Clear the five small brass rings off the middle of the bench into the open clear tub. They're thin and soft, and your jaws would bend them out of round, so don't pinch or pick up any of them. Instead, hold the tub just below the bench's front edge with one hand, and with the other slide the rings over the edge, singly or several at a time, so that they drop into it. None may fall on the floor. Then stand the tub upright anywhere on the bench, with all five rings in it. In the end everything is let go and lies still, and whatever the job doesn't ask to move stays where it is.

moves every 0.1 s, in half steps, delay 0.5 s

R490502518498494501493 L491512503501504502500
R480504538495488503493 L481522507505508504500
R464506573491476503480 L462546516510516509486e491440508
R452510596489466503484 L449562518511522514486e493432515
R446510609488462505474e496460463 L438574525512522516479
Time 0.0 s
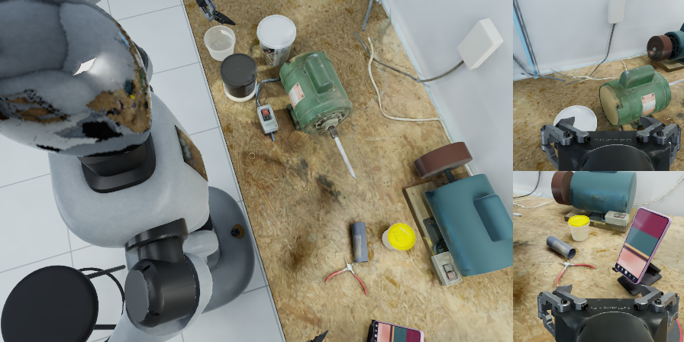C572 R551745219561559553563504423102e420710202 L486704435581558491491497400102e352671391

R444510610488464505482e504458457 L438574527514524515486
R442510610486462504474 L438576527514524515480
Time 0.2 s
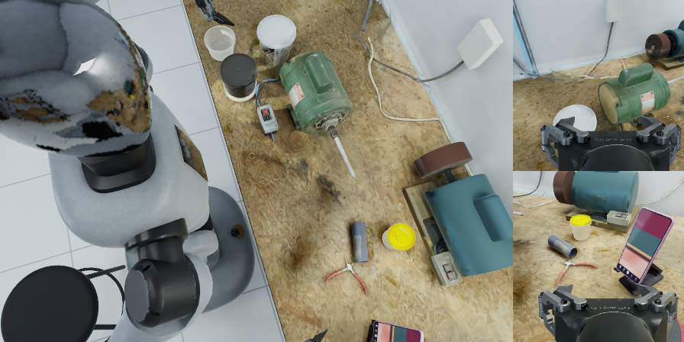C572 R550745221560560554565503424099e419709202 L485705436580559490488499401102e352670391

R442510610486462506482 L438574525512524514486
R444508610488464505474 L436574525512524516480e509506517
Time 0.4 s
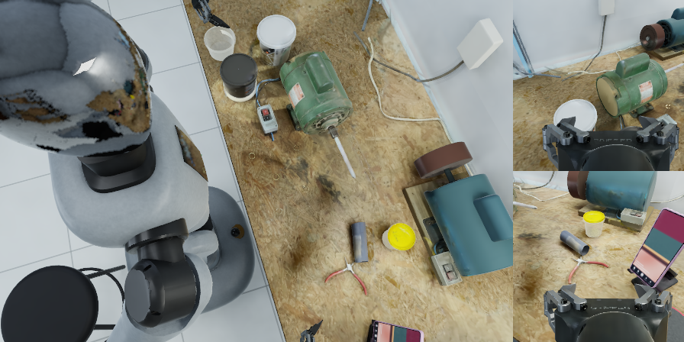C572 R545746232552563558574501433083e419706199 L480712437576563485478503402091e351663392

R445508613488462505482 L436576527514524517487e509510517
R446508611488462505474 L444568525513524512482
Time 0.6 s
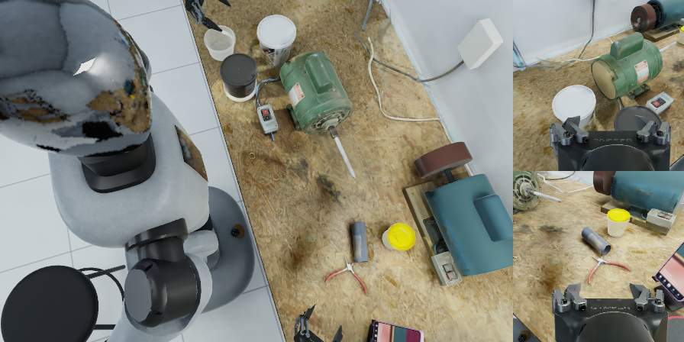C572 R540748242543566561582499443068e419703195 L473719440571568482469508405080e351660394

R446506611489462503482 L445566523513522512488
R444506609489464503476 L457552518509516511488
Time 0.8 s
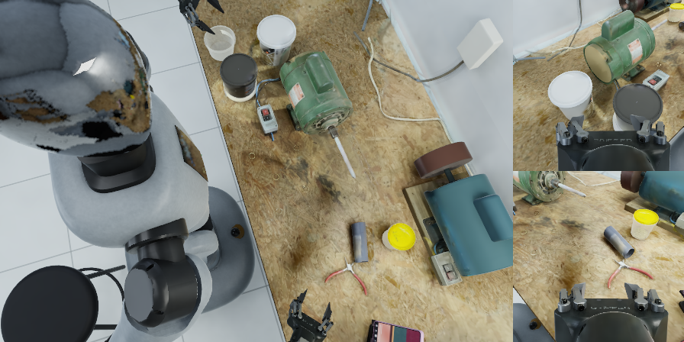C572 R534749253534571562589498454054e421700191 L467727442566572479460511409068e352659396

R447504607489464503484 L470536510506510508494
R459502582491470503483e623488472 L486516504503506503500
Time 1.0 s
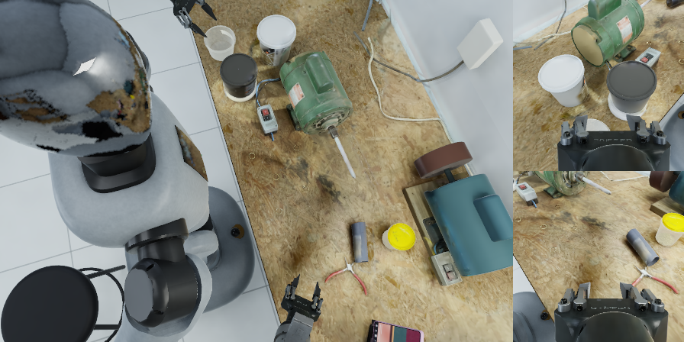C572 R528750264524574563594499466038e427698187 L460735445559577477450513414057e353659398

R472502558494478500491e703346423 L496506501
R485506521491490502500e646366444
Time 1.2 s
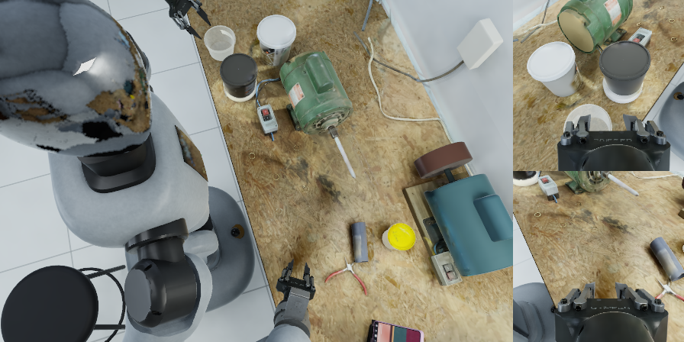C572 R523751275515577562598499478023e437698182 L455741447554581476442515420047e354659399

R491514489489496501500e568426477
R497506491e507488496
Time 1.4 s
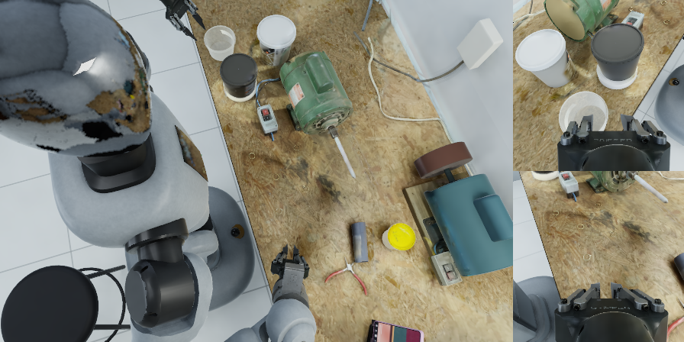C572 R517752285506580559600500490008e449697179 L452745448550583476439515422042e355658400

hold
hold
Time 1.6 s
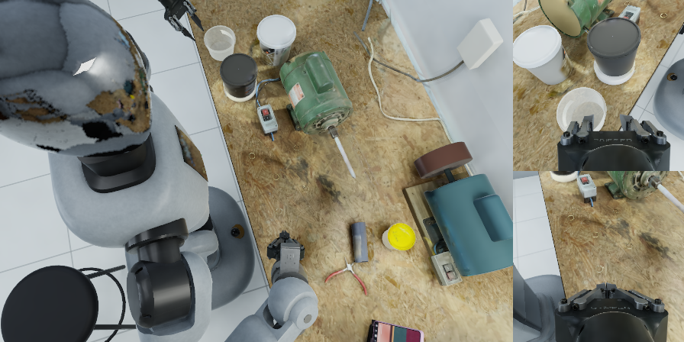C572 R515751294502579561600500498000e465689174 L451746448550583476438515423042e355658401

hold
hold
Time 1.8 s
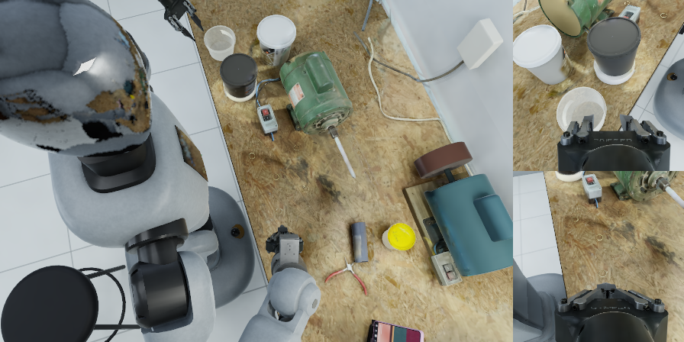C572 R514752293500581558600500499000e474681170 L451746448550583476438515423042e355658401

R499506504 L507512498
R500510506 L516526494
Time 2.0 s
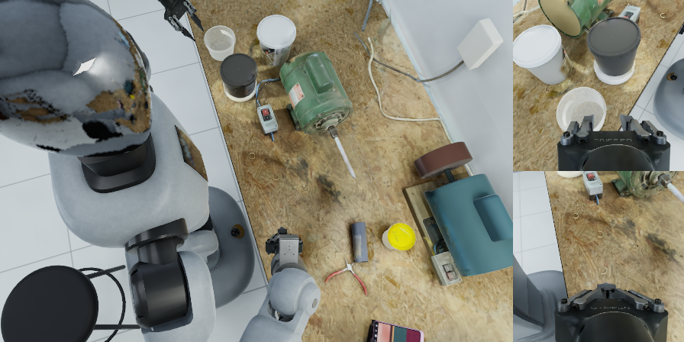C572 R514752292500582558600500499000e475679170 L451746448550583476438515423042e355658401

R503520511e519506506 L528546490
R504528514e522512509 L535560488
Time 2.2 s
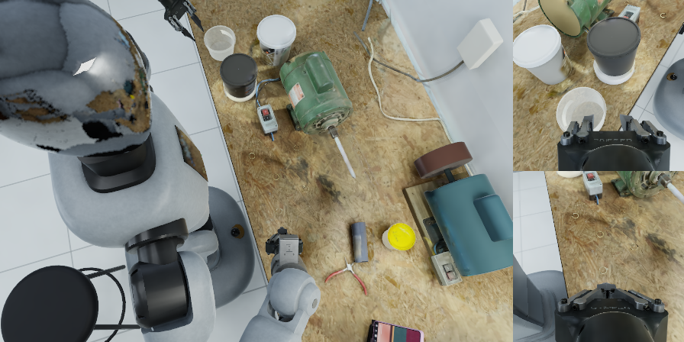C572 R514752292500582558600500499000e475680170 L451746448550583476438515423042e355658401

R501534519 L534558485498500499495
R501538523 L529552488498500499495
R501540523 L521540492499500502492
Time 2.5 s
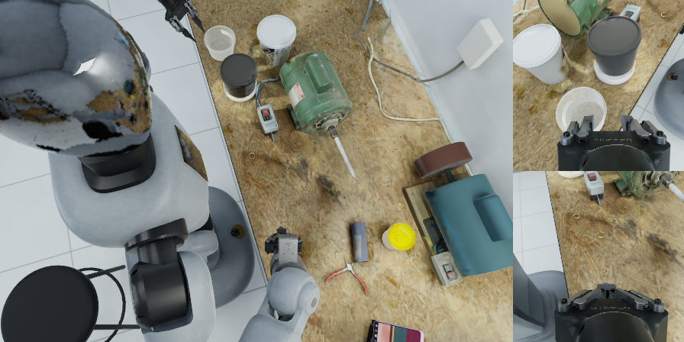C572 R513753293500582558600501500000e475680170 L452747448550583476438515423042e355658402

R502540521 L515530492499500502494
R502540521 L509514497500498500464e502512501
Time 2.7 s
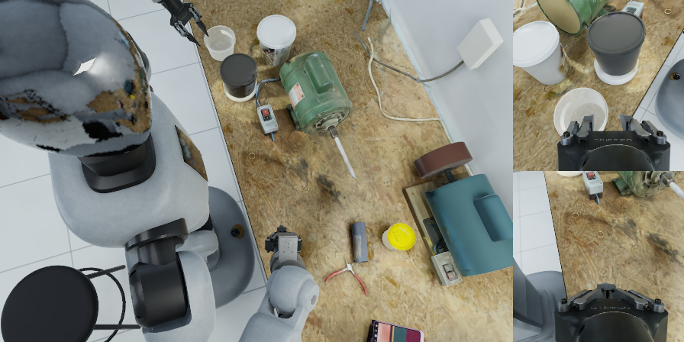C572 R514755294500582558600500499000e477681171 L456753447550583476438515423042e357660404

R501540523e521528519 L500506500500498500467e497510495
R502536521e520524518 L498486499500500500479
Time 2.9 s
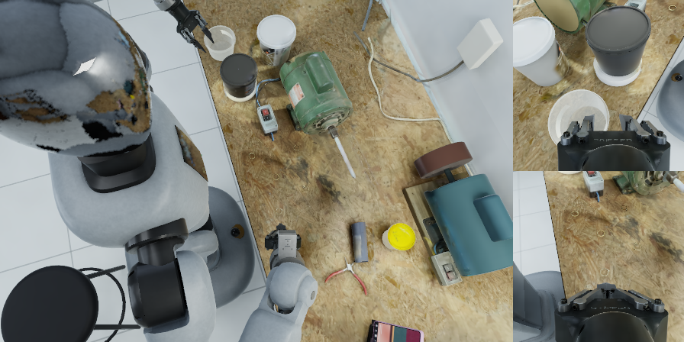C572 R513760297500582558600500500000e479684172 L460760445551583476438515423038e359662407

R501532517 L497474497
R503524511 L488468492
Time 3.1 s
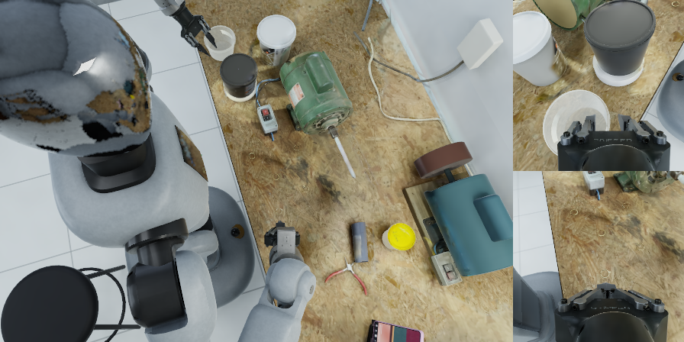C572 R513763299500582558600500500000e480687174 L461762445550583475438515423035e360662408

R503516509 L474472484
R505508506 L468480480
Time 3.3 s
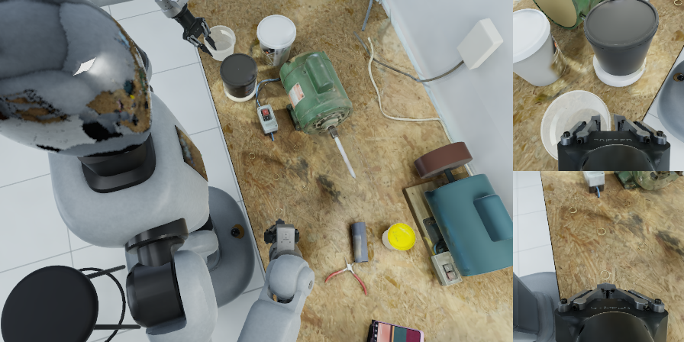C572 R513767301500582558600500500000e481690176 L462764445550583476438515423013e361663409

L473484479
Re513490498 L485490487
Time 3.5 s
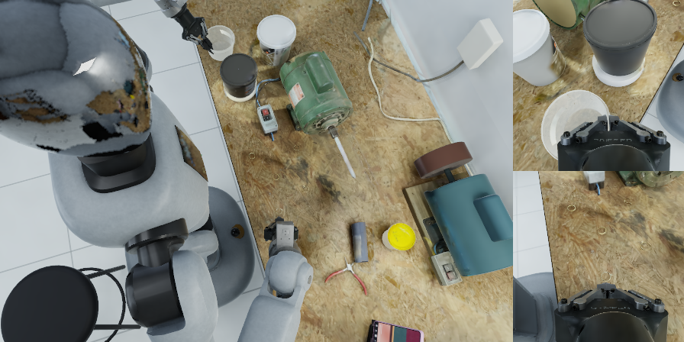C572 R513771304500582558600500500000e483693178 L461761444550583475438514423004e360663407

Re513490498 L497494497
L502496501
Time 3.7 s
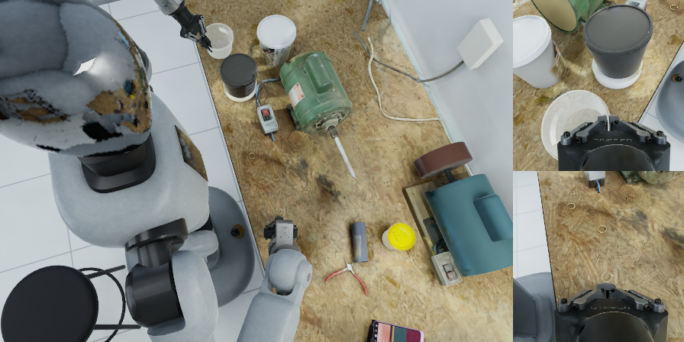C572 R513772304500582558600501499000e483694178 L460759443550583476438514423004e358662406

hold
hold
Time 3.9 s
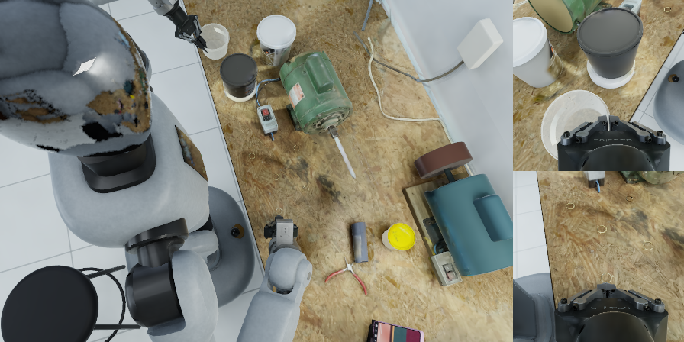C572 R513773305500582558600501499000e484695179 L456757441550583475438514423004e356661402

hold
hold
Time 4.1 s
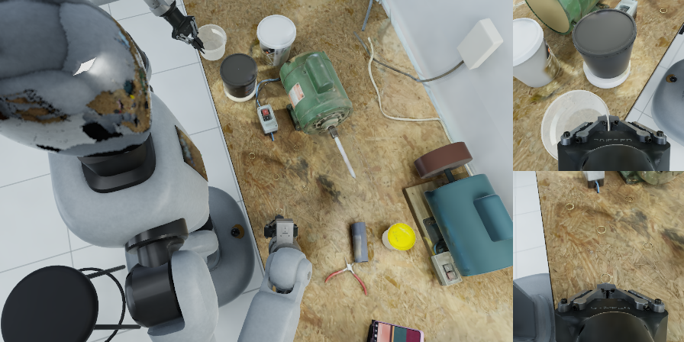C572 R514773305500582558600500499000e484694179 L455757440550583476438514423004e355661401

hold
hold
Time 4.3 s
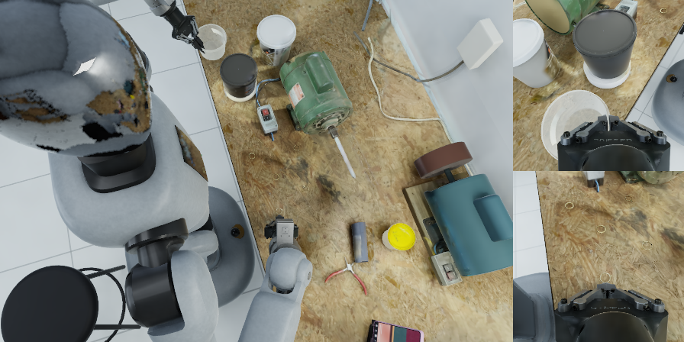C572 R514773305500582558600500499000e485694179 L455757440550583476438514423004e355661401

L484500485
L467502469500504500497
L438504442500508500497
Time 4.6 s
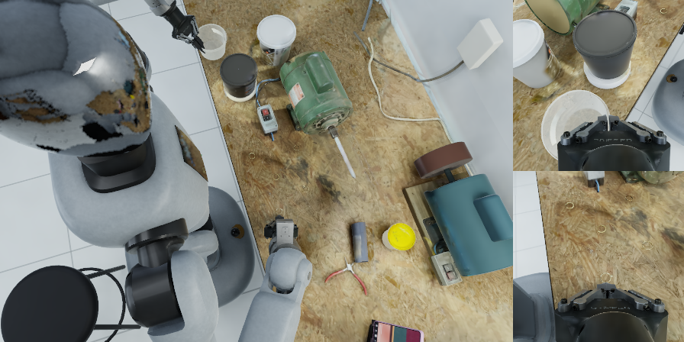C572 R514773305500582558600500499000e485694179 L455757440550583476438514423004e355661401

L420502419500510500497
Re515488498 L411504408500512500497e458496389
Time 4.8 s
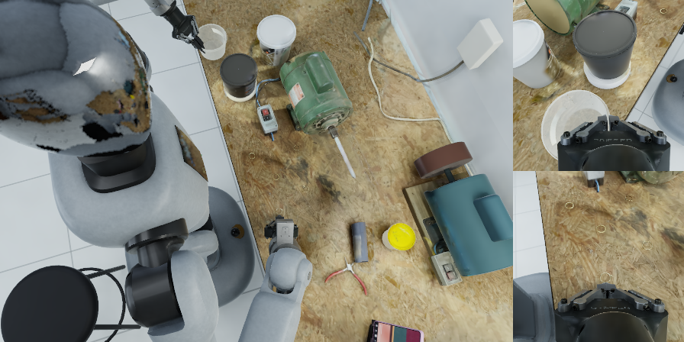C572 R514773305500582558600500499000e485694179 L455757440550583476438514423004e355661400

Re518486497 L416506404500514500497e467506388
L444514410499520498497
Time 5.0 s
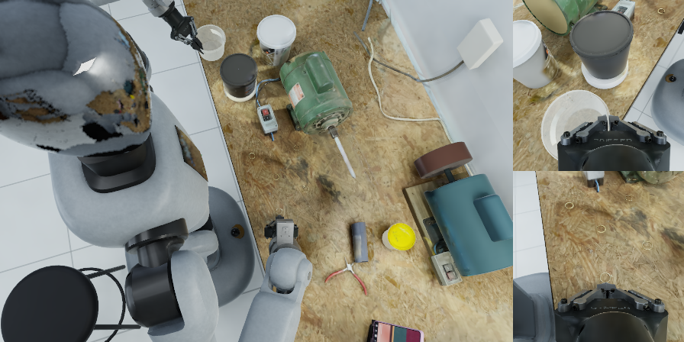C572 R514773305500582558600500499000e485694179 L453757438550583475438515423004e353660398

L464522412498530499497
L492538414498542499497
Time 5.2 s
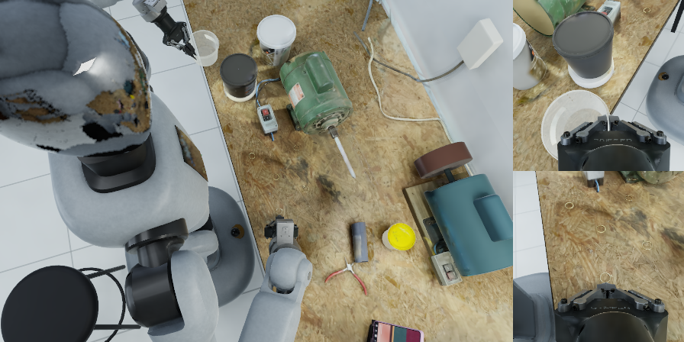C572 R514773305500582558600500499000e485694179 L446757432549583474435515425004e350659391

L509548413498550499497e510534530
Re517486499 L525550416498556499497e516540551
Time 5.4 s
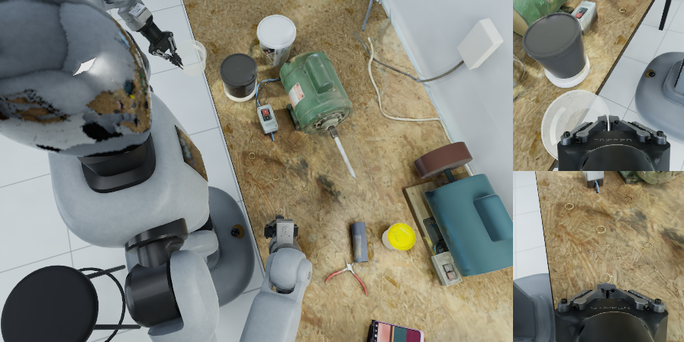C572 R514773305500582558600500499000e486693178 L436757423547584472431515429004e346658380

Re520484498 L529550417498556499497
L529550417499556498497
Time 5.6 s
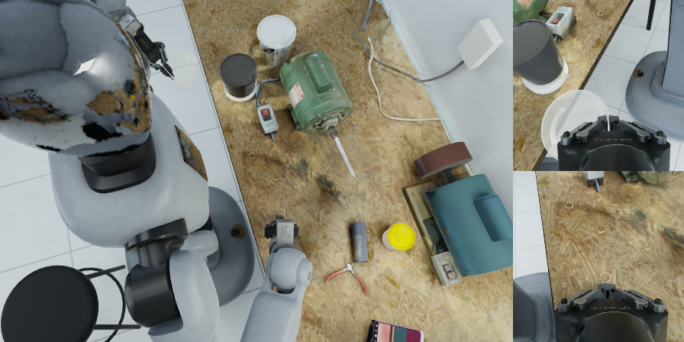C572 R514773305500582557600500499000e487692178 L430759414545583468425515435004e344658373

L525550416497556497497
R500506515 L527550416496556499497e549530594
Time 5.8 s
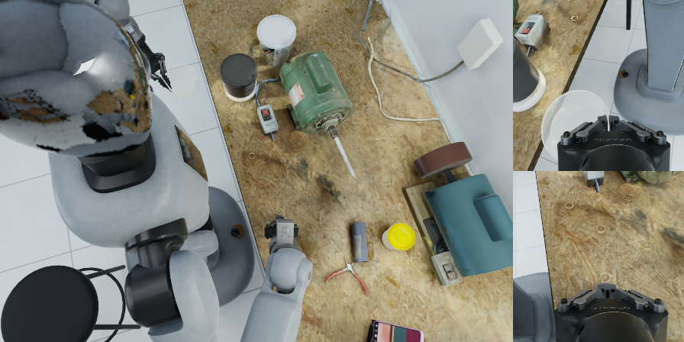C572 R514773305500582558600500499000e487692178 L429764405538584461416515449004e345659375

R500514527 L527552418498556499497e562528606
R499514525e522516517 L523550417498554499497
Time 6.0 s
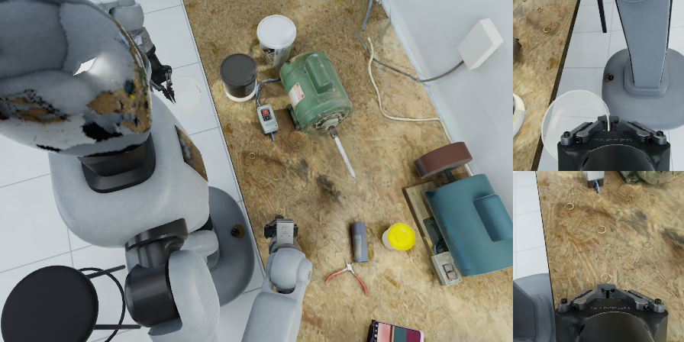C572 R514773305500582557600500499000e488691178 L432771395527584453405514472004e347665382

R500510513e522500509 L523548417498554499497
R501506502 L534536421498542499497e588548583
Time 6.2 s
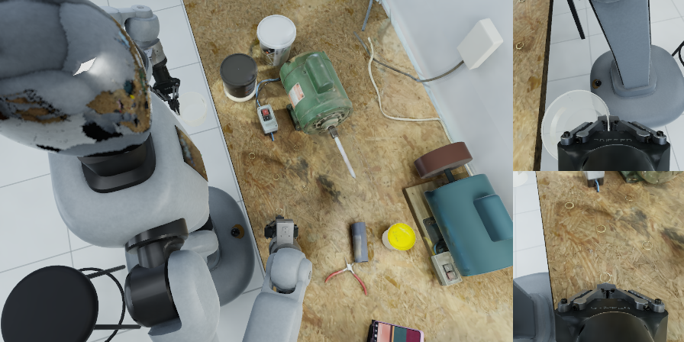C572 R514773305500582558600500499000e489691178 L434775389519584449402515487004e350668387

R502506501 L542522423498530499497e588548568
R500504500 L553510422500520500497
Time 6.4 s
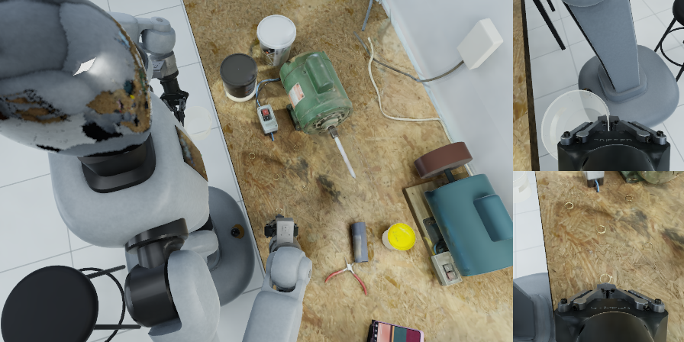C572 R514774307500582558600500499000e490693180 L437782379505584445402515513004e357672399

R499504502 L565502417498514499497
R499504502e518488501 L567496409498510499497
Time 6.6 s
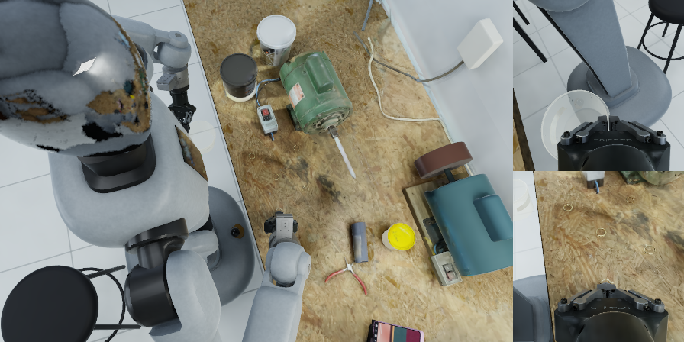C572 R514775309500582558600500499000e491694181 L439786372497584445405515527004e363676406

R500504500e521484500 L562496406498506499497e568582489
R503502497 L553494393e565572486
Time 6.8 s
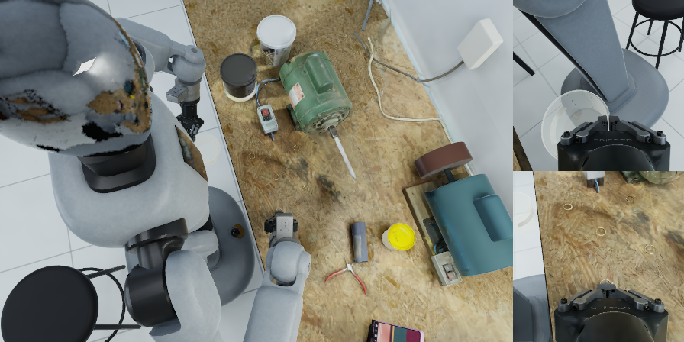C572 R514776309500582557600500499000e491694181 L443790364490583446409515540004e371682414

L541498393
L533496383
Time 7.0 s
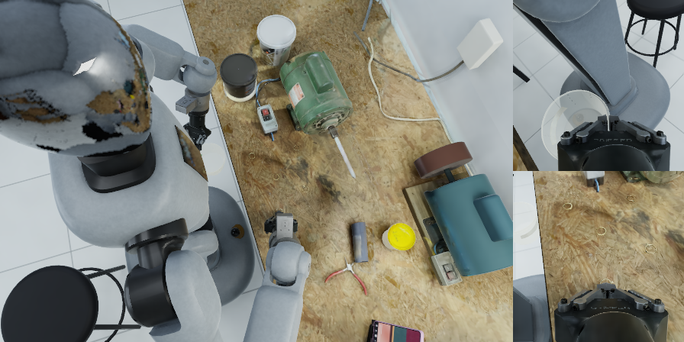C572 R514776309500582558600500499000e492694181 L449791357486584447412514545004e378689416

L537494386e564568461
Re517486499 L537494386e574560468
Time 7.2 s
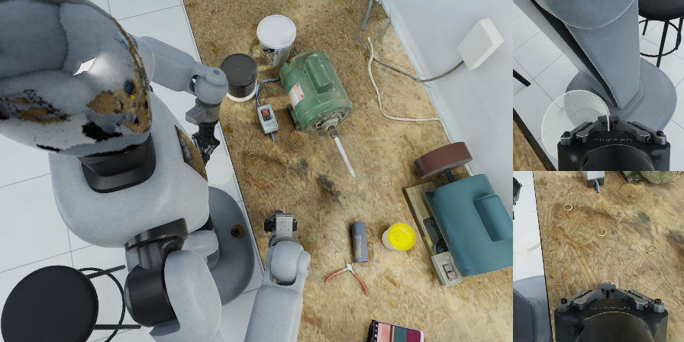C572 R513776309500582558600500499000e493693181 L457790345484583447413514548004e386700414

Re519484499 L535500391
L522500413
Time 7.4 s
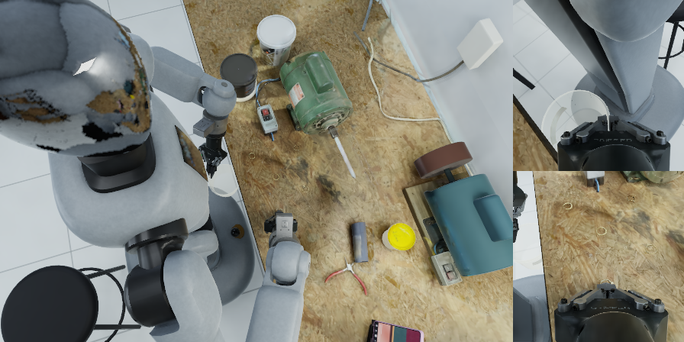C572 R514776309500582558600500500000e494693181 L461791337484584447414514548004e391706412

L517500438e556524488
L508502473e541506510
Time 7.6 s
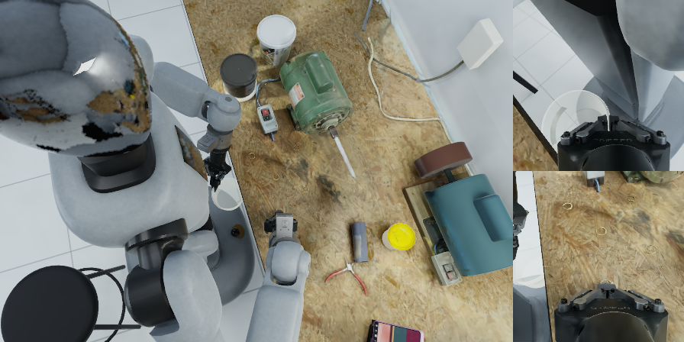C572 R514776309500582558600500499000e494692181 L465790322484583446414515548004e398716406

L502502494
hold
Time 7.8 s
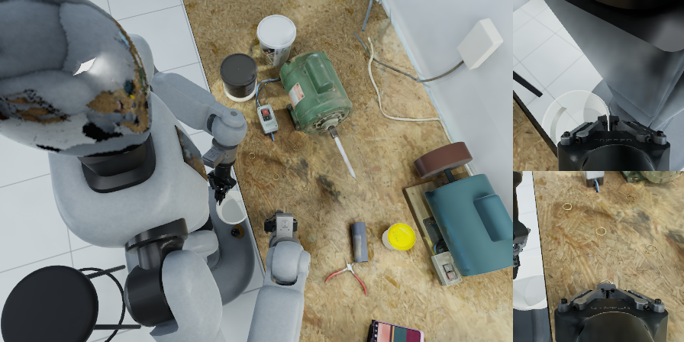C572 R514776309500582558600500499000e495691181 L468790314485583447414515548004e403720403

hold
hold
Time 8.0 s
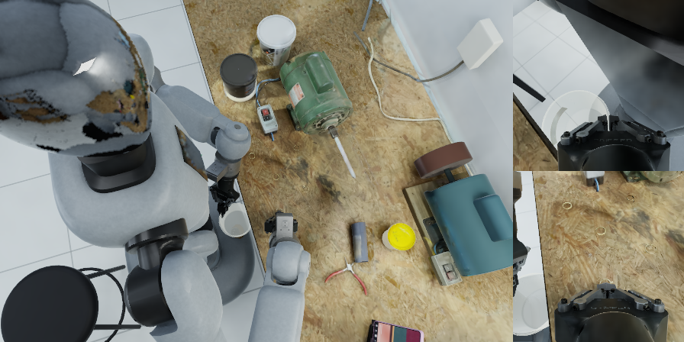C572 R514776309500582558600500499000e496691181 L471789305485583446414515548004e407725398

hold
hold
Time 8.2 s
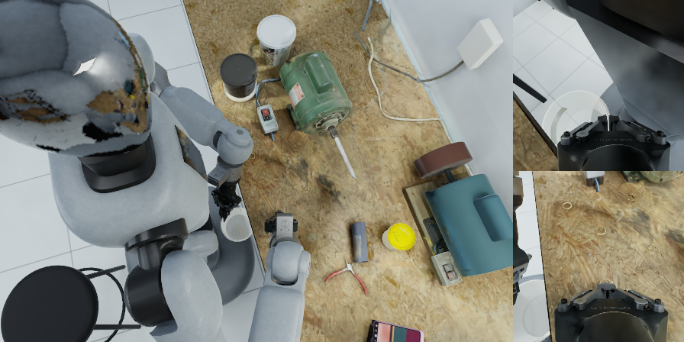C572 R514776309500582558600500499000e496691181 L472789303485583446414515549004e411725399

hold
R500504500
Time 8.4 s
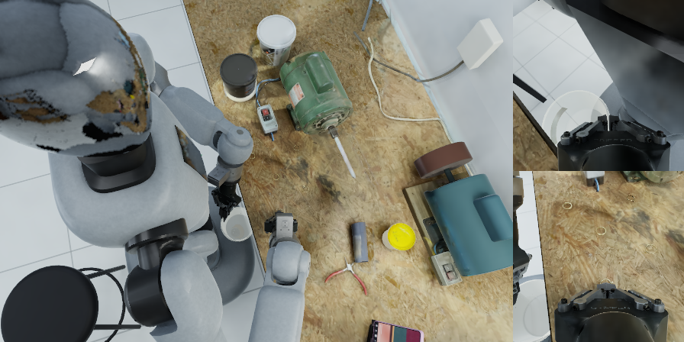C572 R514776309500582558600500499000e496690181 L472789303485583446414515549004e411725399

R500506500
R498504499
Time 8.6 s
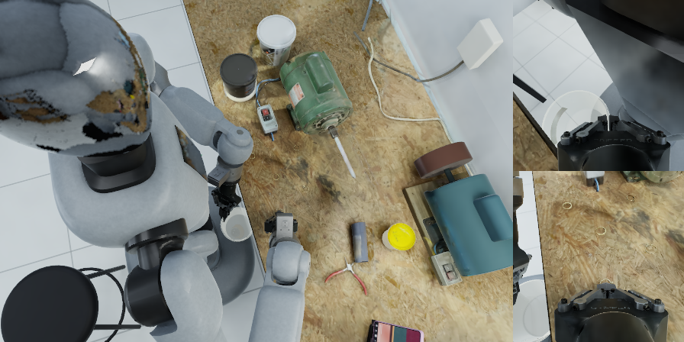C572 R514776309500582558600500499000e496690181 L471790303484583446414515549004e411725399

R498504499
hold
R499504498
R499504498
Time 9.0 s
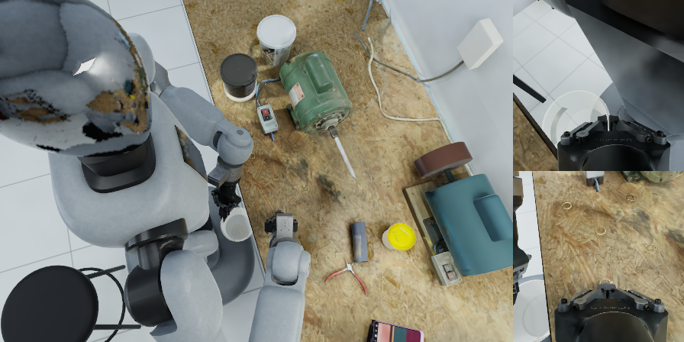C572 R514777309500582558600500499000e496690181 L471790303484583446414515549004e411725399

hold
hold
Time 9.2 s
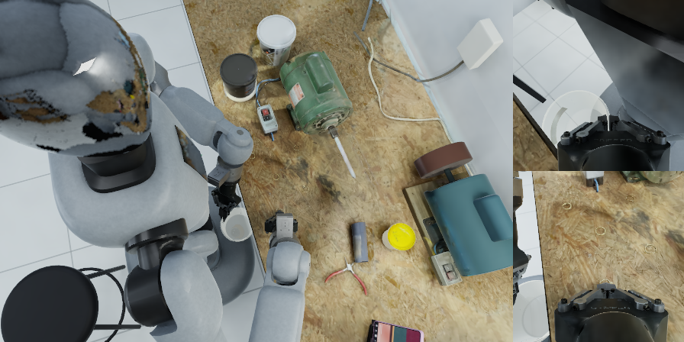C572 R514777309500581558600500499000e496690181 L471790303484583446414515549004e411725399

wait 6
R500500500
hold
R483500495498498499500
R466498490
R439498482499494502500e493474483
R423498479501492502500e489468480
R421500476499492502500
R423500479499494502500
R429500481499494502500
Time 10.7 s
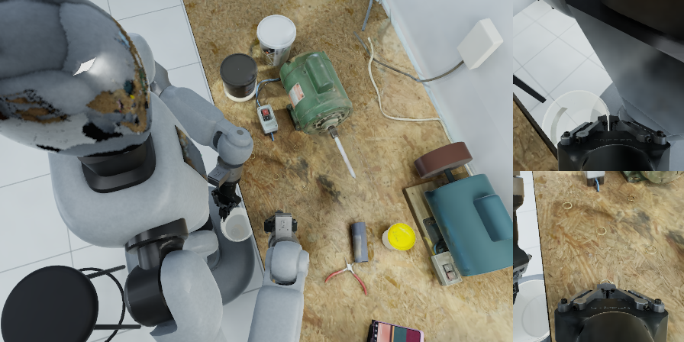C572 R513777309501582558600499500000e496690181 L471790303484583446414515549004e411725399

R432500482499494504500
R443500483
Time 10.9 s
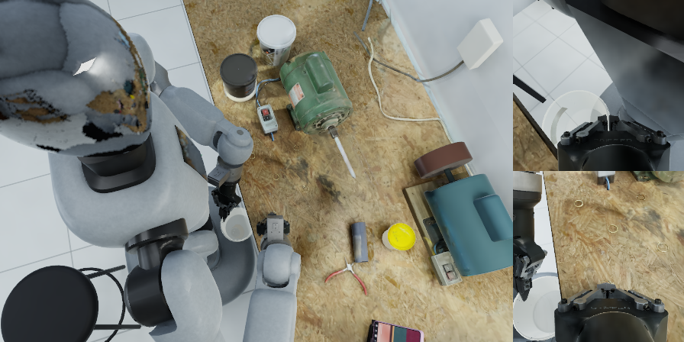C572 R507777307500582558600499502000e495688179 L471790303484583446414515549004e411725399

R450500485
R476482497
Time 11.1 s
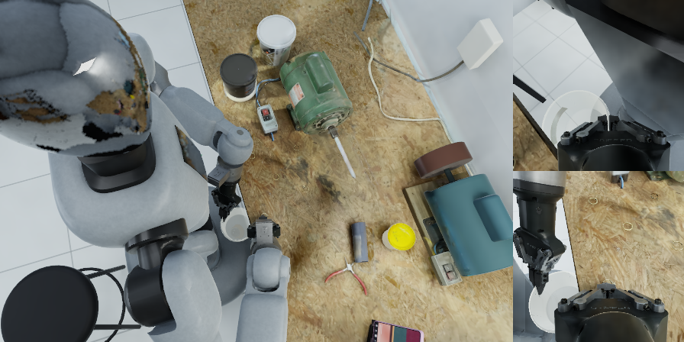C572 R500777305499582558600499504000e493685177 L471790303484583446414515549004e411725399

R496466505
R540472520
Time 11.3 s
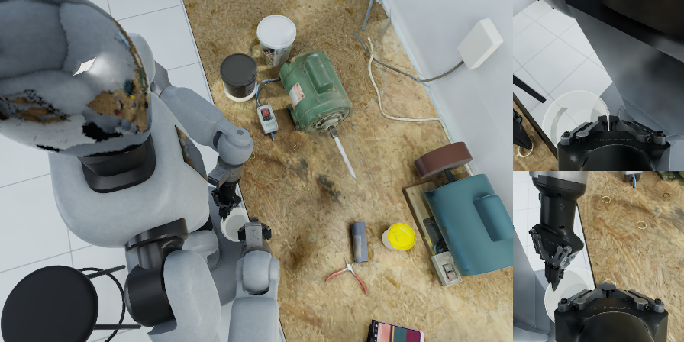C572 R493777303497582558600499506000e492683176 L471790303484583446414515549004e411725399

R573484535502504499500
R605492546503510497500
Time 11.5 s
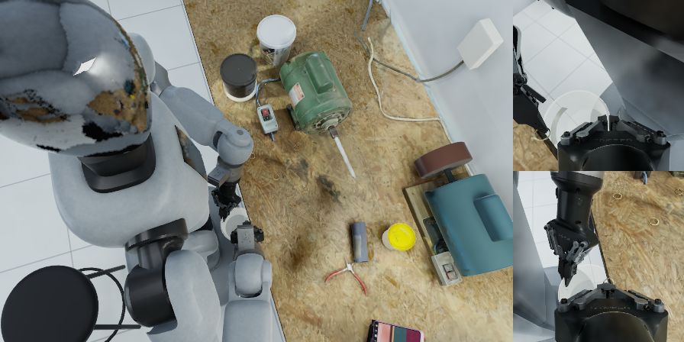C572 R488777301496582557600500507000e491682175 L471790303484583446414515549004e411725399

R614494551502510499500
R622494553501510496500
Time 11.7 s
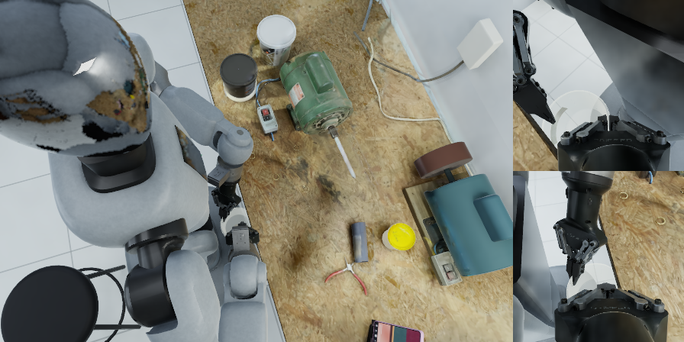C572 R486775300495582556600501507000e490681174 L471790303484583446414515549004e411725399

R624494554501510496500
R620494551501510496500
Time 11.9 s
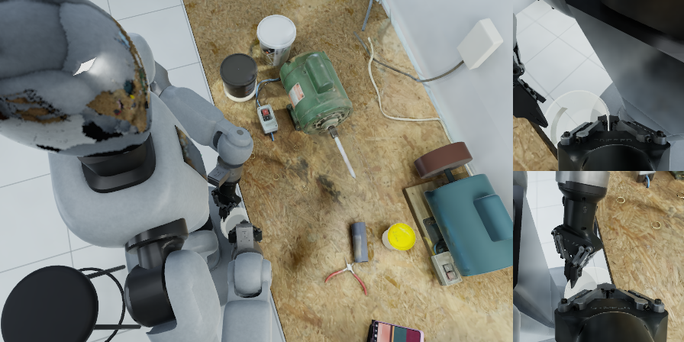C572 R490774302495582556600502507000e492682175 L471790303484583446414515549004e411725399

R623496550501510496500
R597496540501506498500
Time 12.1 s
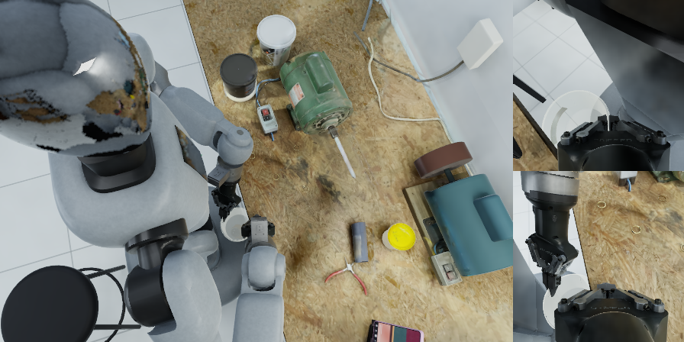C572 R499774307497582557600502503000e495686178 L471790303484583446414515549004e411725399

R570496530501506498500e547490533
R535496515e526490516
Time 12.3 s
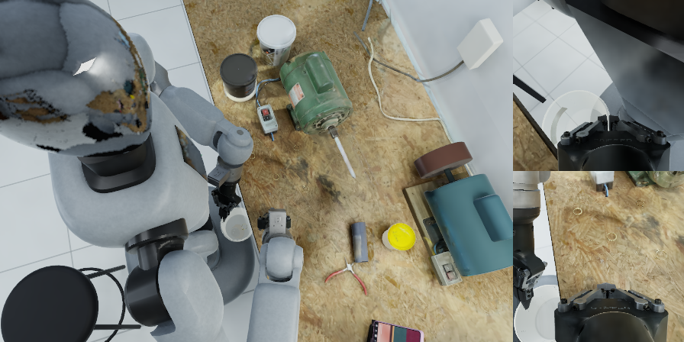C572 R511774312499582557600502499000e501689183 L471790303484583446414515549004e411725399

R513494506
R501494504
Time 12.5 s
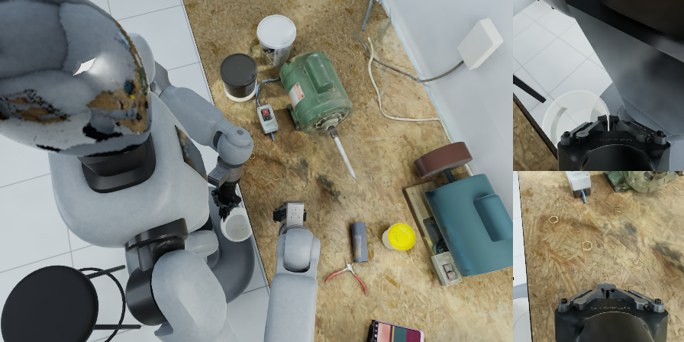C572 R523774317502582557600501496000e508690188 L471790303484583446414515549004e411725399

R501494504
R501494504
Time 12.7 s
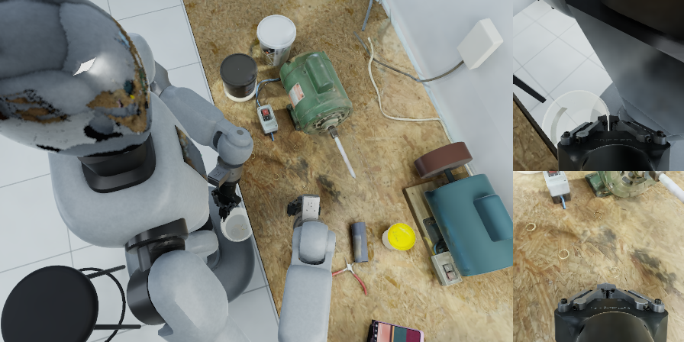C572 R532774321503582557600501493000e513690192 L471790303484583446414515549004e411725399

R499494504
R499494504
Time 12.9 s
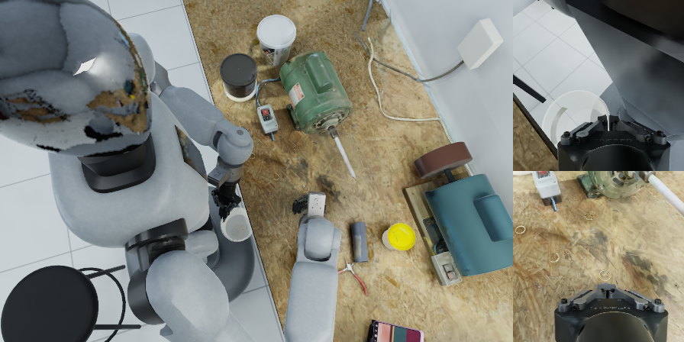C572 R535774321504582557600500492000e516689193 L471790303484583446414515549004e411725399

R499496504
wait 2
R501506517
R502516530
R501520523 Le524490526
R500520508e525488516 Le531486535
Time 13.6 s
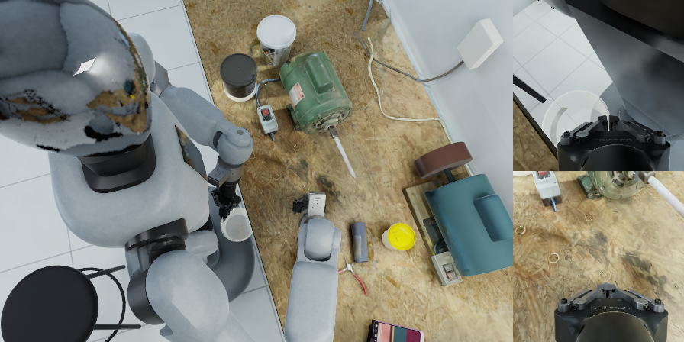C572 R535773322504582557600500492000e516689193 L471790303484583446414515549004e411725399

R482516490498498501500e518474501 L500504506
R471508479
R449504468498496499500
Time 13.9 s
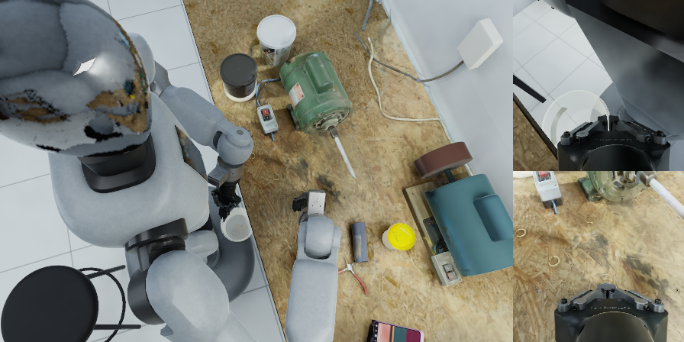C572 R535774324504581558600500493000e516690195 L471790303484583446414515549004e412725400

R430502462500494500500 Le532484533
R420504459499492502500 Le537482536
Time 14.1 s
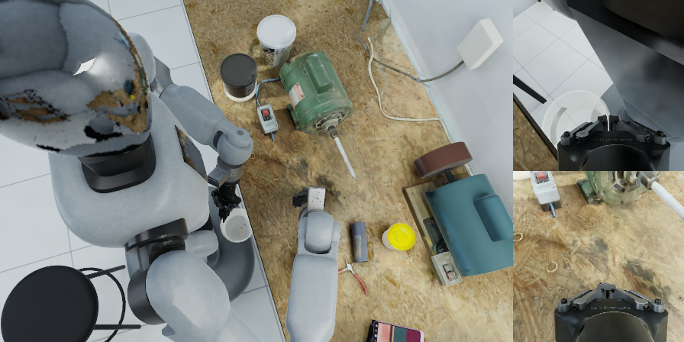C572 R534776327504581558600501492000e519690197 L472790304484583447414515549004e414724402

R422504460499494502500e482472470 L501502504
R423504458499494502500e482470470
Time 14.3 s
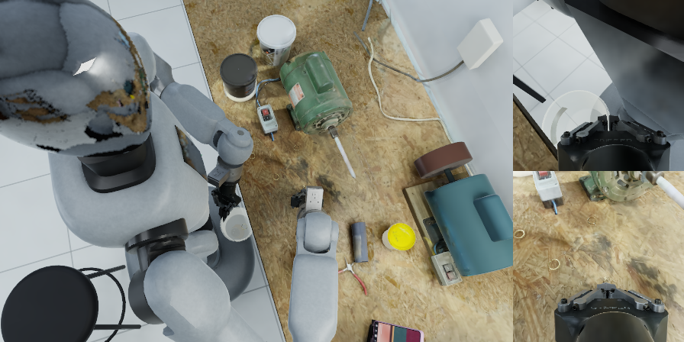C572 R533776326504582558600500493000e519688197 L471790303484583447414515549004e414724403

R423502458498492501500
R425504459498494499500 Le526486525
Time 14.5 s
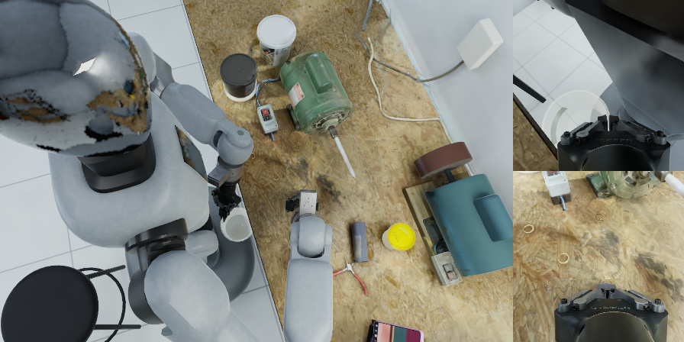C572 R528776323503582558600500495000e517687194 L471790303484583446414515549004e415723404

R420504459499494502500 Le527484527
R421504457499494504500 L501502504
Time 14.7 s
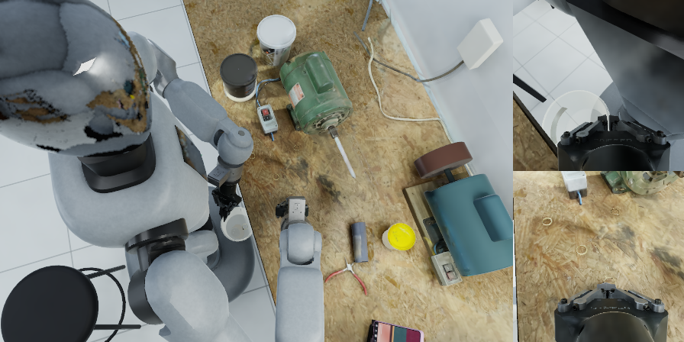C572 R520776319502581558600500497000e515685190 L472790304484583447414515549004e418722406

R428502462499494502500
R433502465
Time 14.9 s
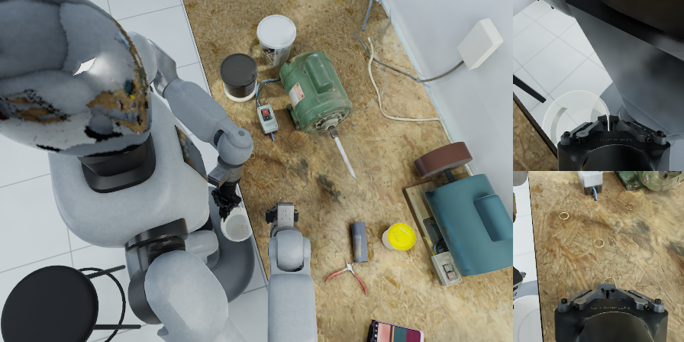C572 R512776314500582558600500500000e512682187 L471790303484583446414515549004e419722407

R438502469498496501500
R448502472 Le522488517
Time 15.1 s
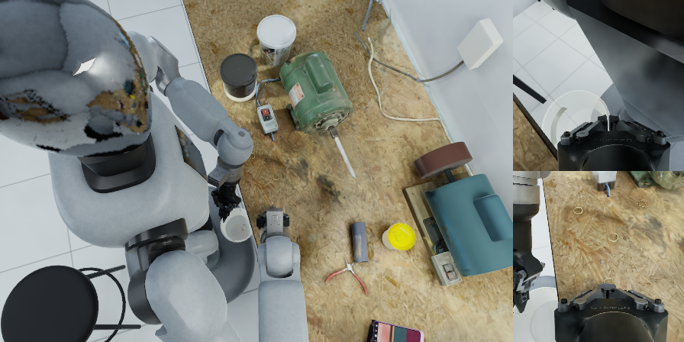C572 R504776310499582558600500503000e509680184 L472790303484583447414515549004e420721409

R455502476499496502500 Le522488517
R476488489
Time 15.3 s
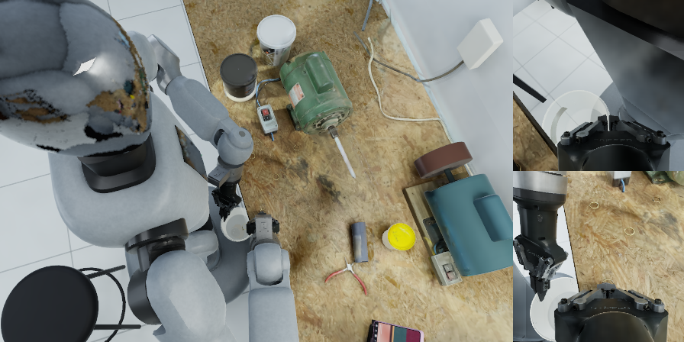C572 R499776307498582558600500504000e507678182 L472790303484583447414515549004e421720409

R494474498
R526480533 L495500515
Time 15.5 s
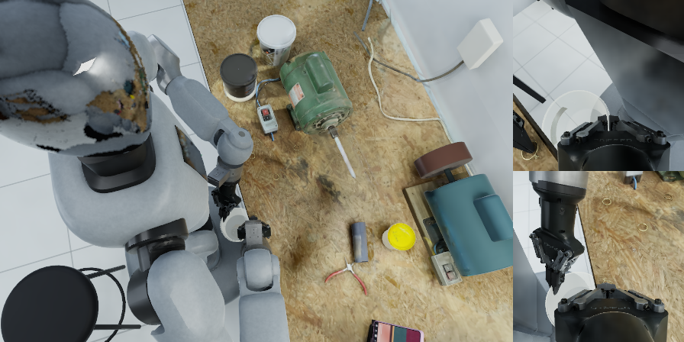C572 R493776304497582558600500506000e505677180 L471790303484583446414515549004e421720410

R551494559 L491500531
R571498584501498496500 L485500556
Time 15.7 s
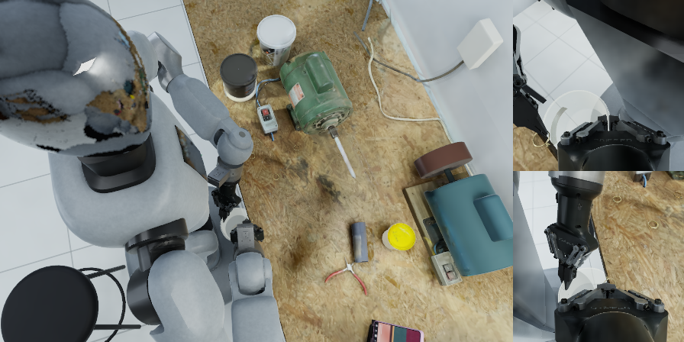C572 R487776301496582557600500508000e503675178 L472790304484583447414515549004e423719411

R581500591 L482496568
R586500597501498496500 L483498578
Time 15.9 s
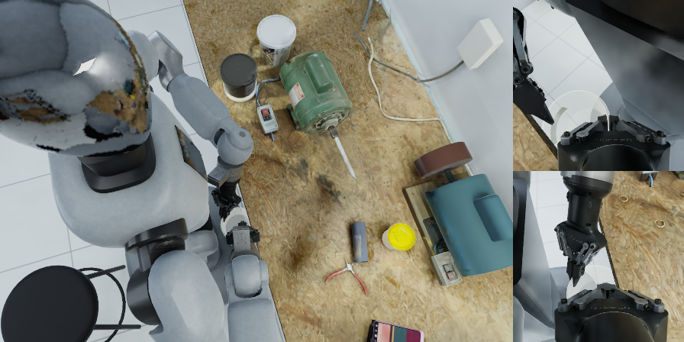C572 R486775301495582557600501508000e503675178 L471790303484583447414515549004e423719411

R588502595 L482496574
R571502576501498498500e564510573 L486498561
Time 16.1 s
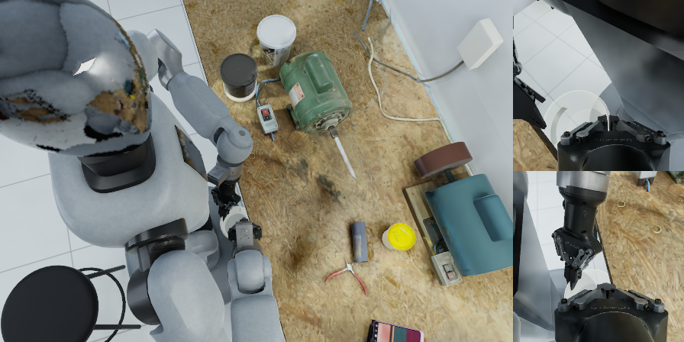C572 R489773305494582557600502508000e505677180 L471790306484583447414515549004e422717413

R555502554e552494557 L489498543
R529506523 L497496518
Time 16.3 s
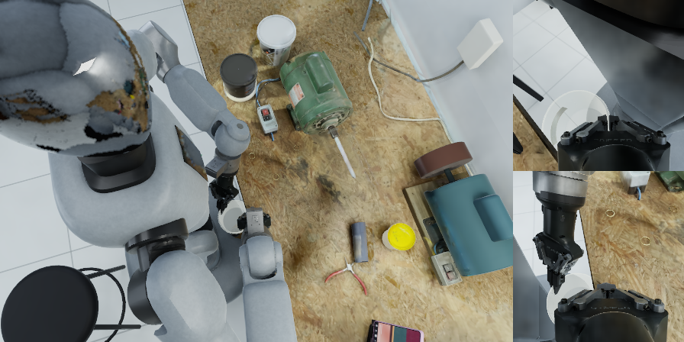C572 R495773314494582557600501509000e511682186 L469790312484583446414515549004e419713417

R511504505 L501496504
R501504498 L503496497
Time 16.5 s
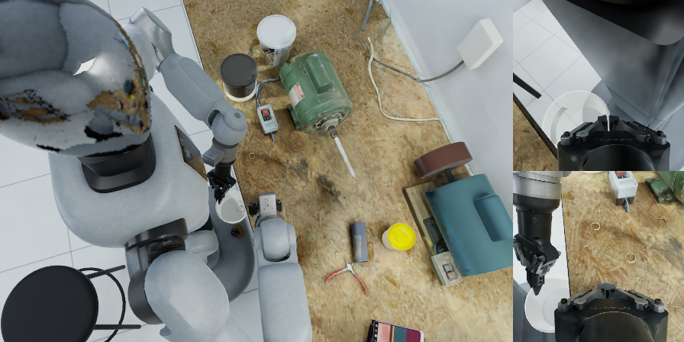C572 R503773324494582557600501509000e518686194 L467790320484583447414515549004e416707423

L503496497
L502496499
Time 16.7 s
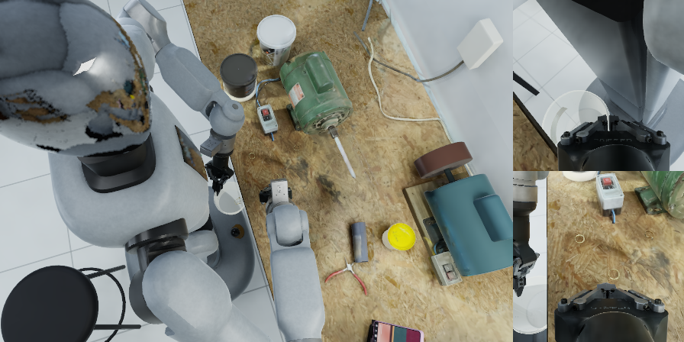C572 R511772332494581558599501510000e524687202 L465790327484583447414515549004e413701426

L502498499
L501498498
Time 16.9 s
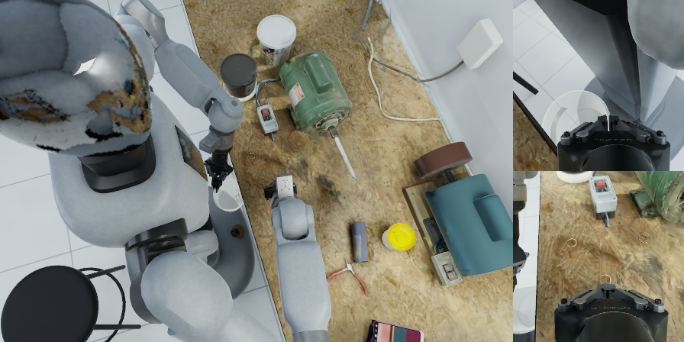C572 R512773333494582558599500510000e526687204 L465790328484583447414515549004e413700427

L498500499
hold
hold
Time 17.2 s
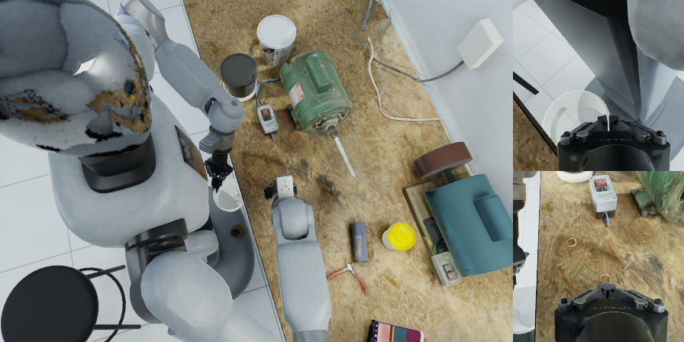C572 R512773333494582558599500510000e526687204 L465790327484583447414515549004e413700427

hold
hold
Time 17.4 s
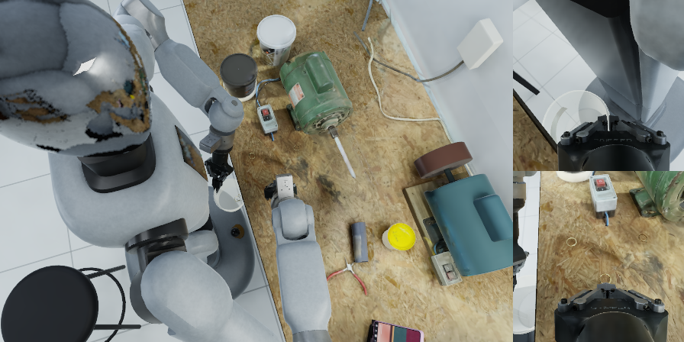C572 R512773333494582557599500510000e526687204 L465790327484583446414515549004e413700427

R498510512
R497518524
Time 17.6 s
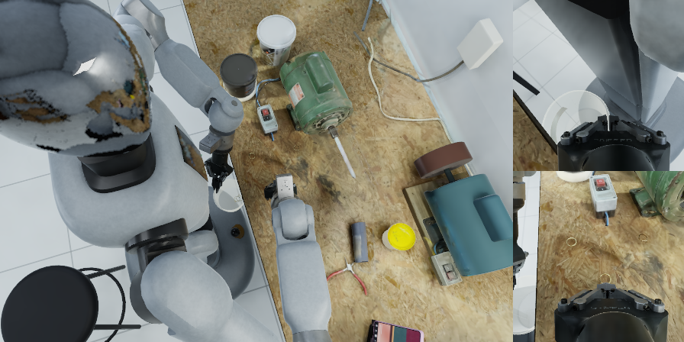C572 R512773333494582557599500510000e526687204 L465790327484583446414515549004e413700427

R496520520
R497518510e526482525
R484510497e525472516
R473502486
R446500479500496500500
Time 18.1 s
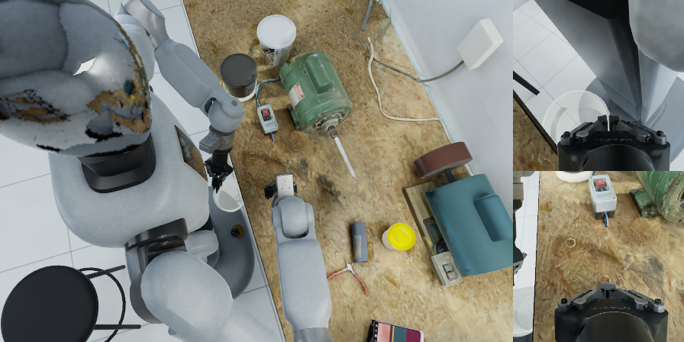C572 R512774336494582558599500510000e527689206 L465790327484583446414515549004e413700427

R430500475499494502500e498492491
R423500473e502490494
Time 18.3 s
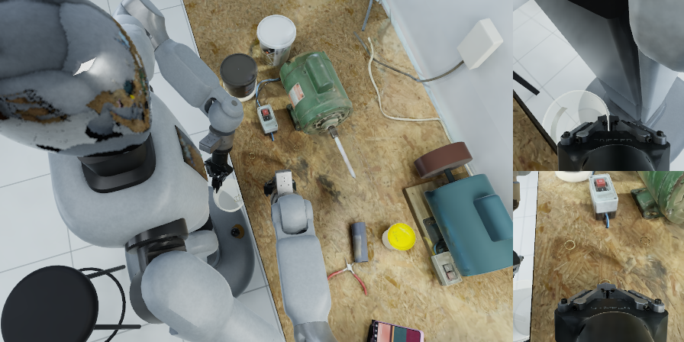C572 R511776337493581558600501510000e529688208 L465790327484583446414515549004e413700427

R425500471500496500500
R427500472500494500500
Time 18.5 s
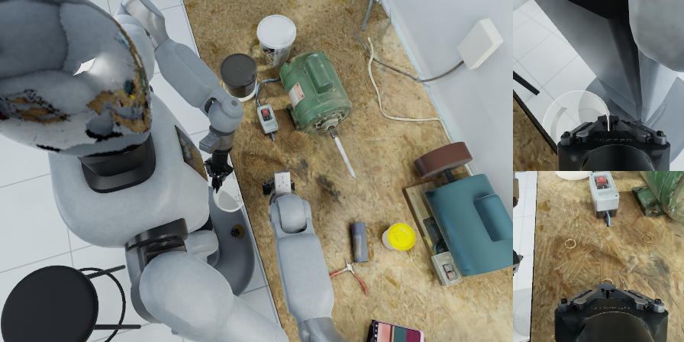C572 R510777336494582557600500510000e530686209 L465790327484583446414515549004e413700427

R426500474
R436500477e505496504
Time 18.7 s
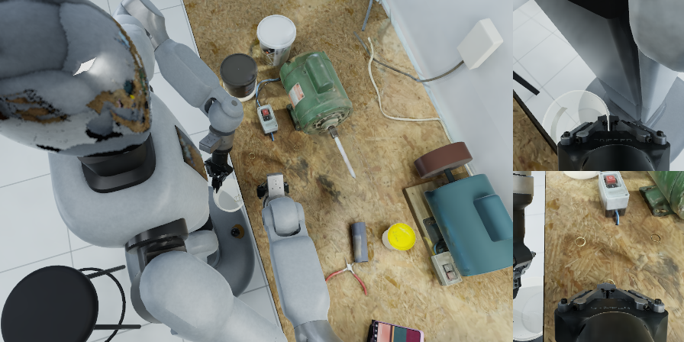C572 R505776334494582557599500511000e530686208 L465790327484583446414515549004e413700427

R440500478499496502500e514490510
R449500481499494502500
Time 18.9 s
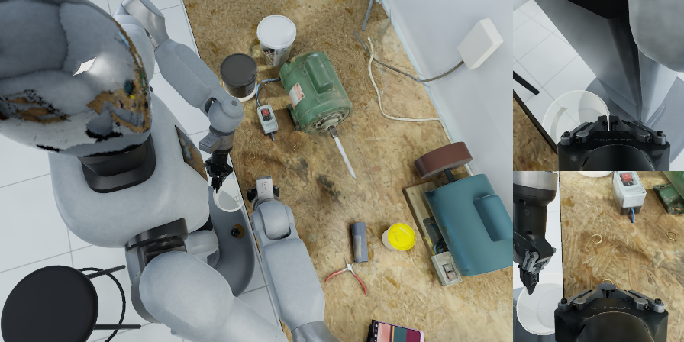C572 R498777332493582557599500512000e530685207 L465790327484583446414515549004e413700427

R459500483
R482484497e517484513
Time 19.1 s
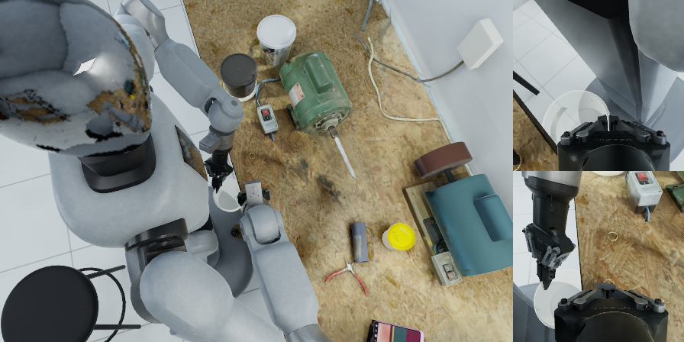C572 R491777329492582557599499514000e529686207 L465790327484583446414515549004e413700427

R499470504e528468519
R547474533501494498500
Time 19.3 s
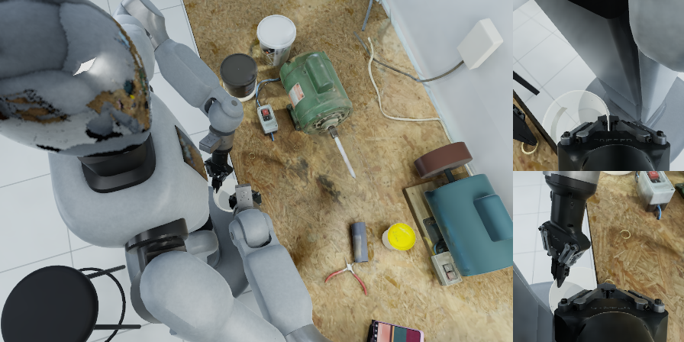C572 R485777327492582557599500514000e529686207 L465790327484583446414515549004e413700427

R578490553501492498500
R617498571502494494500
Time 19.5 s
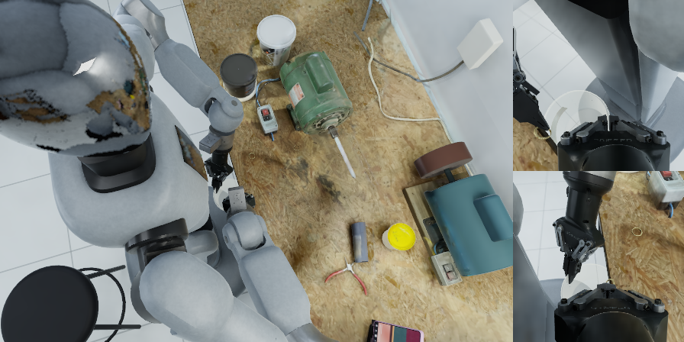C572 R480777325491582557599500516000e530685208 L465790327484583446414515549004e413700427

R624498575501494496500
R629498578501496496500e541452565
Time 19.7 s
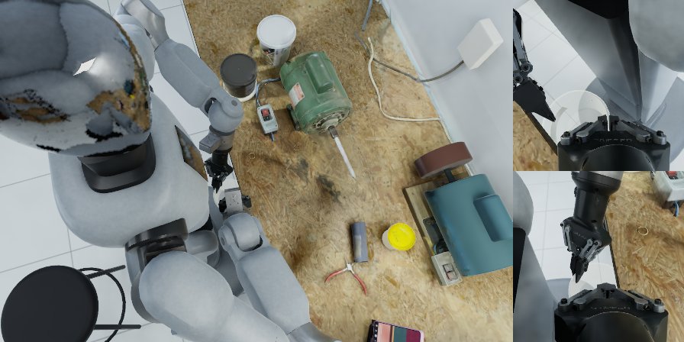C572 R480774325490582556599501516000e532683209 L465790327484583446414515549004e413700427

R629498578501496496500e538454568
R628500574501492496500
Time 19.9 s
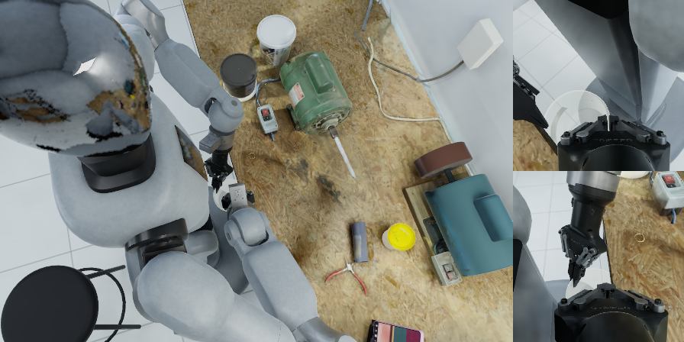C572 R486773329487582556598502520000e535679213 L465790327484583446414515549004e413700427

R630500575501494496500
R611500563501496496500
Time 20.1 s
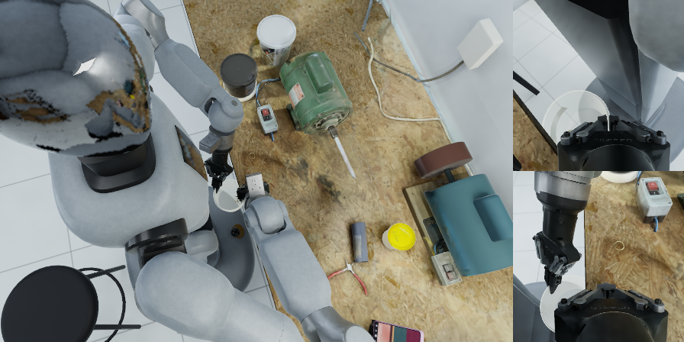C572 R496773336485582555597502523000e539675218 L465790327484583446414515549004e413700427

R586500549
R545500524
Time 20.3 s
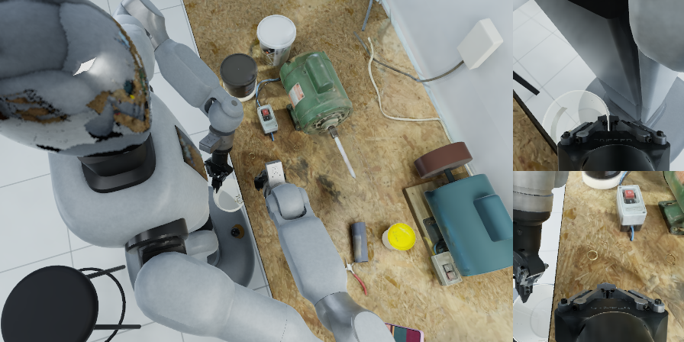C572 R508773344484582555597502525000e543671225 L465790327484583446414515549004e413700427

R518498510
hold
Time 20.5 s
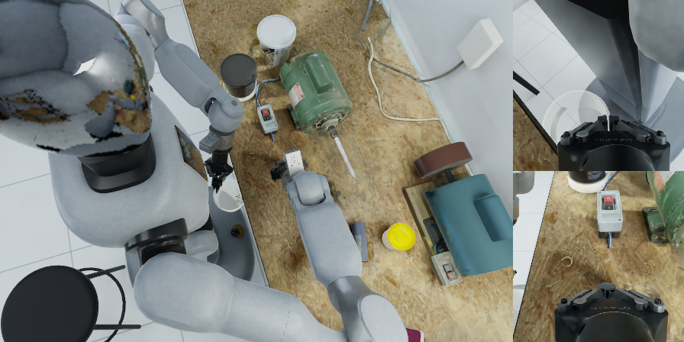C572 R520773351482582555596502528000e546669232 L465790327484583446414515549004e413700427

hold
R495508515
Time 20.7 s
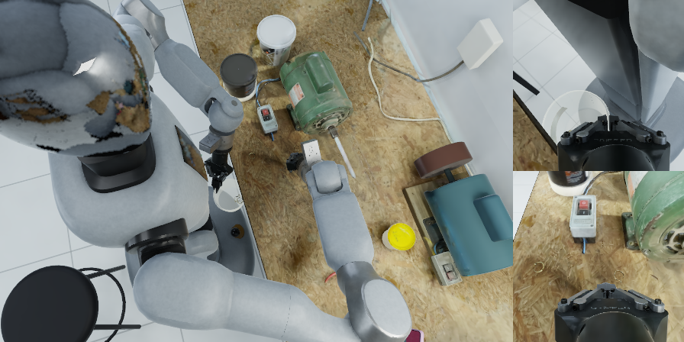C572 R528773356482582555596502529000e547667236 L465790327484583446414515549004e413700427

R491516529
R491518524
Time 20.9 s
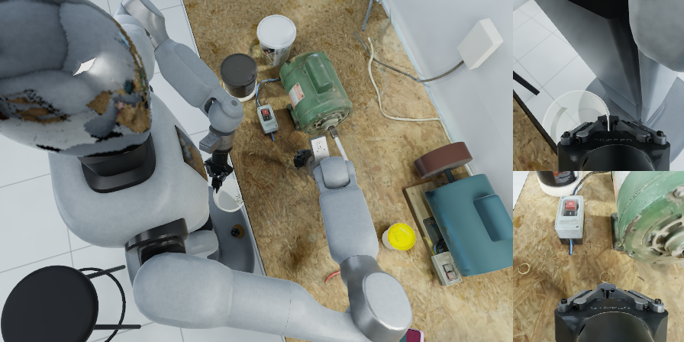C572 R530773357483582555596501529000e547667238 L465790327484583446414515549004e413700427

R495516511
R485510493e501494502
R469506478e501490490
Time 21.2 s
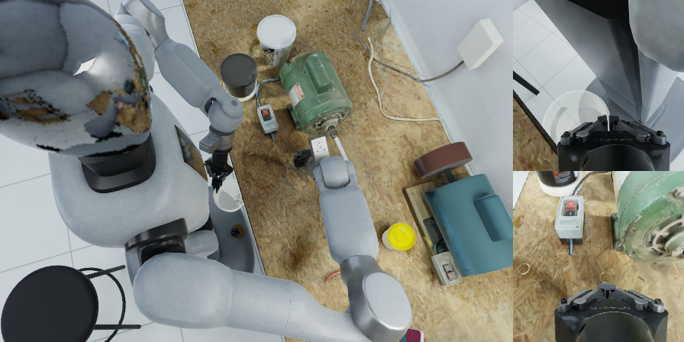C572 R530774358483582555596500529000e547668239 L465790327484583446414515549004e413700427

R447502461
R437500454
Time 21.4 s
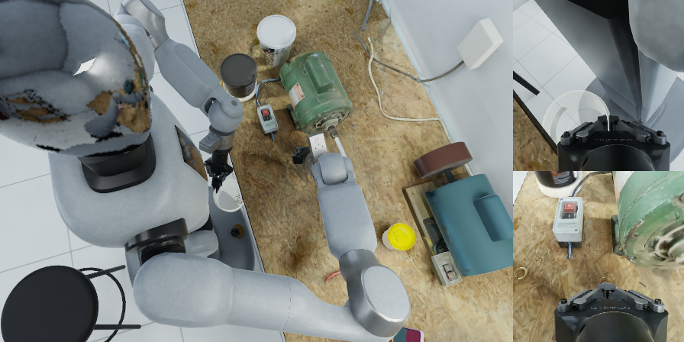C572 R529775361483582555596500529000e547669241 L465790327484583446414515549004e413700427

R430500450499502502500
R426502448
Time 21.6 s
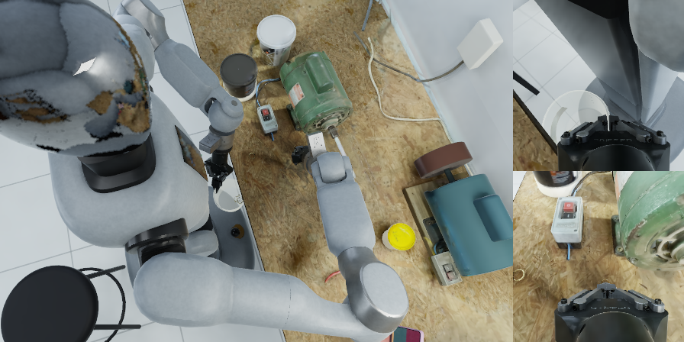C572 R529776361483582555596500529000e547669242 L465790327484583446414515549004e413700427

R424502448499504502500
R426500448
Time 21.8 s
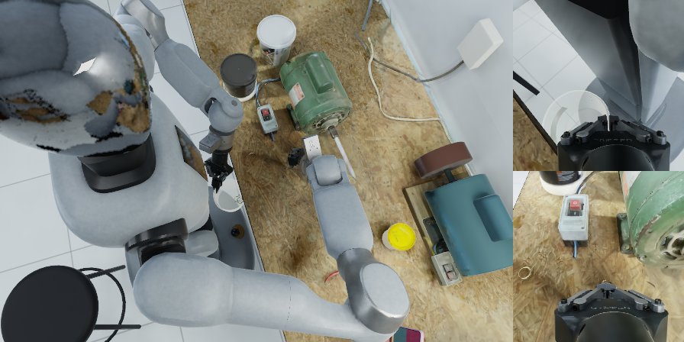C572 R526777359484582555596500529000e547669241 L465790327484583446414515549004e413700427

R424500448499504502500e489506467
R428500449499506502500
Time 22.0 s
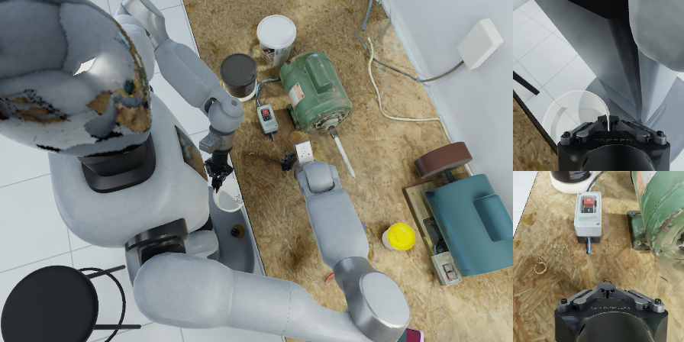C572 R520776354484582555596499528000e547669236 L465790327484583446414515549004e413700427

R422500447499506504500
R424502448499506504500
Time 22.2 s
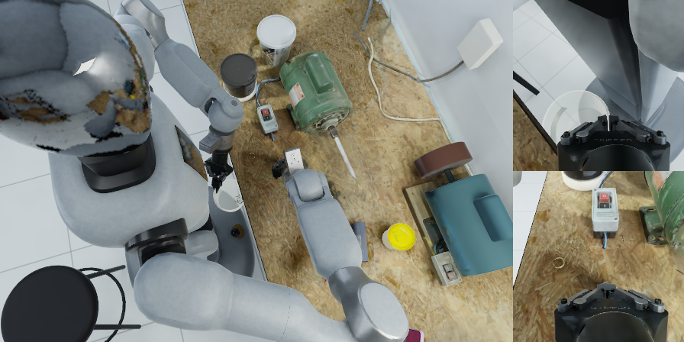C572 R514776350485582556596499527000e545670232 L465790327484583446414515549004e413700427

R428502449499504502500
R431500452499504502500e491508481
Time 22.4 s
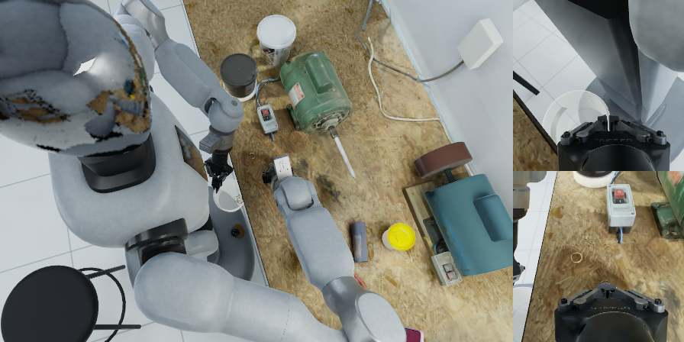C572 R507776345486582556597499525000e544671228 L465790327484583446414515549004e413700427

R436500456499504504500e495504490
R441500459499504502500
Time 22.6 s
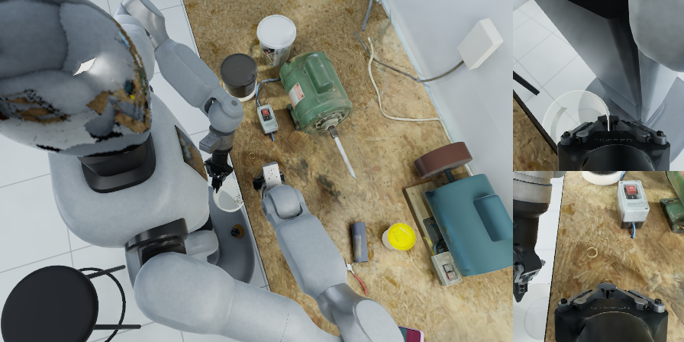C572 R501776340488582556597499522000e543672225 L465790327484583446414515549004e413700427

R454500465
R453500469499502504500
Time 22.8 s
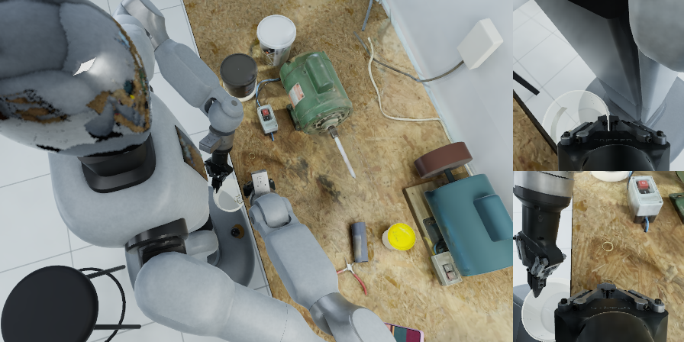C572 R493777334489582557598499520000e541674221 L465790327484583446414515549004e413700427

R477486487
R491472502e514474515
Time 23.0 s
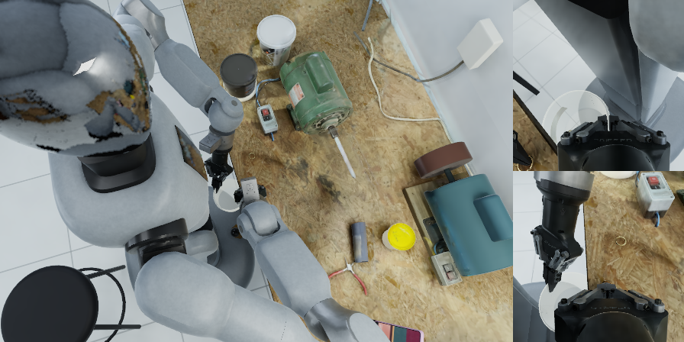C572 R488777331490582557598499519000e540675220 L465790327484583446414515549004e413700427

R523476540500490500500e533460550 L493500523
R541490573501480498500 L486500546
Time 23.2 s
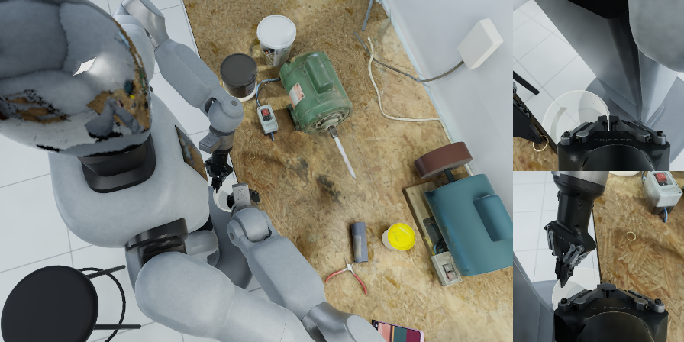C572 R483777327491582557599499517000e539676218 L465790327484583446414515549004e413700427

R570498600502478494500 L484502560
R573500610501474496500 L485500558
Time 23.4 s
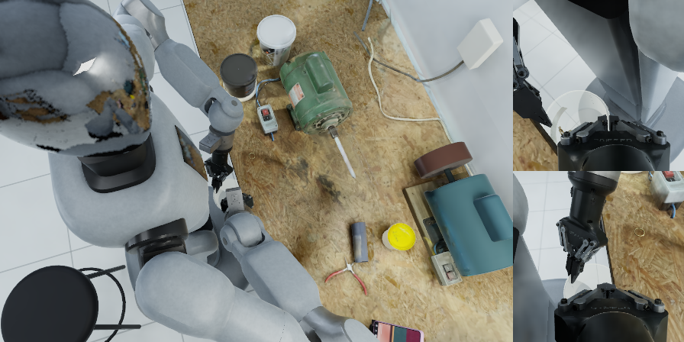C572 R480776324490582556599500516000e539676218 L465790327484583446414515549004e413700427

R568500594501480496500 L491502537
R558500572501486496500 L498502512
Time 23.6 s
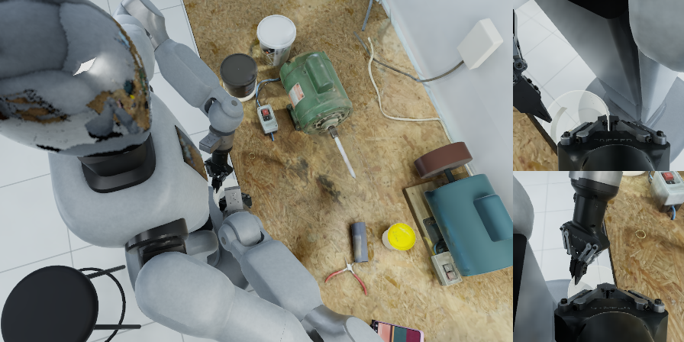C572 R479774326488582556598502518000e540674220 L464790328484583446414515549004e413699428

R529500536501494498500e509476540
R516498515e505484518
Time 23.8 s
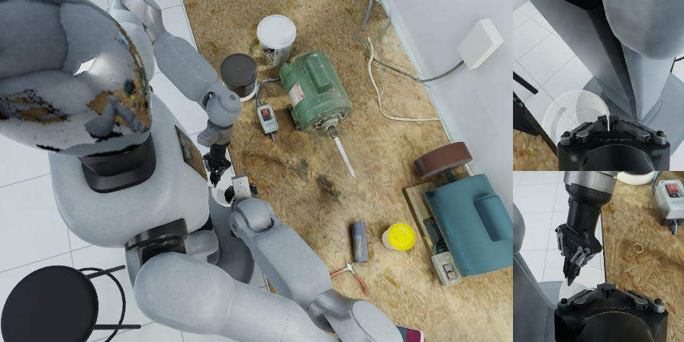C572 R483773334484582555597502526000e544670228 L463790333484583446414515549004e411694431

hold
hold
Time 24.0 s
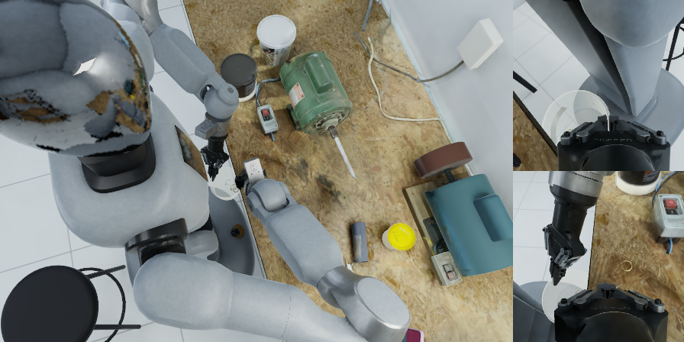C572 R489773344479582553594502535000e547667237 L461790338484583446414515549004e410689433

hold
hold
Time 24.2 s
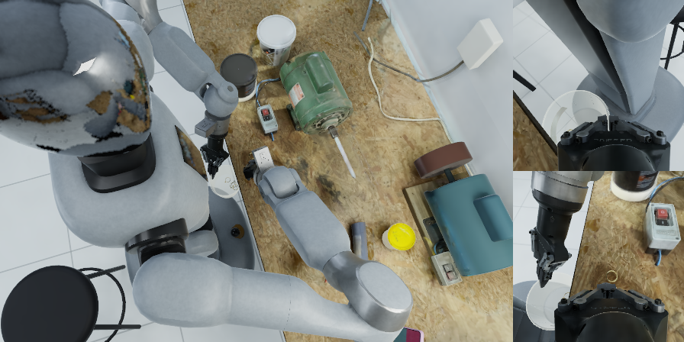C572 R493773350477582552592501539000e548665242 L461790339484583447414515549004e410688433

hold
R495510511
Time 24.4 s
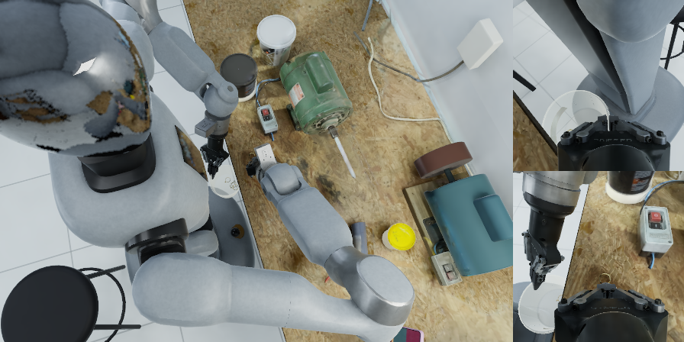C572 R494773351478582553592500539000e549663244 L461790339484583447414515549004e410688433

R491520522
R490520520
R496514513
R489508495500498500500
R479504481
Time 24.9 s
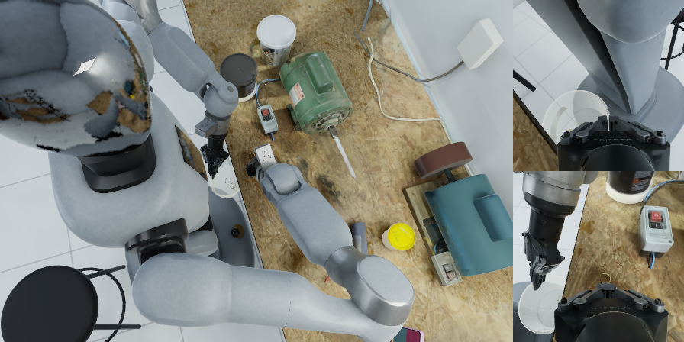C572 R494773351478582553592500539000e549664244 L461790339484583447414515549004e410688433

R462502461
R450500450499496502500e499498481
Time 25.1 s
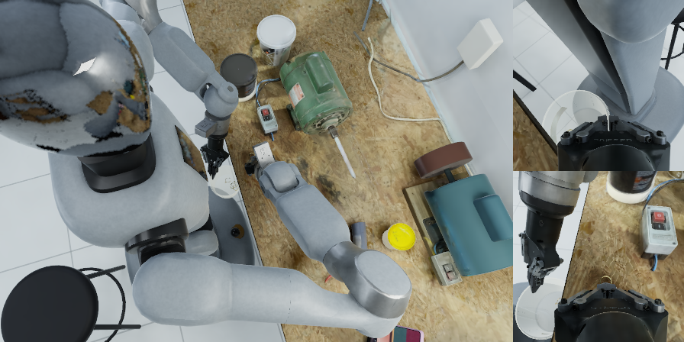C572 R493775353478582552592500539000e548665247 L461790339484583446414515549004e410688433

R447502447499498502500e498500480
R458500454500502500500
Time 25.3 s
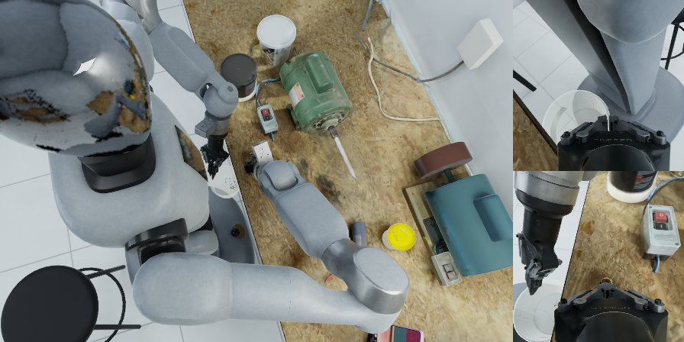C572 R493776354478582552592500539000e548666248 L461790339484583446414515549004e410688433

R458500458499506502500
R458500458499506502500
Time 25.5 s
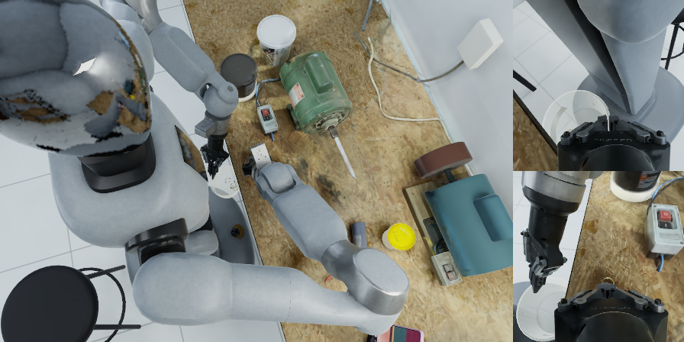C572 R491776351478582553592500539000e548667247 L461790339484583446414515549004e410688433

R463500464499506502500
R467500469499506502500
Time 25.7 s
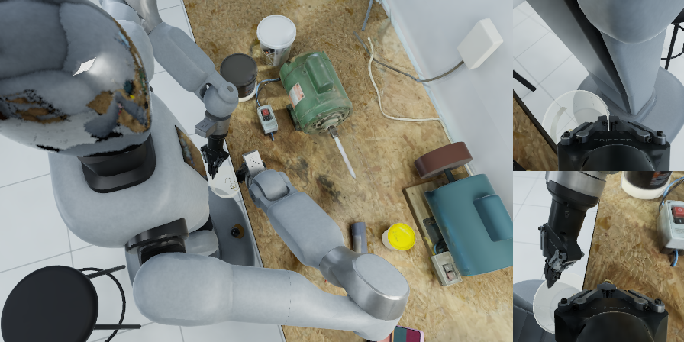C572 R486777346477582552592500540000e548667245 L461790339484583446414515549004e410688433

R485484479499506502500e502484492
R503466484499506502500e505464491
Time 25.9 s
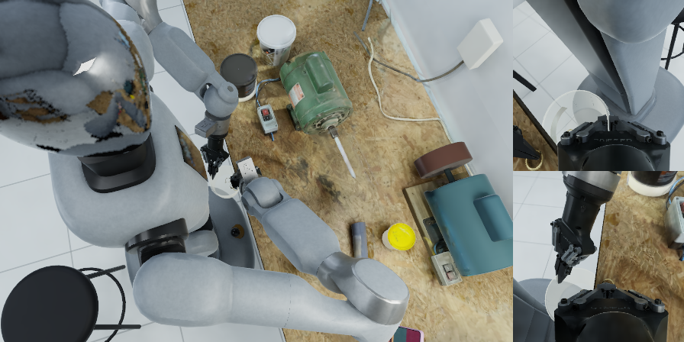C572 R482776342478582553592499539000e548668242 L461790339484583446414515549004e410688433

R556450473501522498500
R595444455501538498500
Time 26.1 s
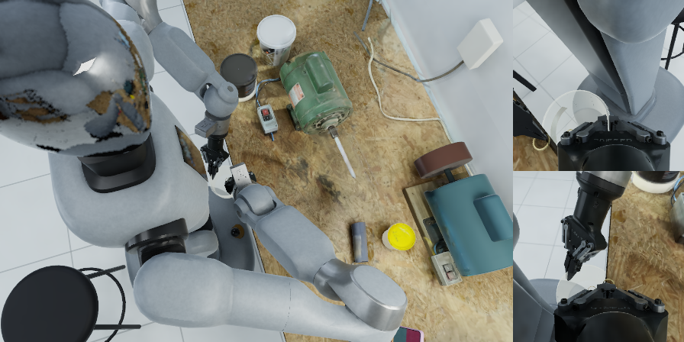C572 R479776339480582554593500536000e547669240 L461790339484583446414515549004e410688433

R592450457502538501500
R576458464502530501500
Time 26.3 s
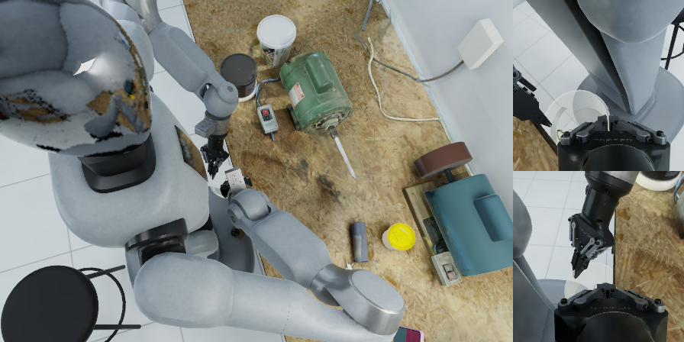C572 R476776336480582554594500534000e547670238 L461790339484583446414515549004e410688433

R542478479500516500500
R514492494
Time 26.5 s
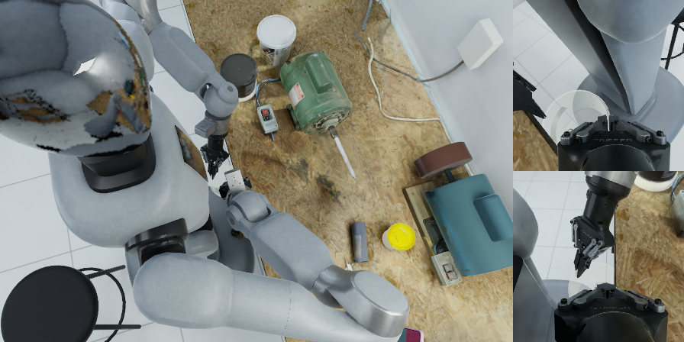C572 R480771333484582555596501527000e546665232 L461790339484583446414515549004e410688433

hold
hold
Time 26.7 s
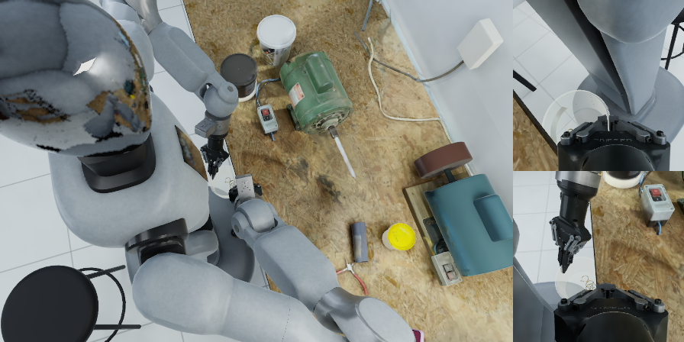C572 R488767329490582556599500516000e545661224 L461790339484583446414515549004e410688433

hold
L490500520
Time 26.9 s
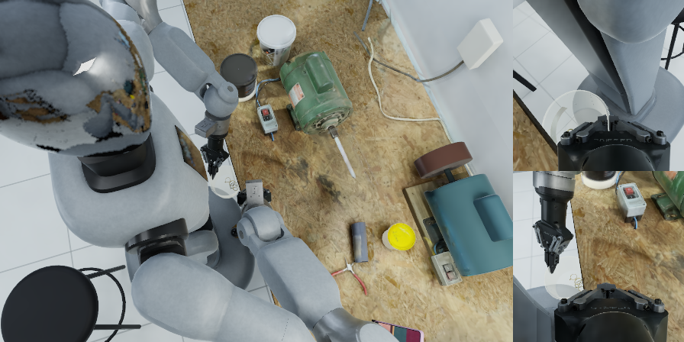C572 R495763326496582557600500506000e542658216 L461790339484583446414515549004e410688433

L478502539
L452506569
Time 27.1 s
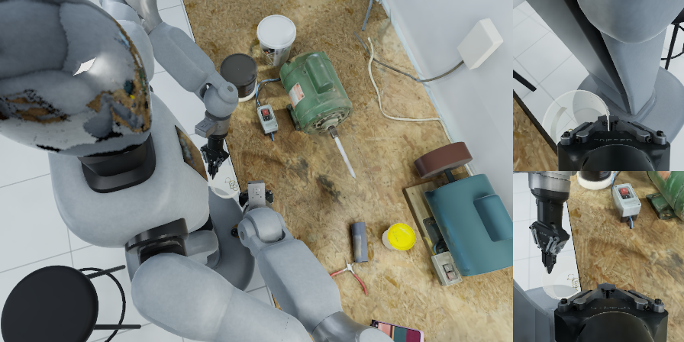C572 R495763325496582557600500506000e542657215 L461790339484583446414515549004e409688433

L436506581
L428502587
L432498580
L448472555
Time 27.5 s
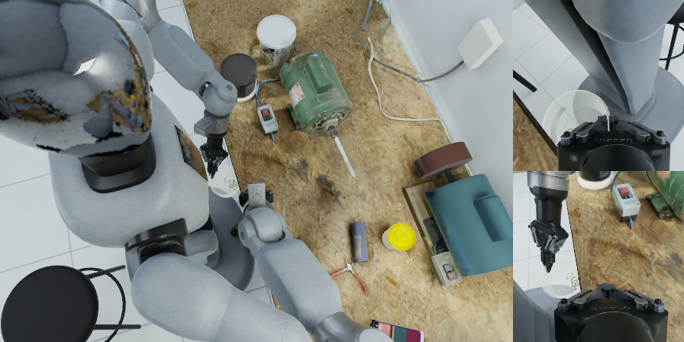C572 R495763325496582557600500506000e541657215 L459790342485583446414516549004e408683435

L466448536
L484414512
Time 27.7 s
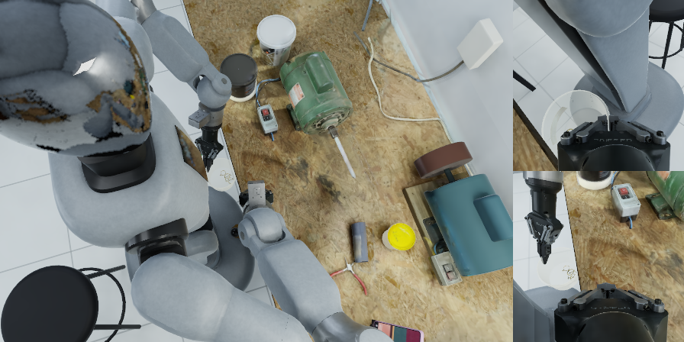C572 R495763325496582557600500506000e541657215 L455790348485583446414516548004e407677437

L488398505
L496392499
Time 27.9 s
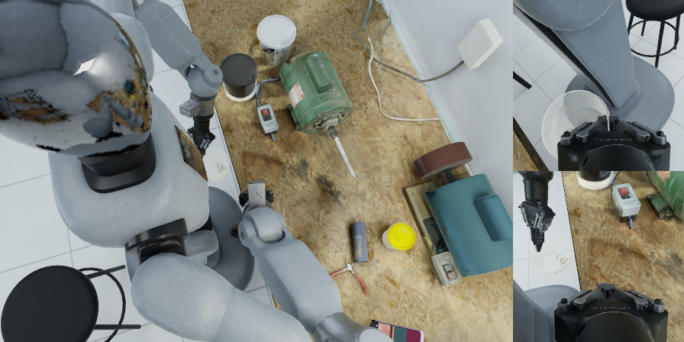C572 R495763325496582557600500506000e541657215 L449790356485583446414516548004e407665440

L501396496e549360475
L525424493e537412482
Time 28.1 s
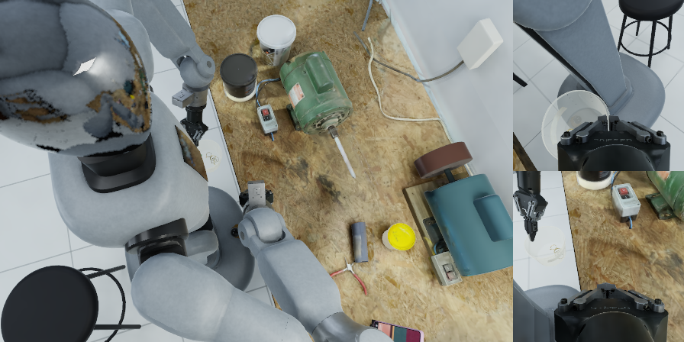C572 R495763325496582557600500506000e541657215 L444786362485583447414515548004e408654441

L547450489
L579476486
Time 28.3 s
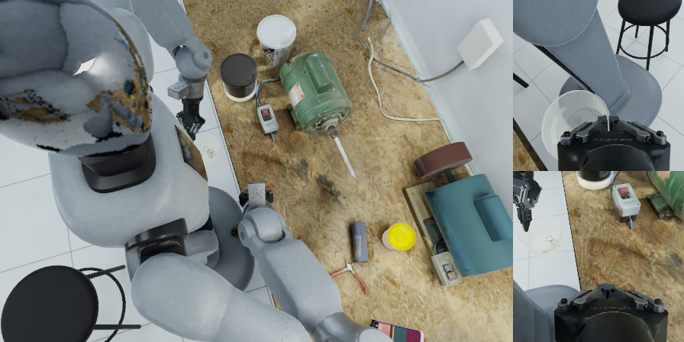C572 R496763325496582557600500506000e541657215 L443774364485583447414515548004e411639441

L603496483
L613504484
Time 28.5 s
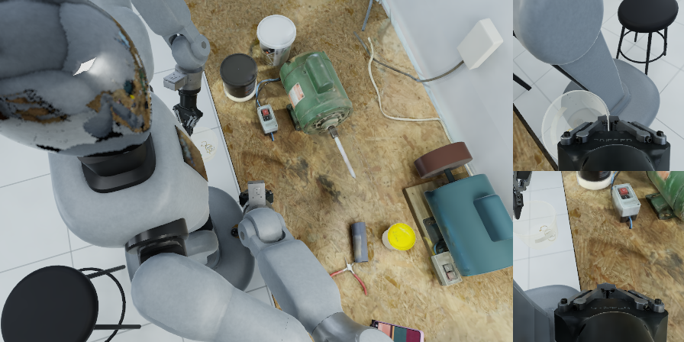C572 R496763325496582557600500506000e541657215 L443763364485583446413515547004e414627439

L615504487
L613504486
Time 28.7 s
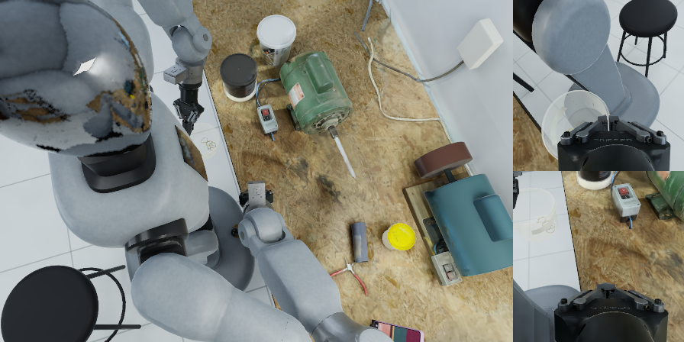C572 R496763325496582557600500506000e541657215 L447758363484583446413514548004e416624439

L616502483e535702454
L583512489
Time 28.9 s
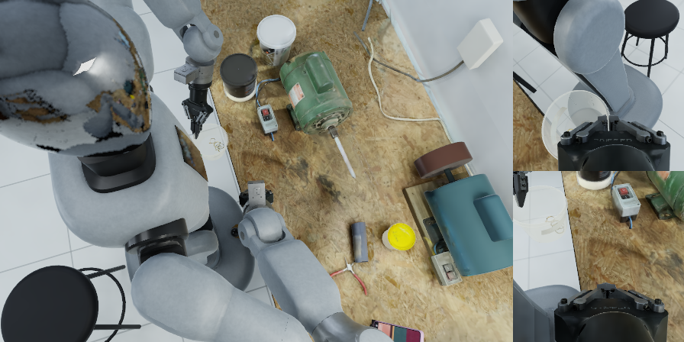C572 R495763325496582557600500506000e541657215 L454757361483583447414514549004e414631440

L547524495
L518530501e526504504
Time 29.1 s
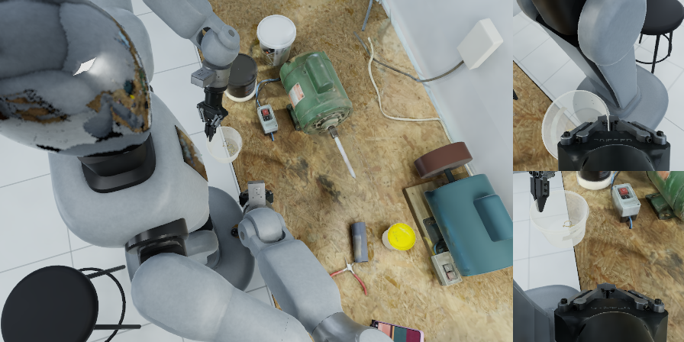C572 R495763325496582557600500506000e541657215 L464758359482583447414514550004e409653441

L506528502e519482514
L496518507
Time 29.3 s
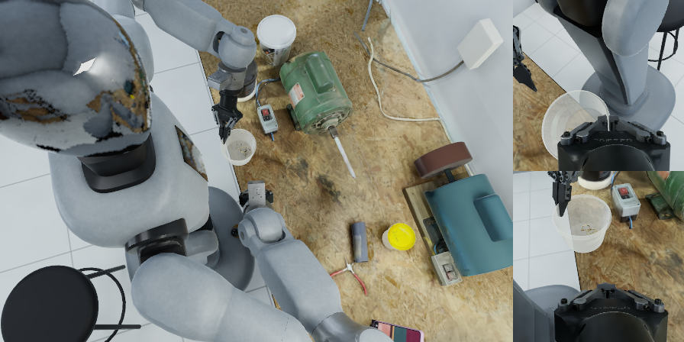C572 R495763325496582557600500506000e541657215 L479758357484583447414515549004e409681436

L497508503
L501502504
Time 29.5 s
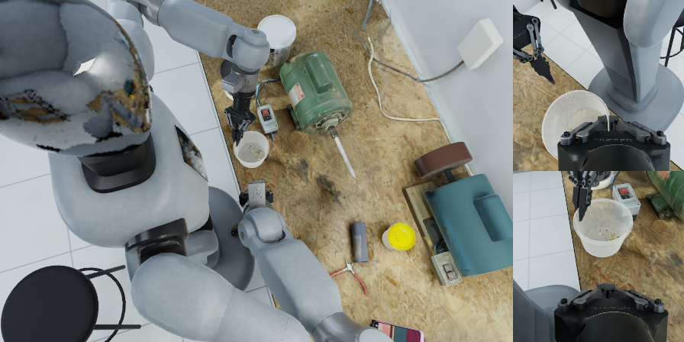C572 R496763325496582557600500506000e541657215 L484760356484583446414515549004e413689434

L501502504
hold
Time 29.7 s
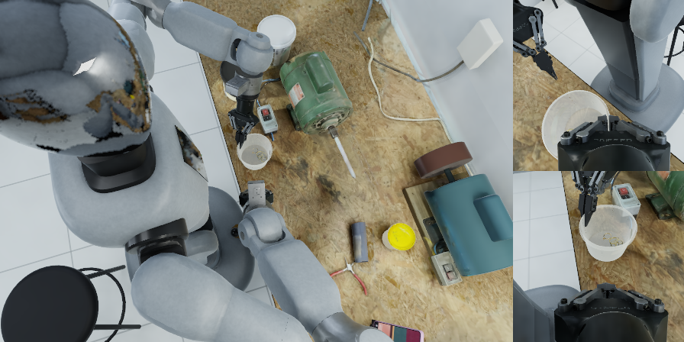C572 R495763325496582557600500506000e541657215 L485762355485583446414516549004e414689434

hold
hold
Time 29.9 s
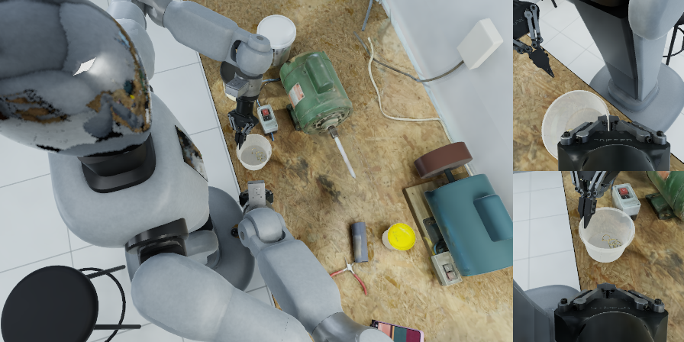C572 R495763325496582557600500506000e541657215 L484763356484583446414515549004e415688435

R500500500500500500514 L499502502502500501526
R500500500500500500509 L500502500500500500526
R499500502500500500507 L500500500500500500520
L500500500500500500505
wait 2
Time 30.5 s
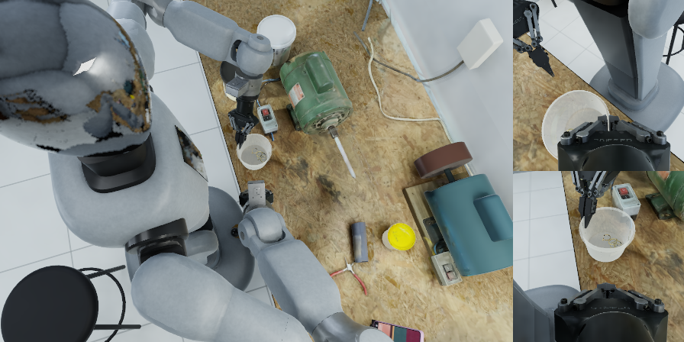C572 R495763325496582557600500506001e541657215 L485763356484583446414515549006e415688435

hold
R500500500500500500507 L502482507
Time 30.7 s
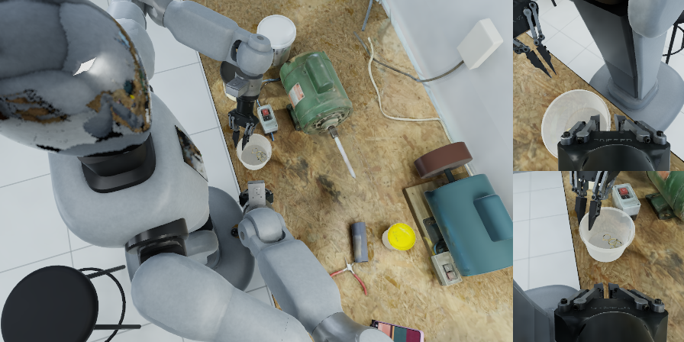C572 R495763325496582557600501506009e541657215 L485764356484583447414515549026e415688435

R500500500500500500507 L504466514
R500500500500500500513 L510444528501500498511
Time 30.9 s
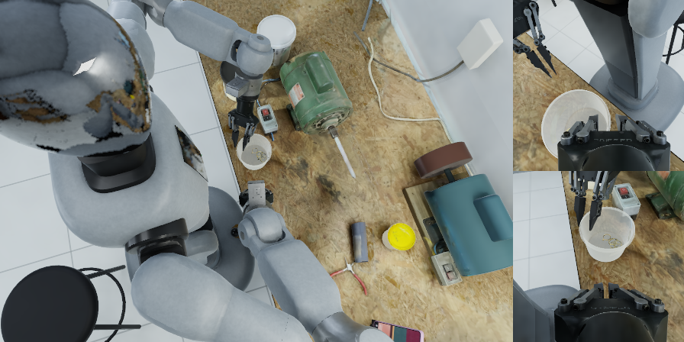C572 R495763325496582557600501506009e542657215 L485764356484583447414515549028e415688435

R500500500500500500510 L511430533500500500511e506434527
R500500500500500500514e507488512 L516416543502500499516e508424528
R500502500500500500510e506486514 L513410546502500499510
R501502498501500498514 L512430535501502498509
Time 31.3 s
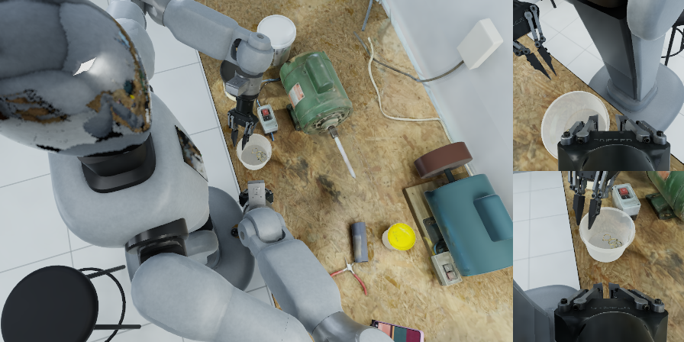C572 R495763326496582557600501506014e542657215 L485760357484583446414515549028e415685436

R502500499500500500510 L513452525501502496505
R498500499499500502506 L507476512e500476506
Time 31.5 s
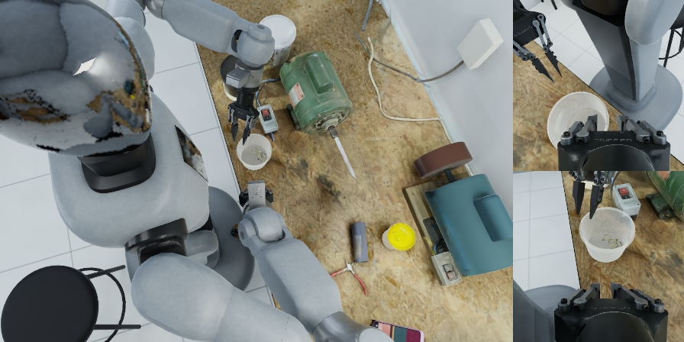C572 R495763326496582557600500506020e542657216 L485755360484582446414515548034e415682437

L505492506e501482504
hold
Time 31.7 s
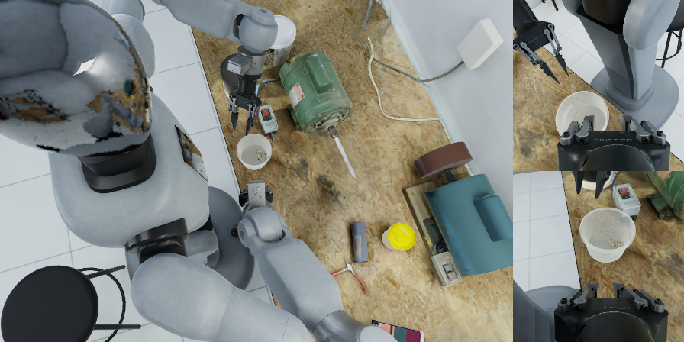C572 R495763326496582557600501506028e542656216 L486746364483583446414514548043e415674440

hold
hold
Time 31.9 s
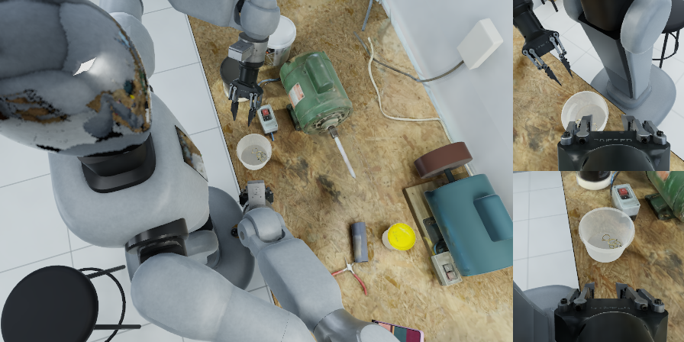C572 R495763326496582557600500506038e542656217 L487739367483583446414515549048e415670441

hold
hold
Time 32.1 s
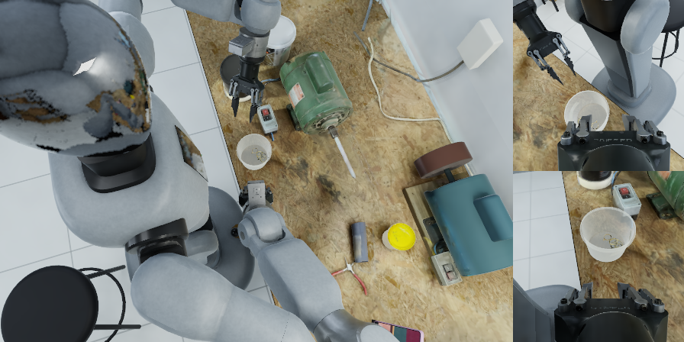C572 R495763326496582557600501506039e542656217 L488737368484583447414515549049e415669441

hold
hold
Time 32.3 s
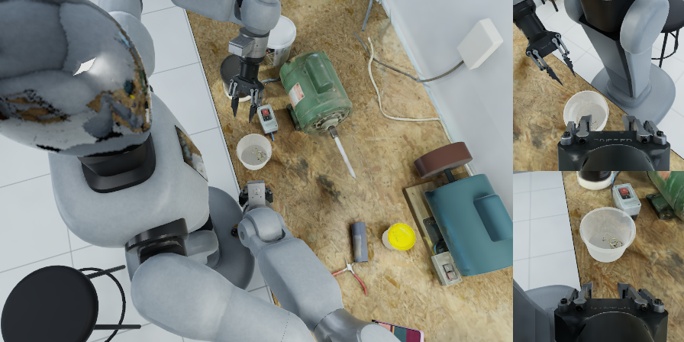C572 R495763326496582557600501506039e542656217 L488737368484583447414515549049e415668441

hold
hold
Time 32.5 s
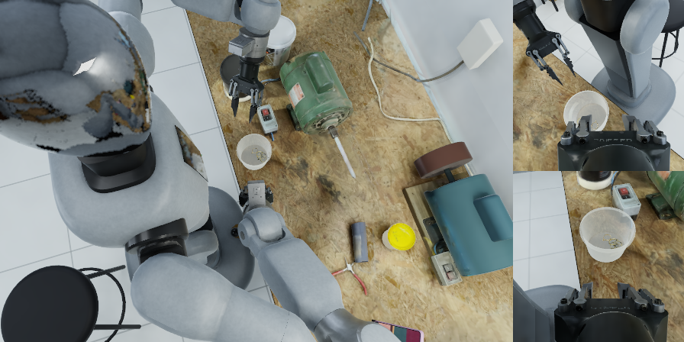C572 R495763326496582557600501506039e542655217 L488737368484583447414515549049e415668441

hold
hold
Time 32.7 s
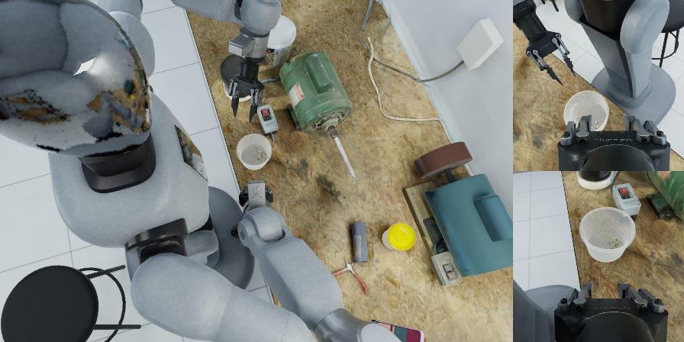C572 R495763326496582557600501506039e542655217 L488737368484583447414515549049e415668441

hold
hold
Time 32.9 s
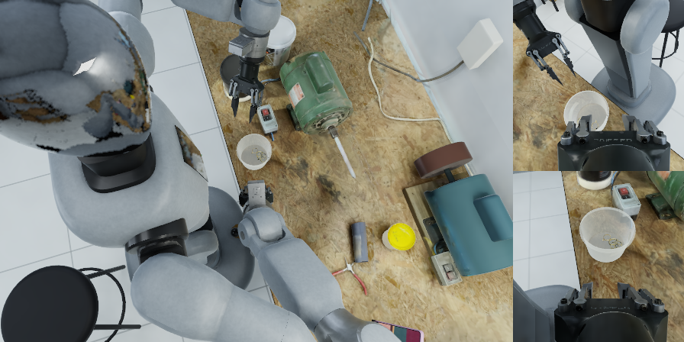C572 R495763326496582557600501506039e542655217 L488737368484583447414515549049e415668441

hold
hold
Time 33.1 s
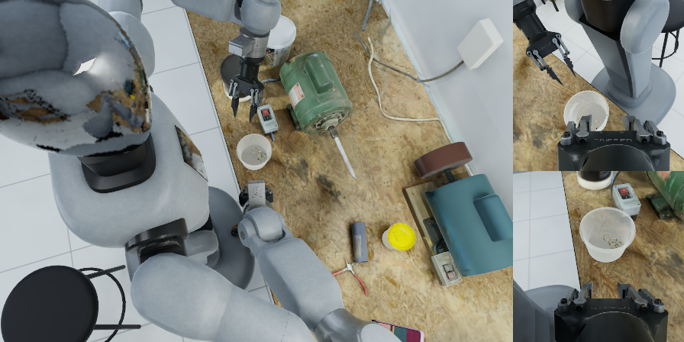C572 R495763326496582557600501506039e542655217 L488737368484583447414515549049e415668441

done
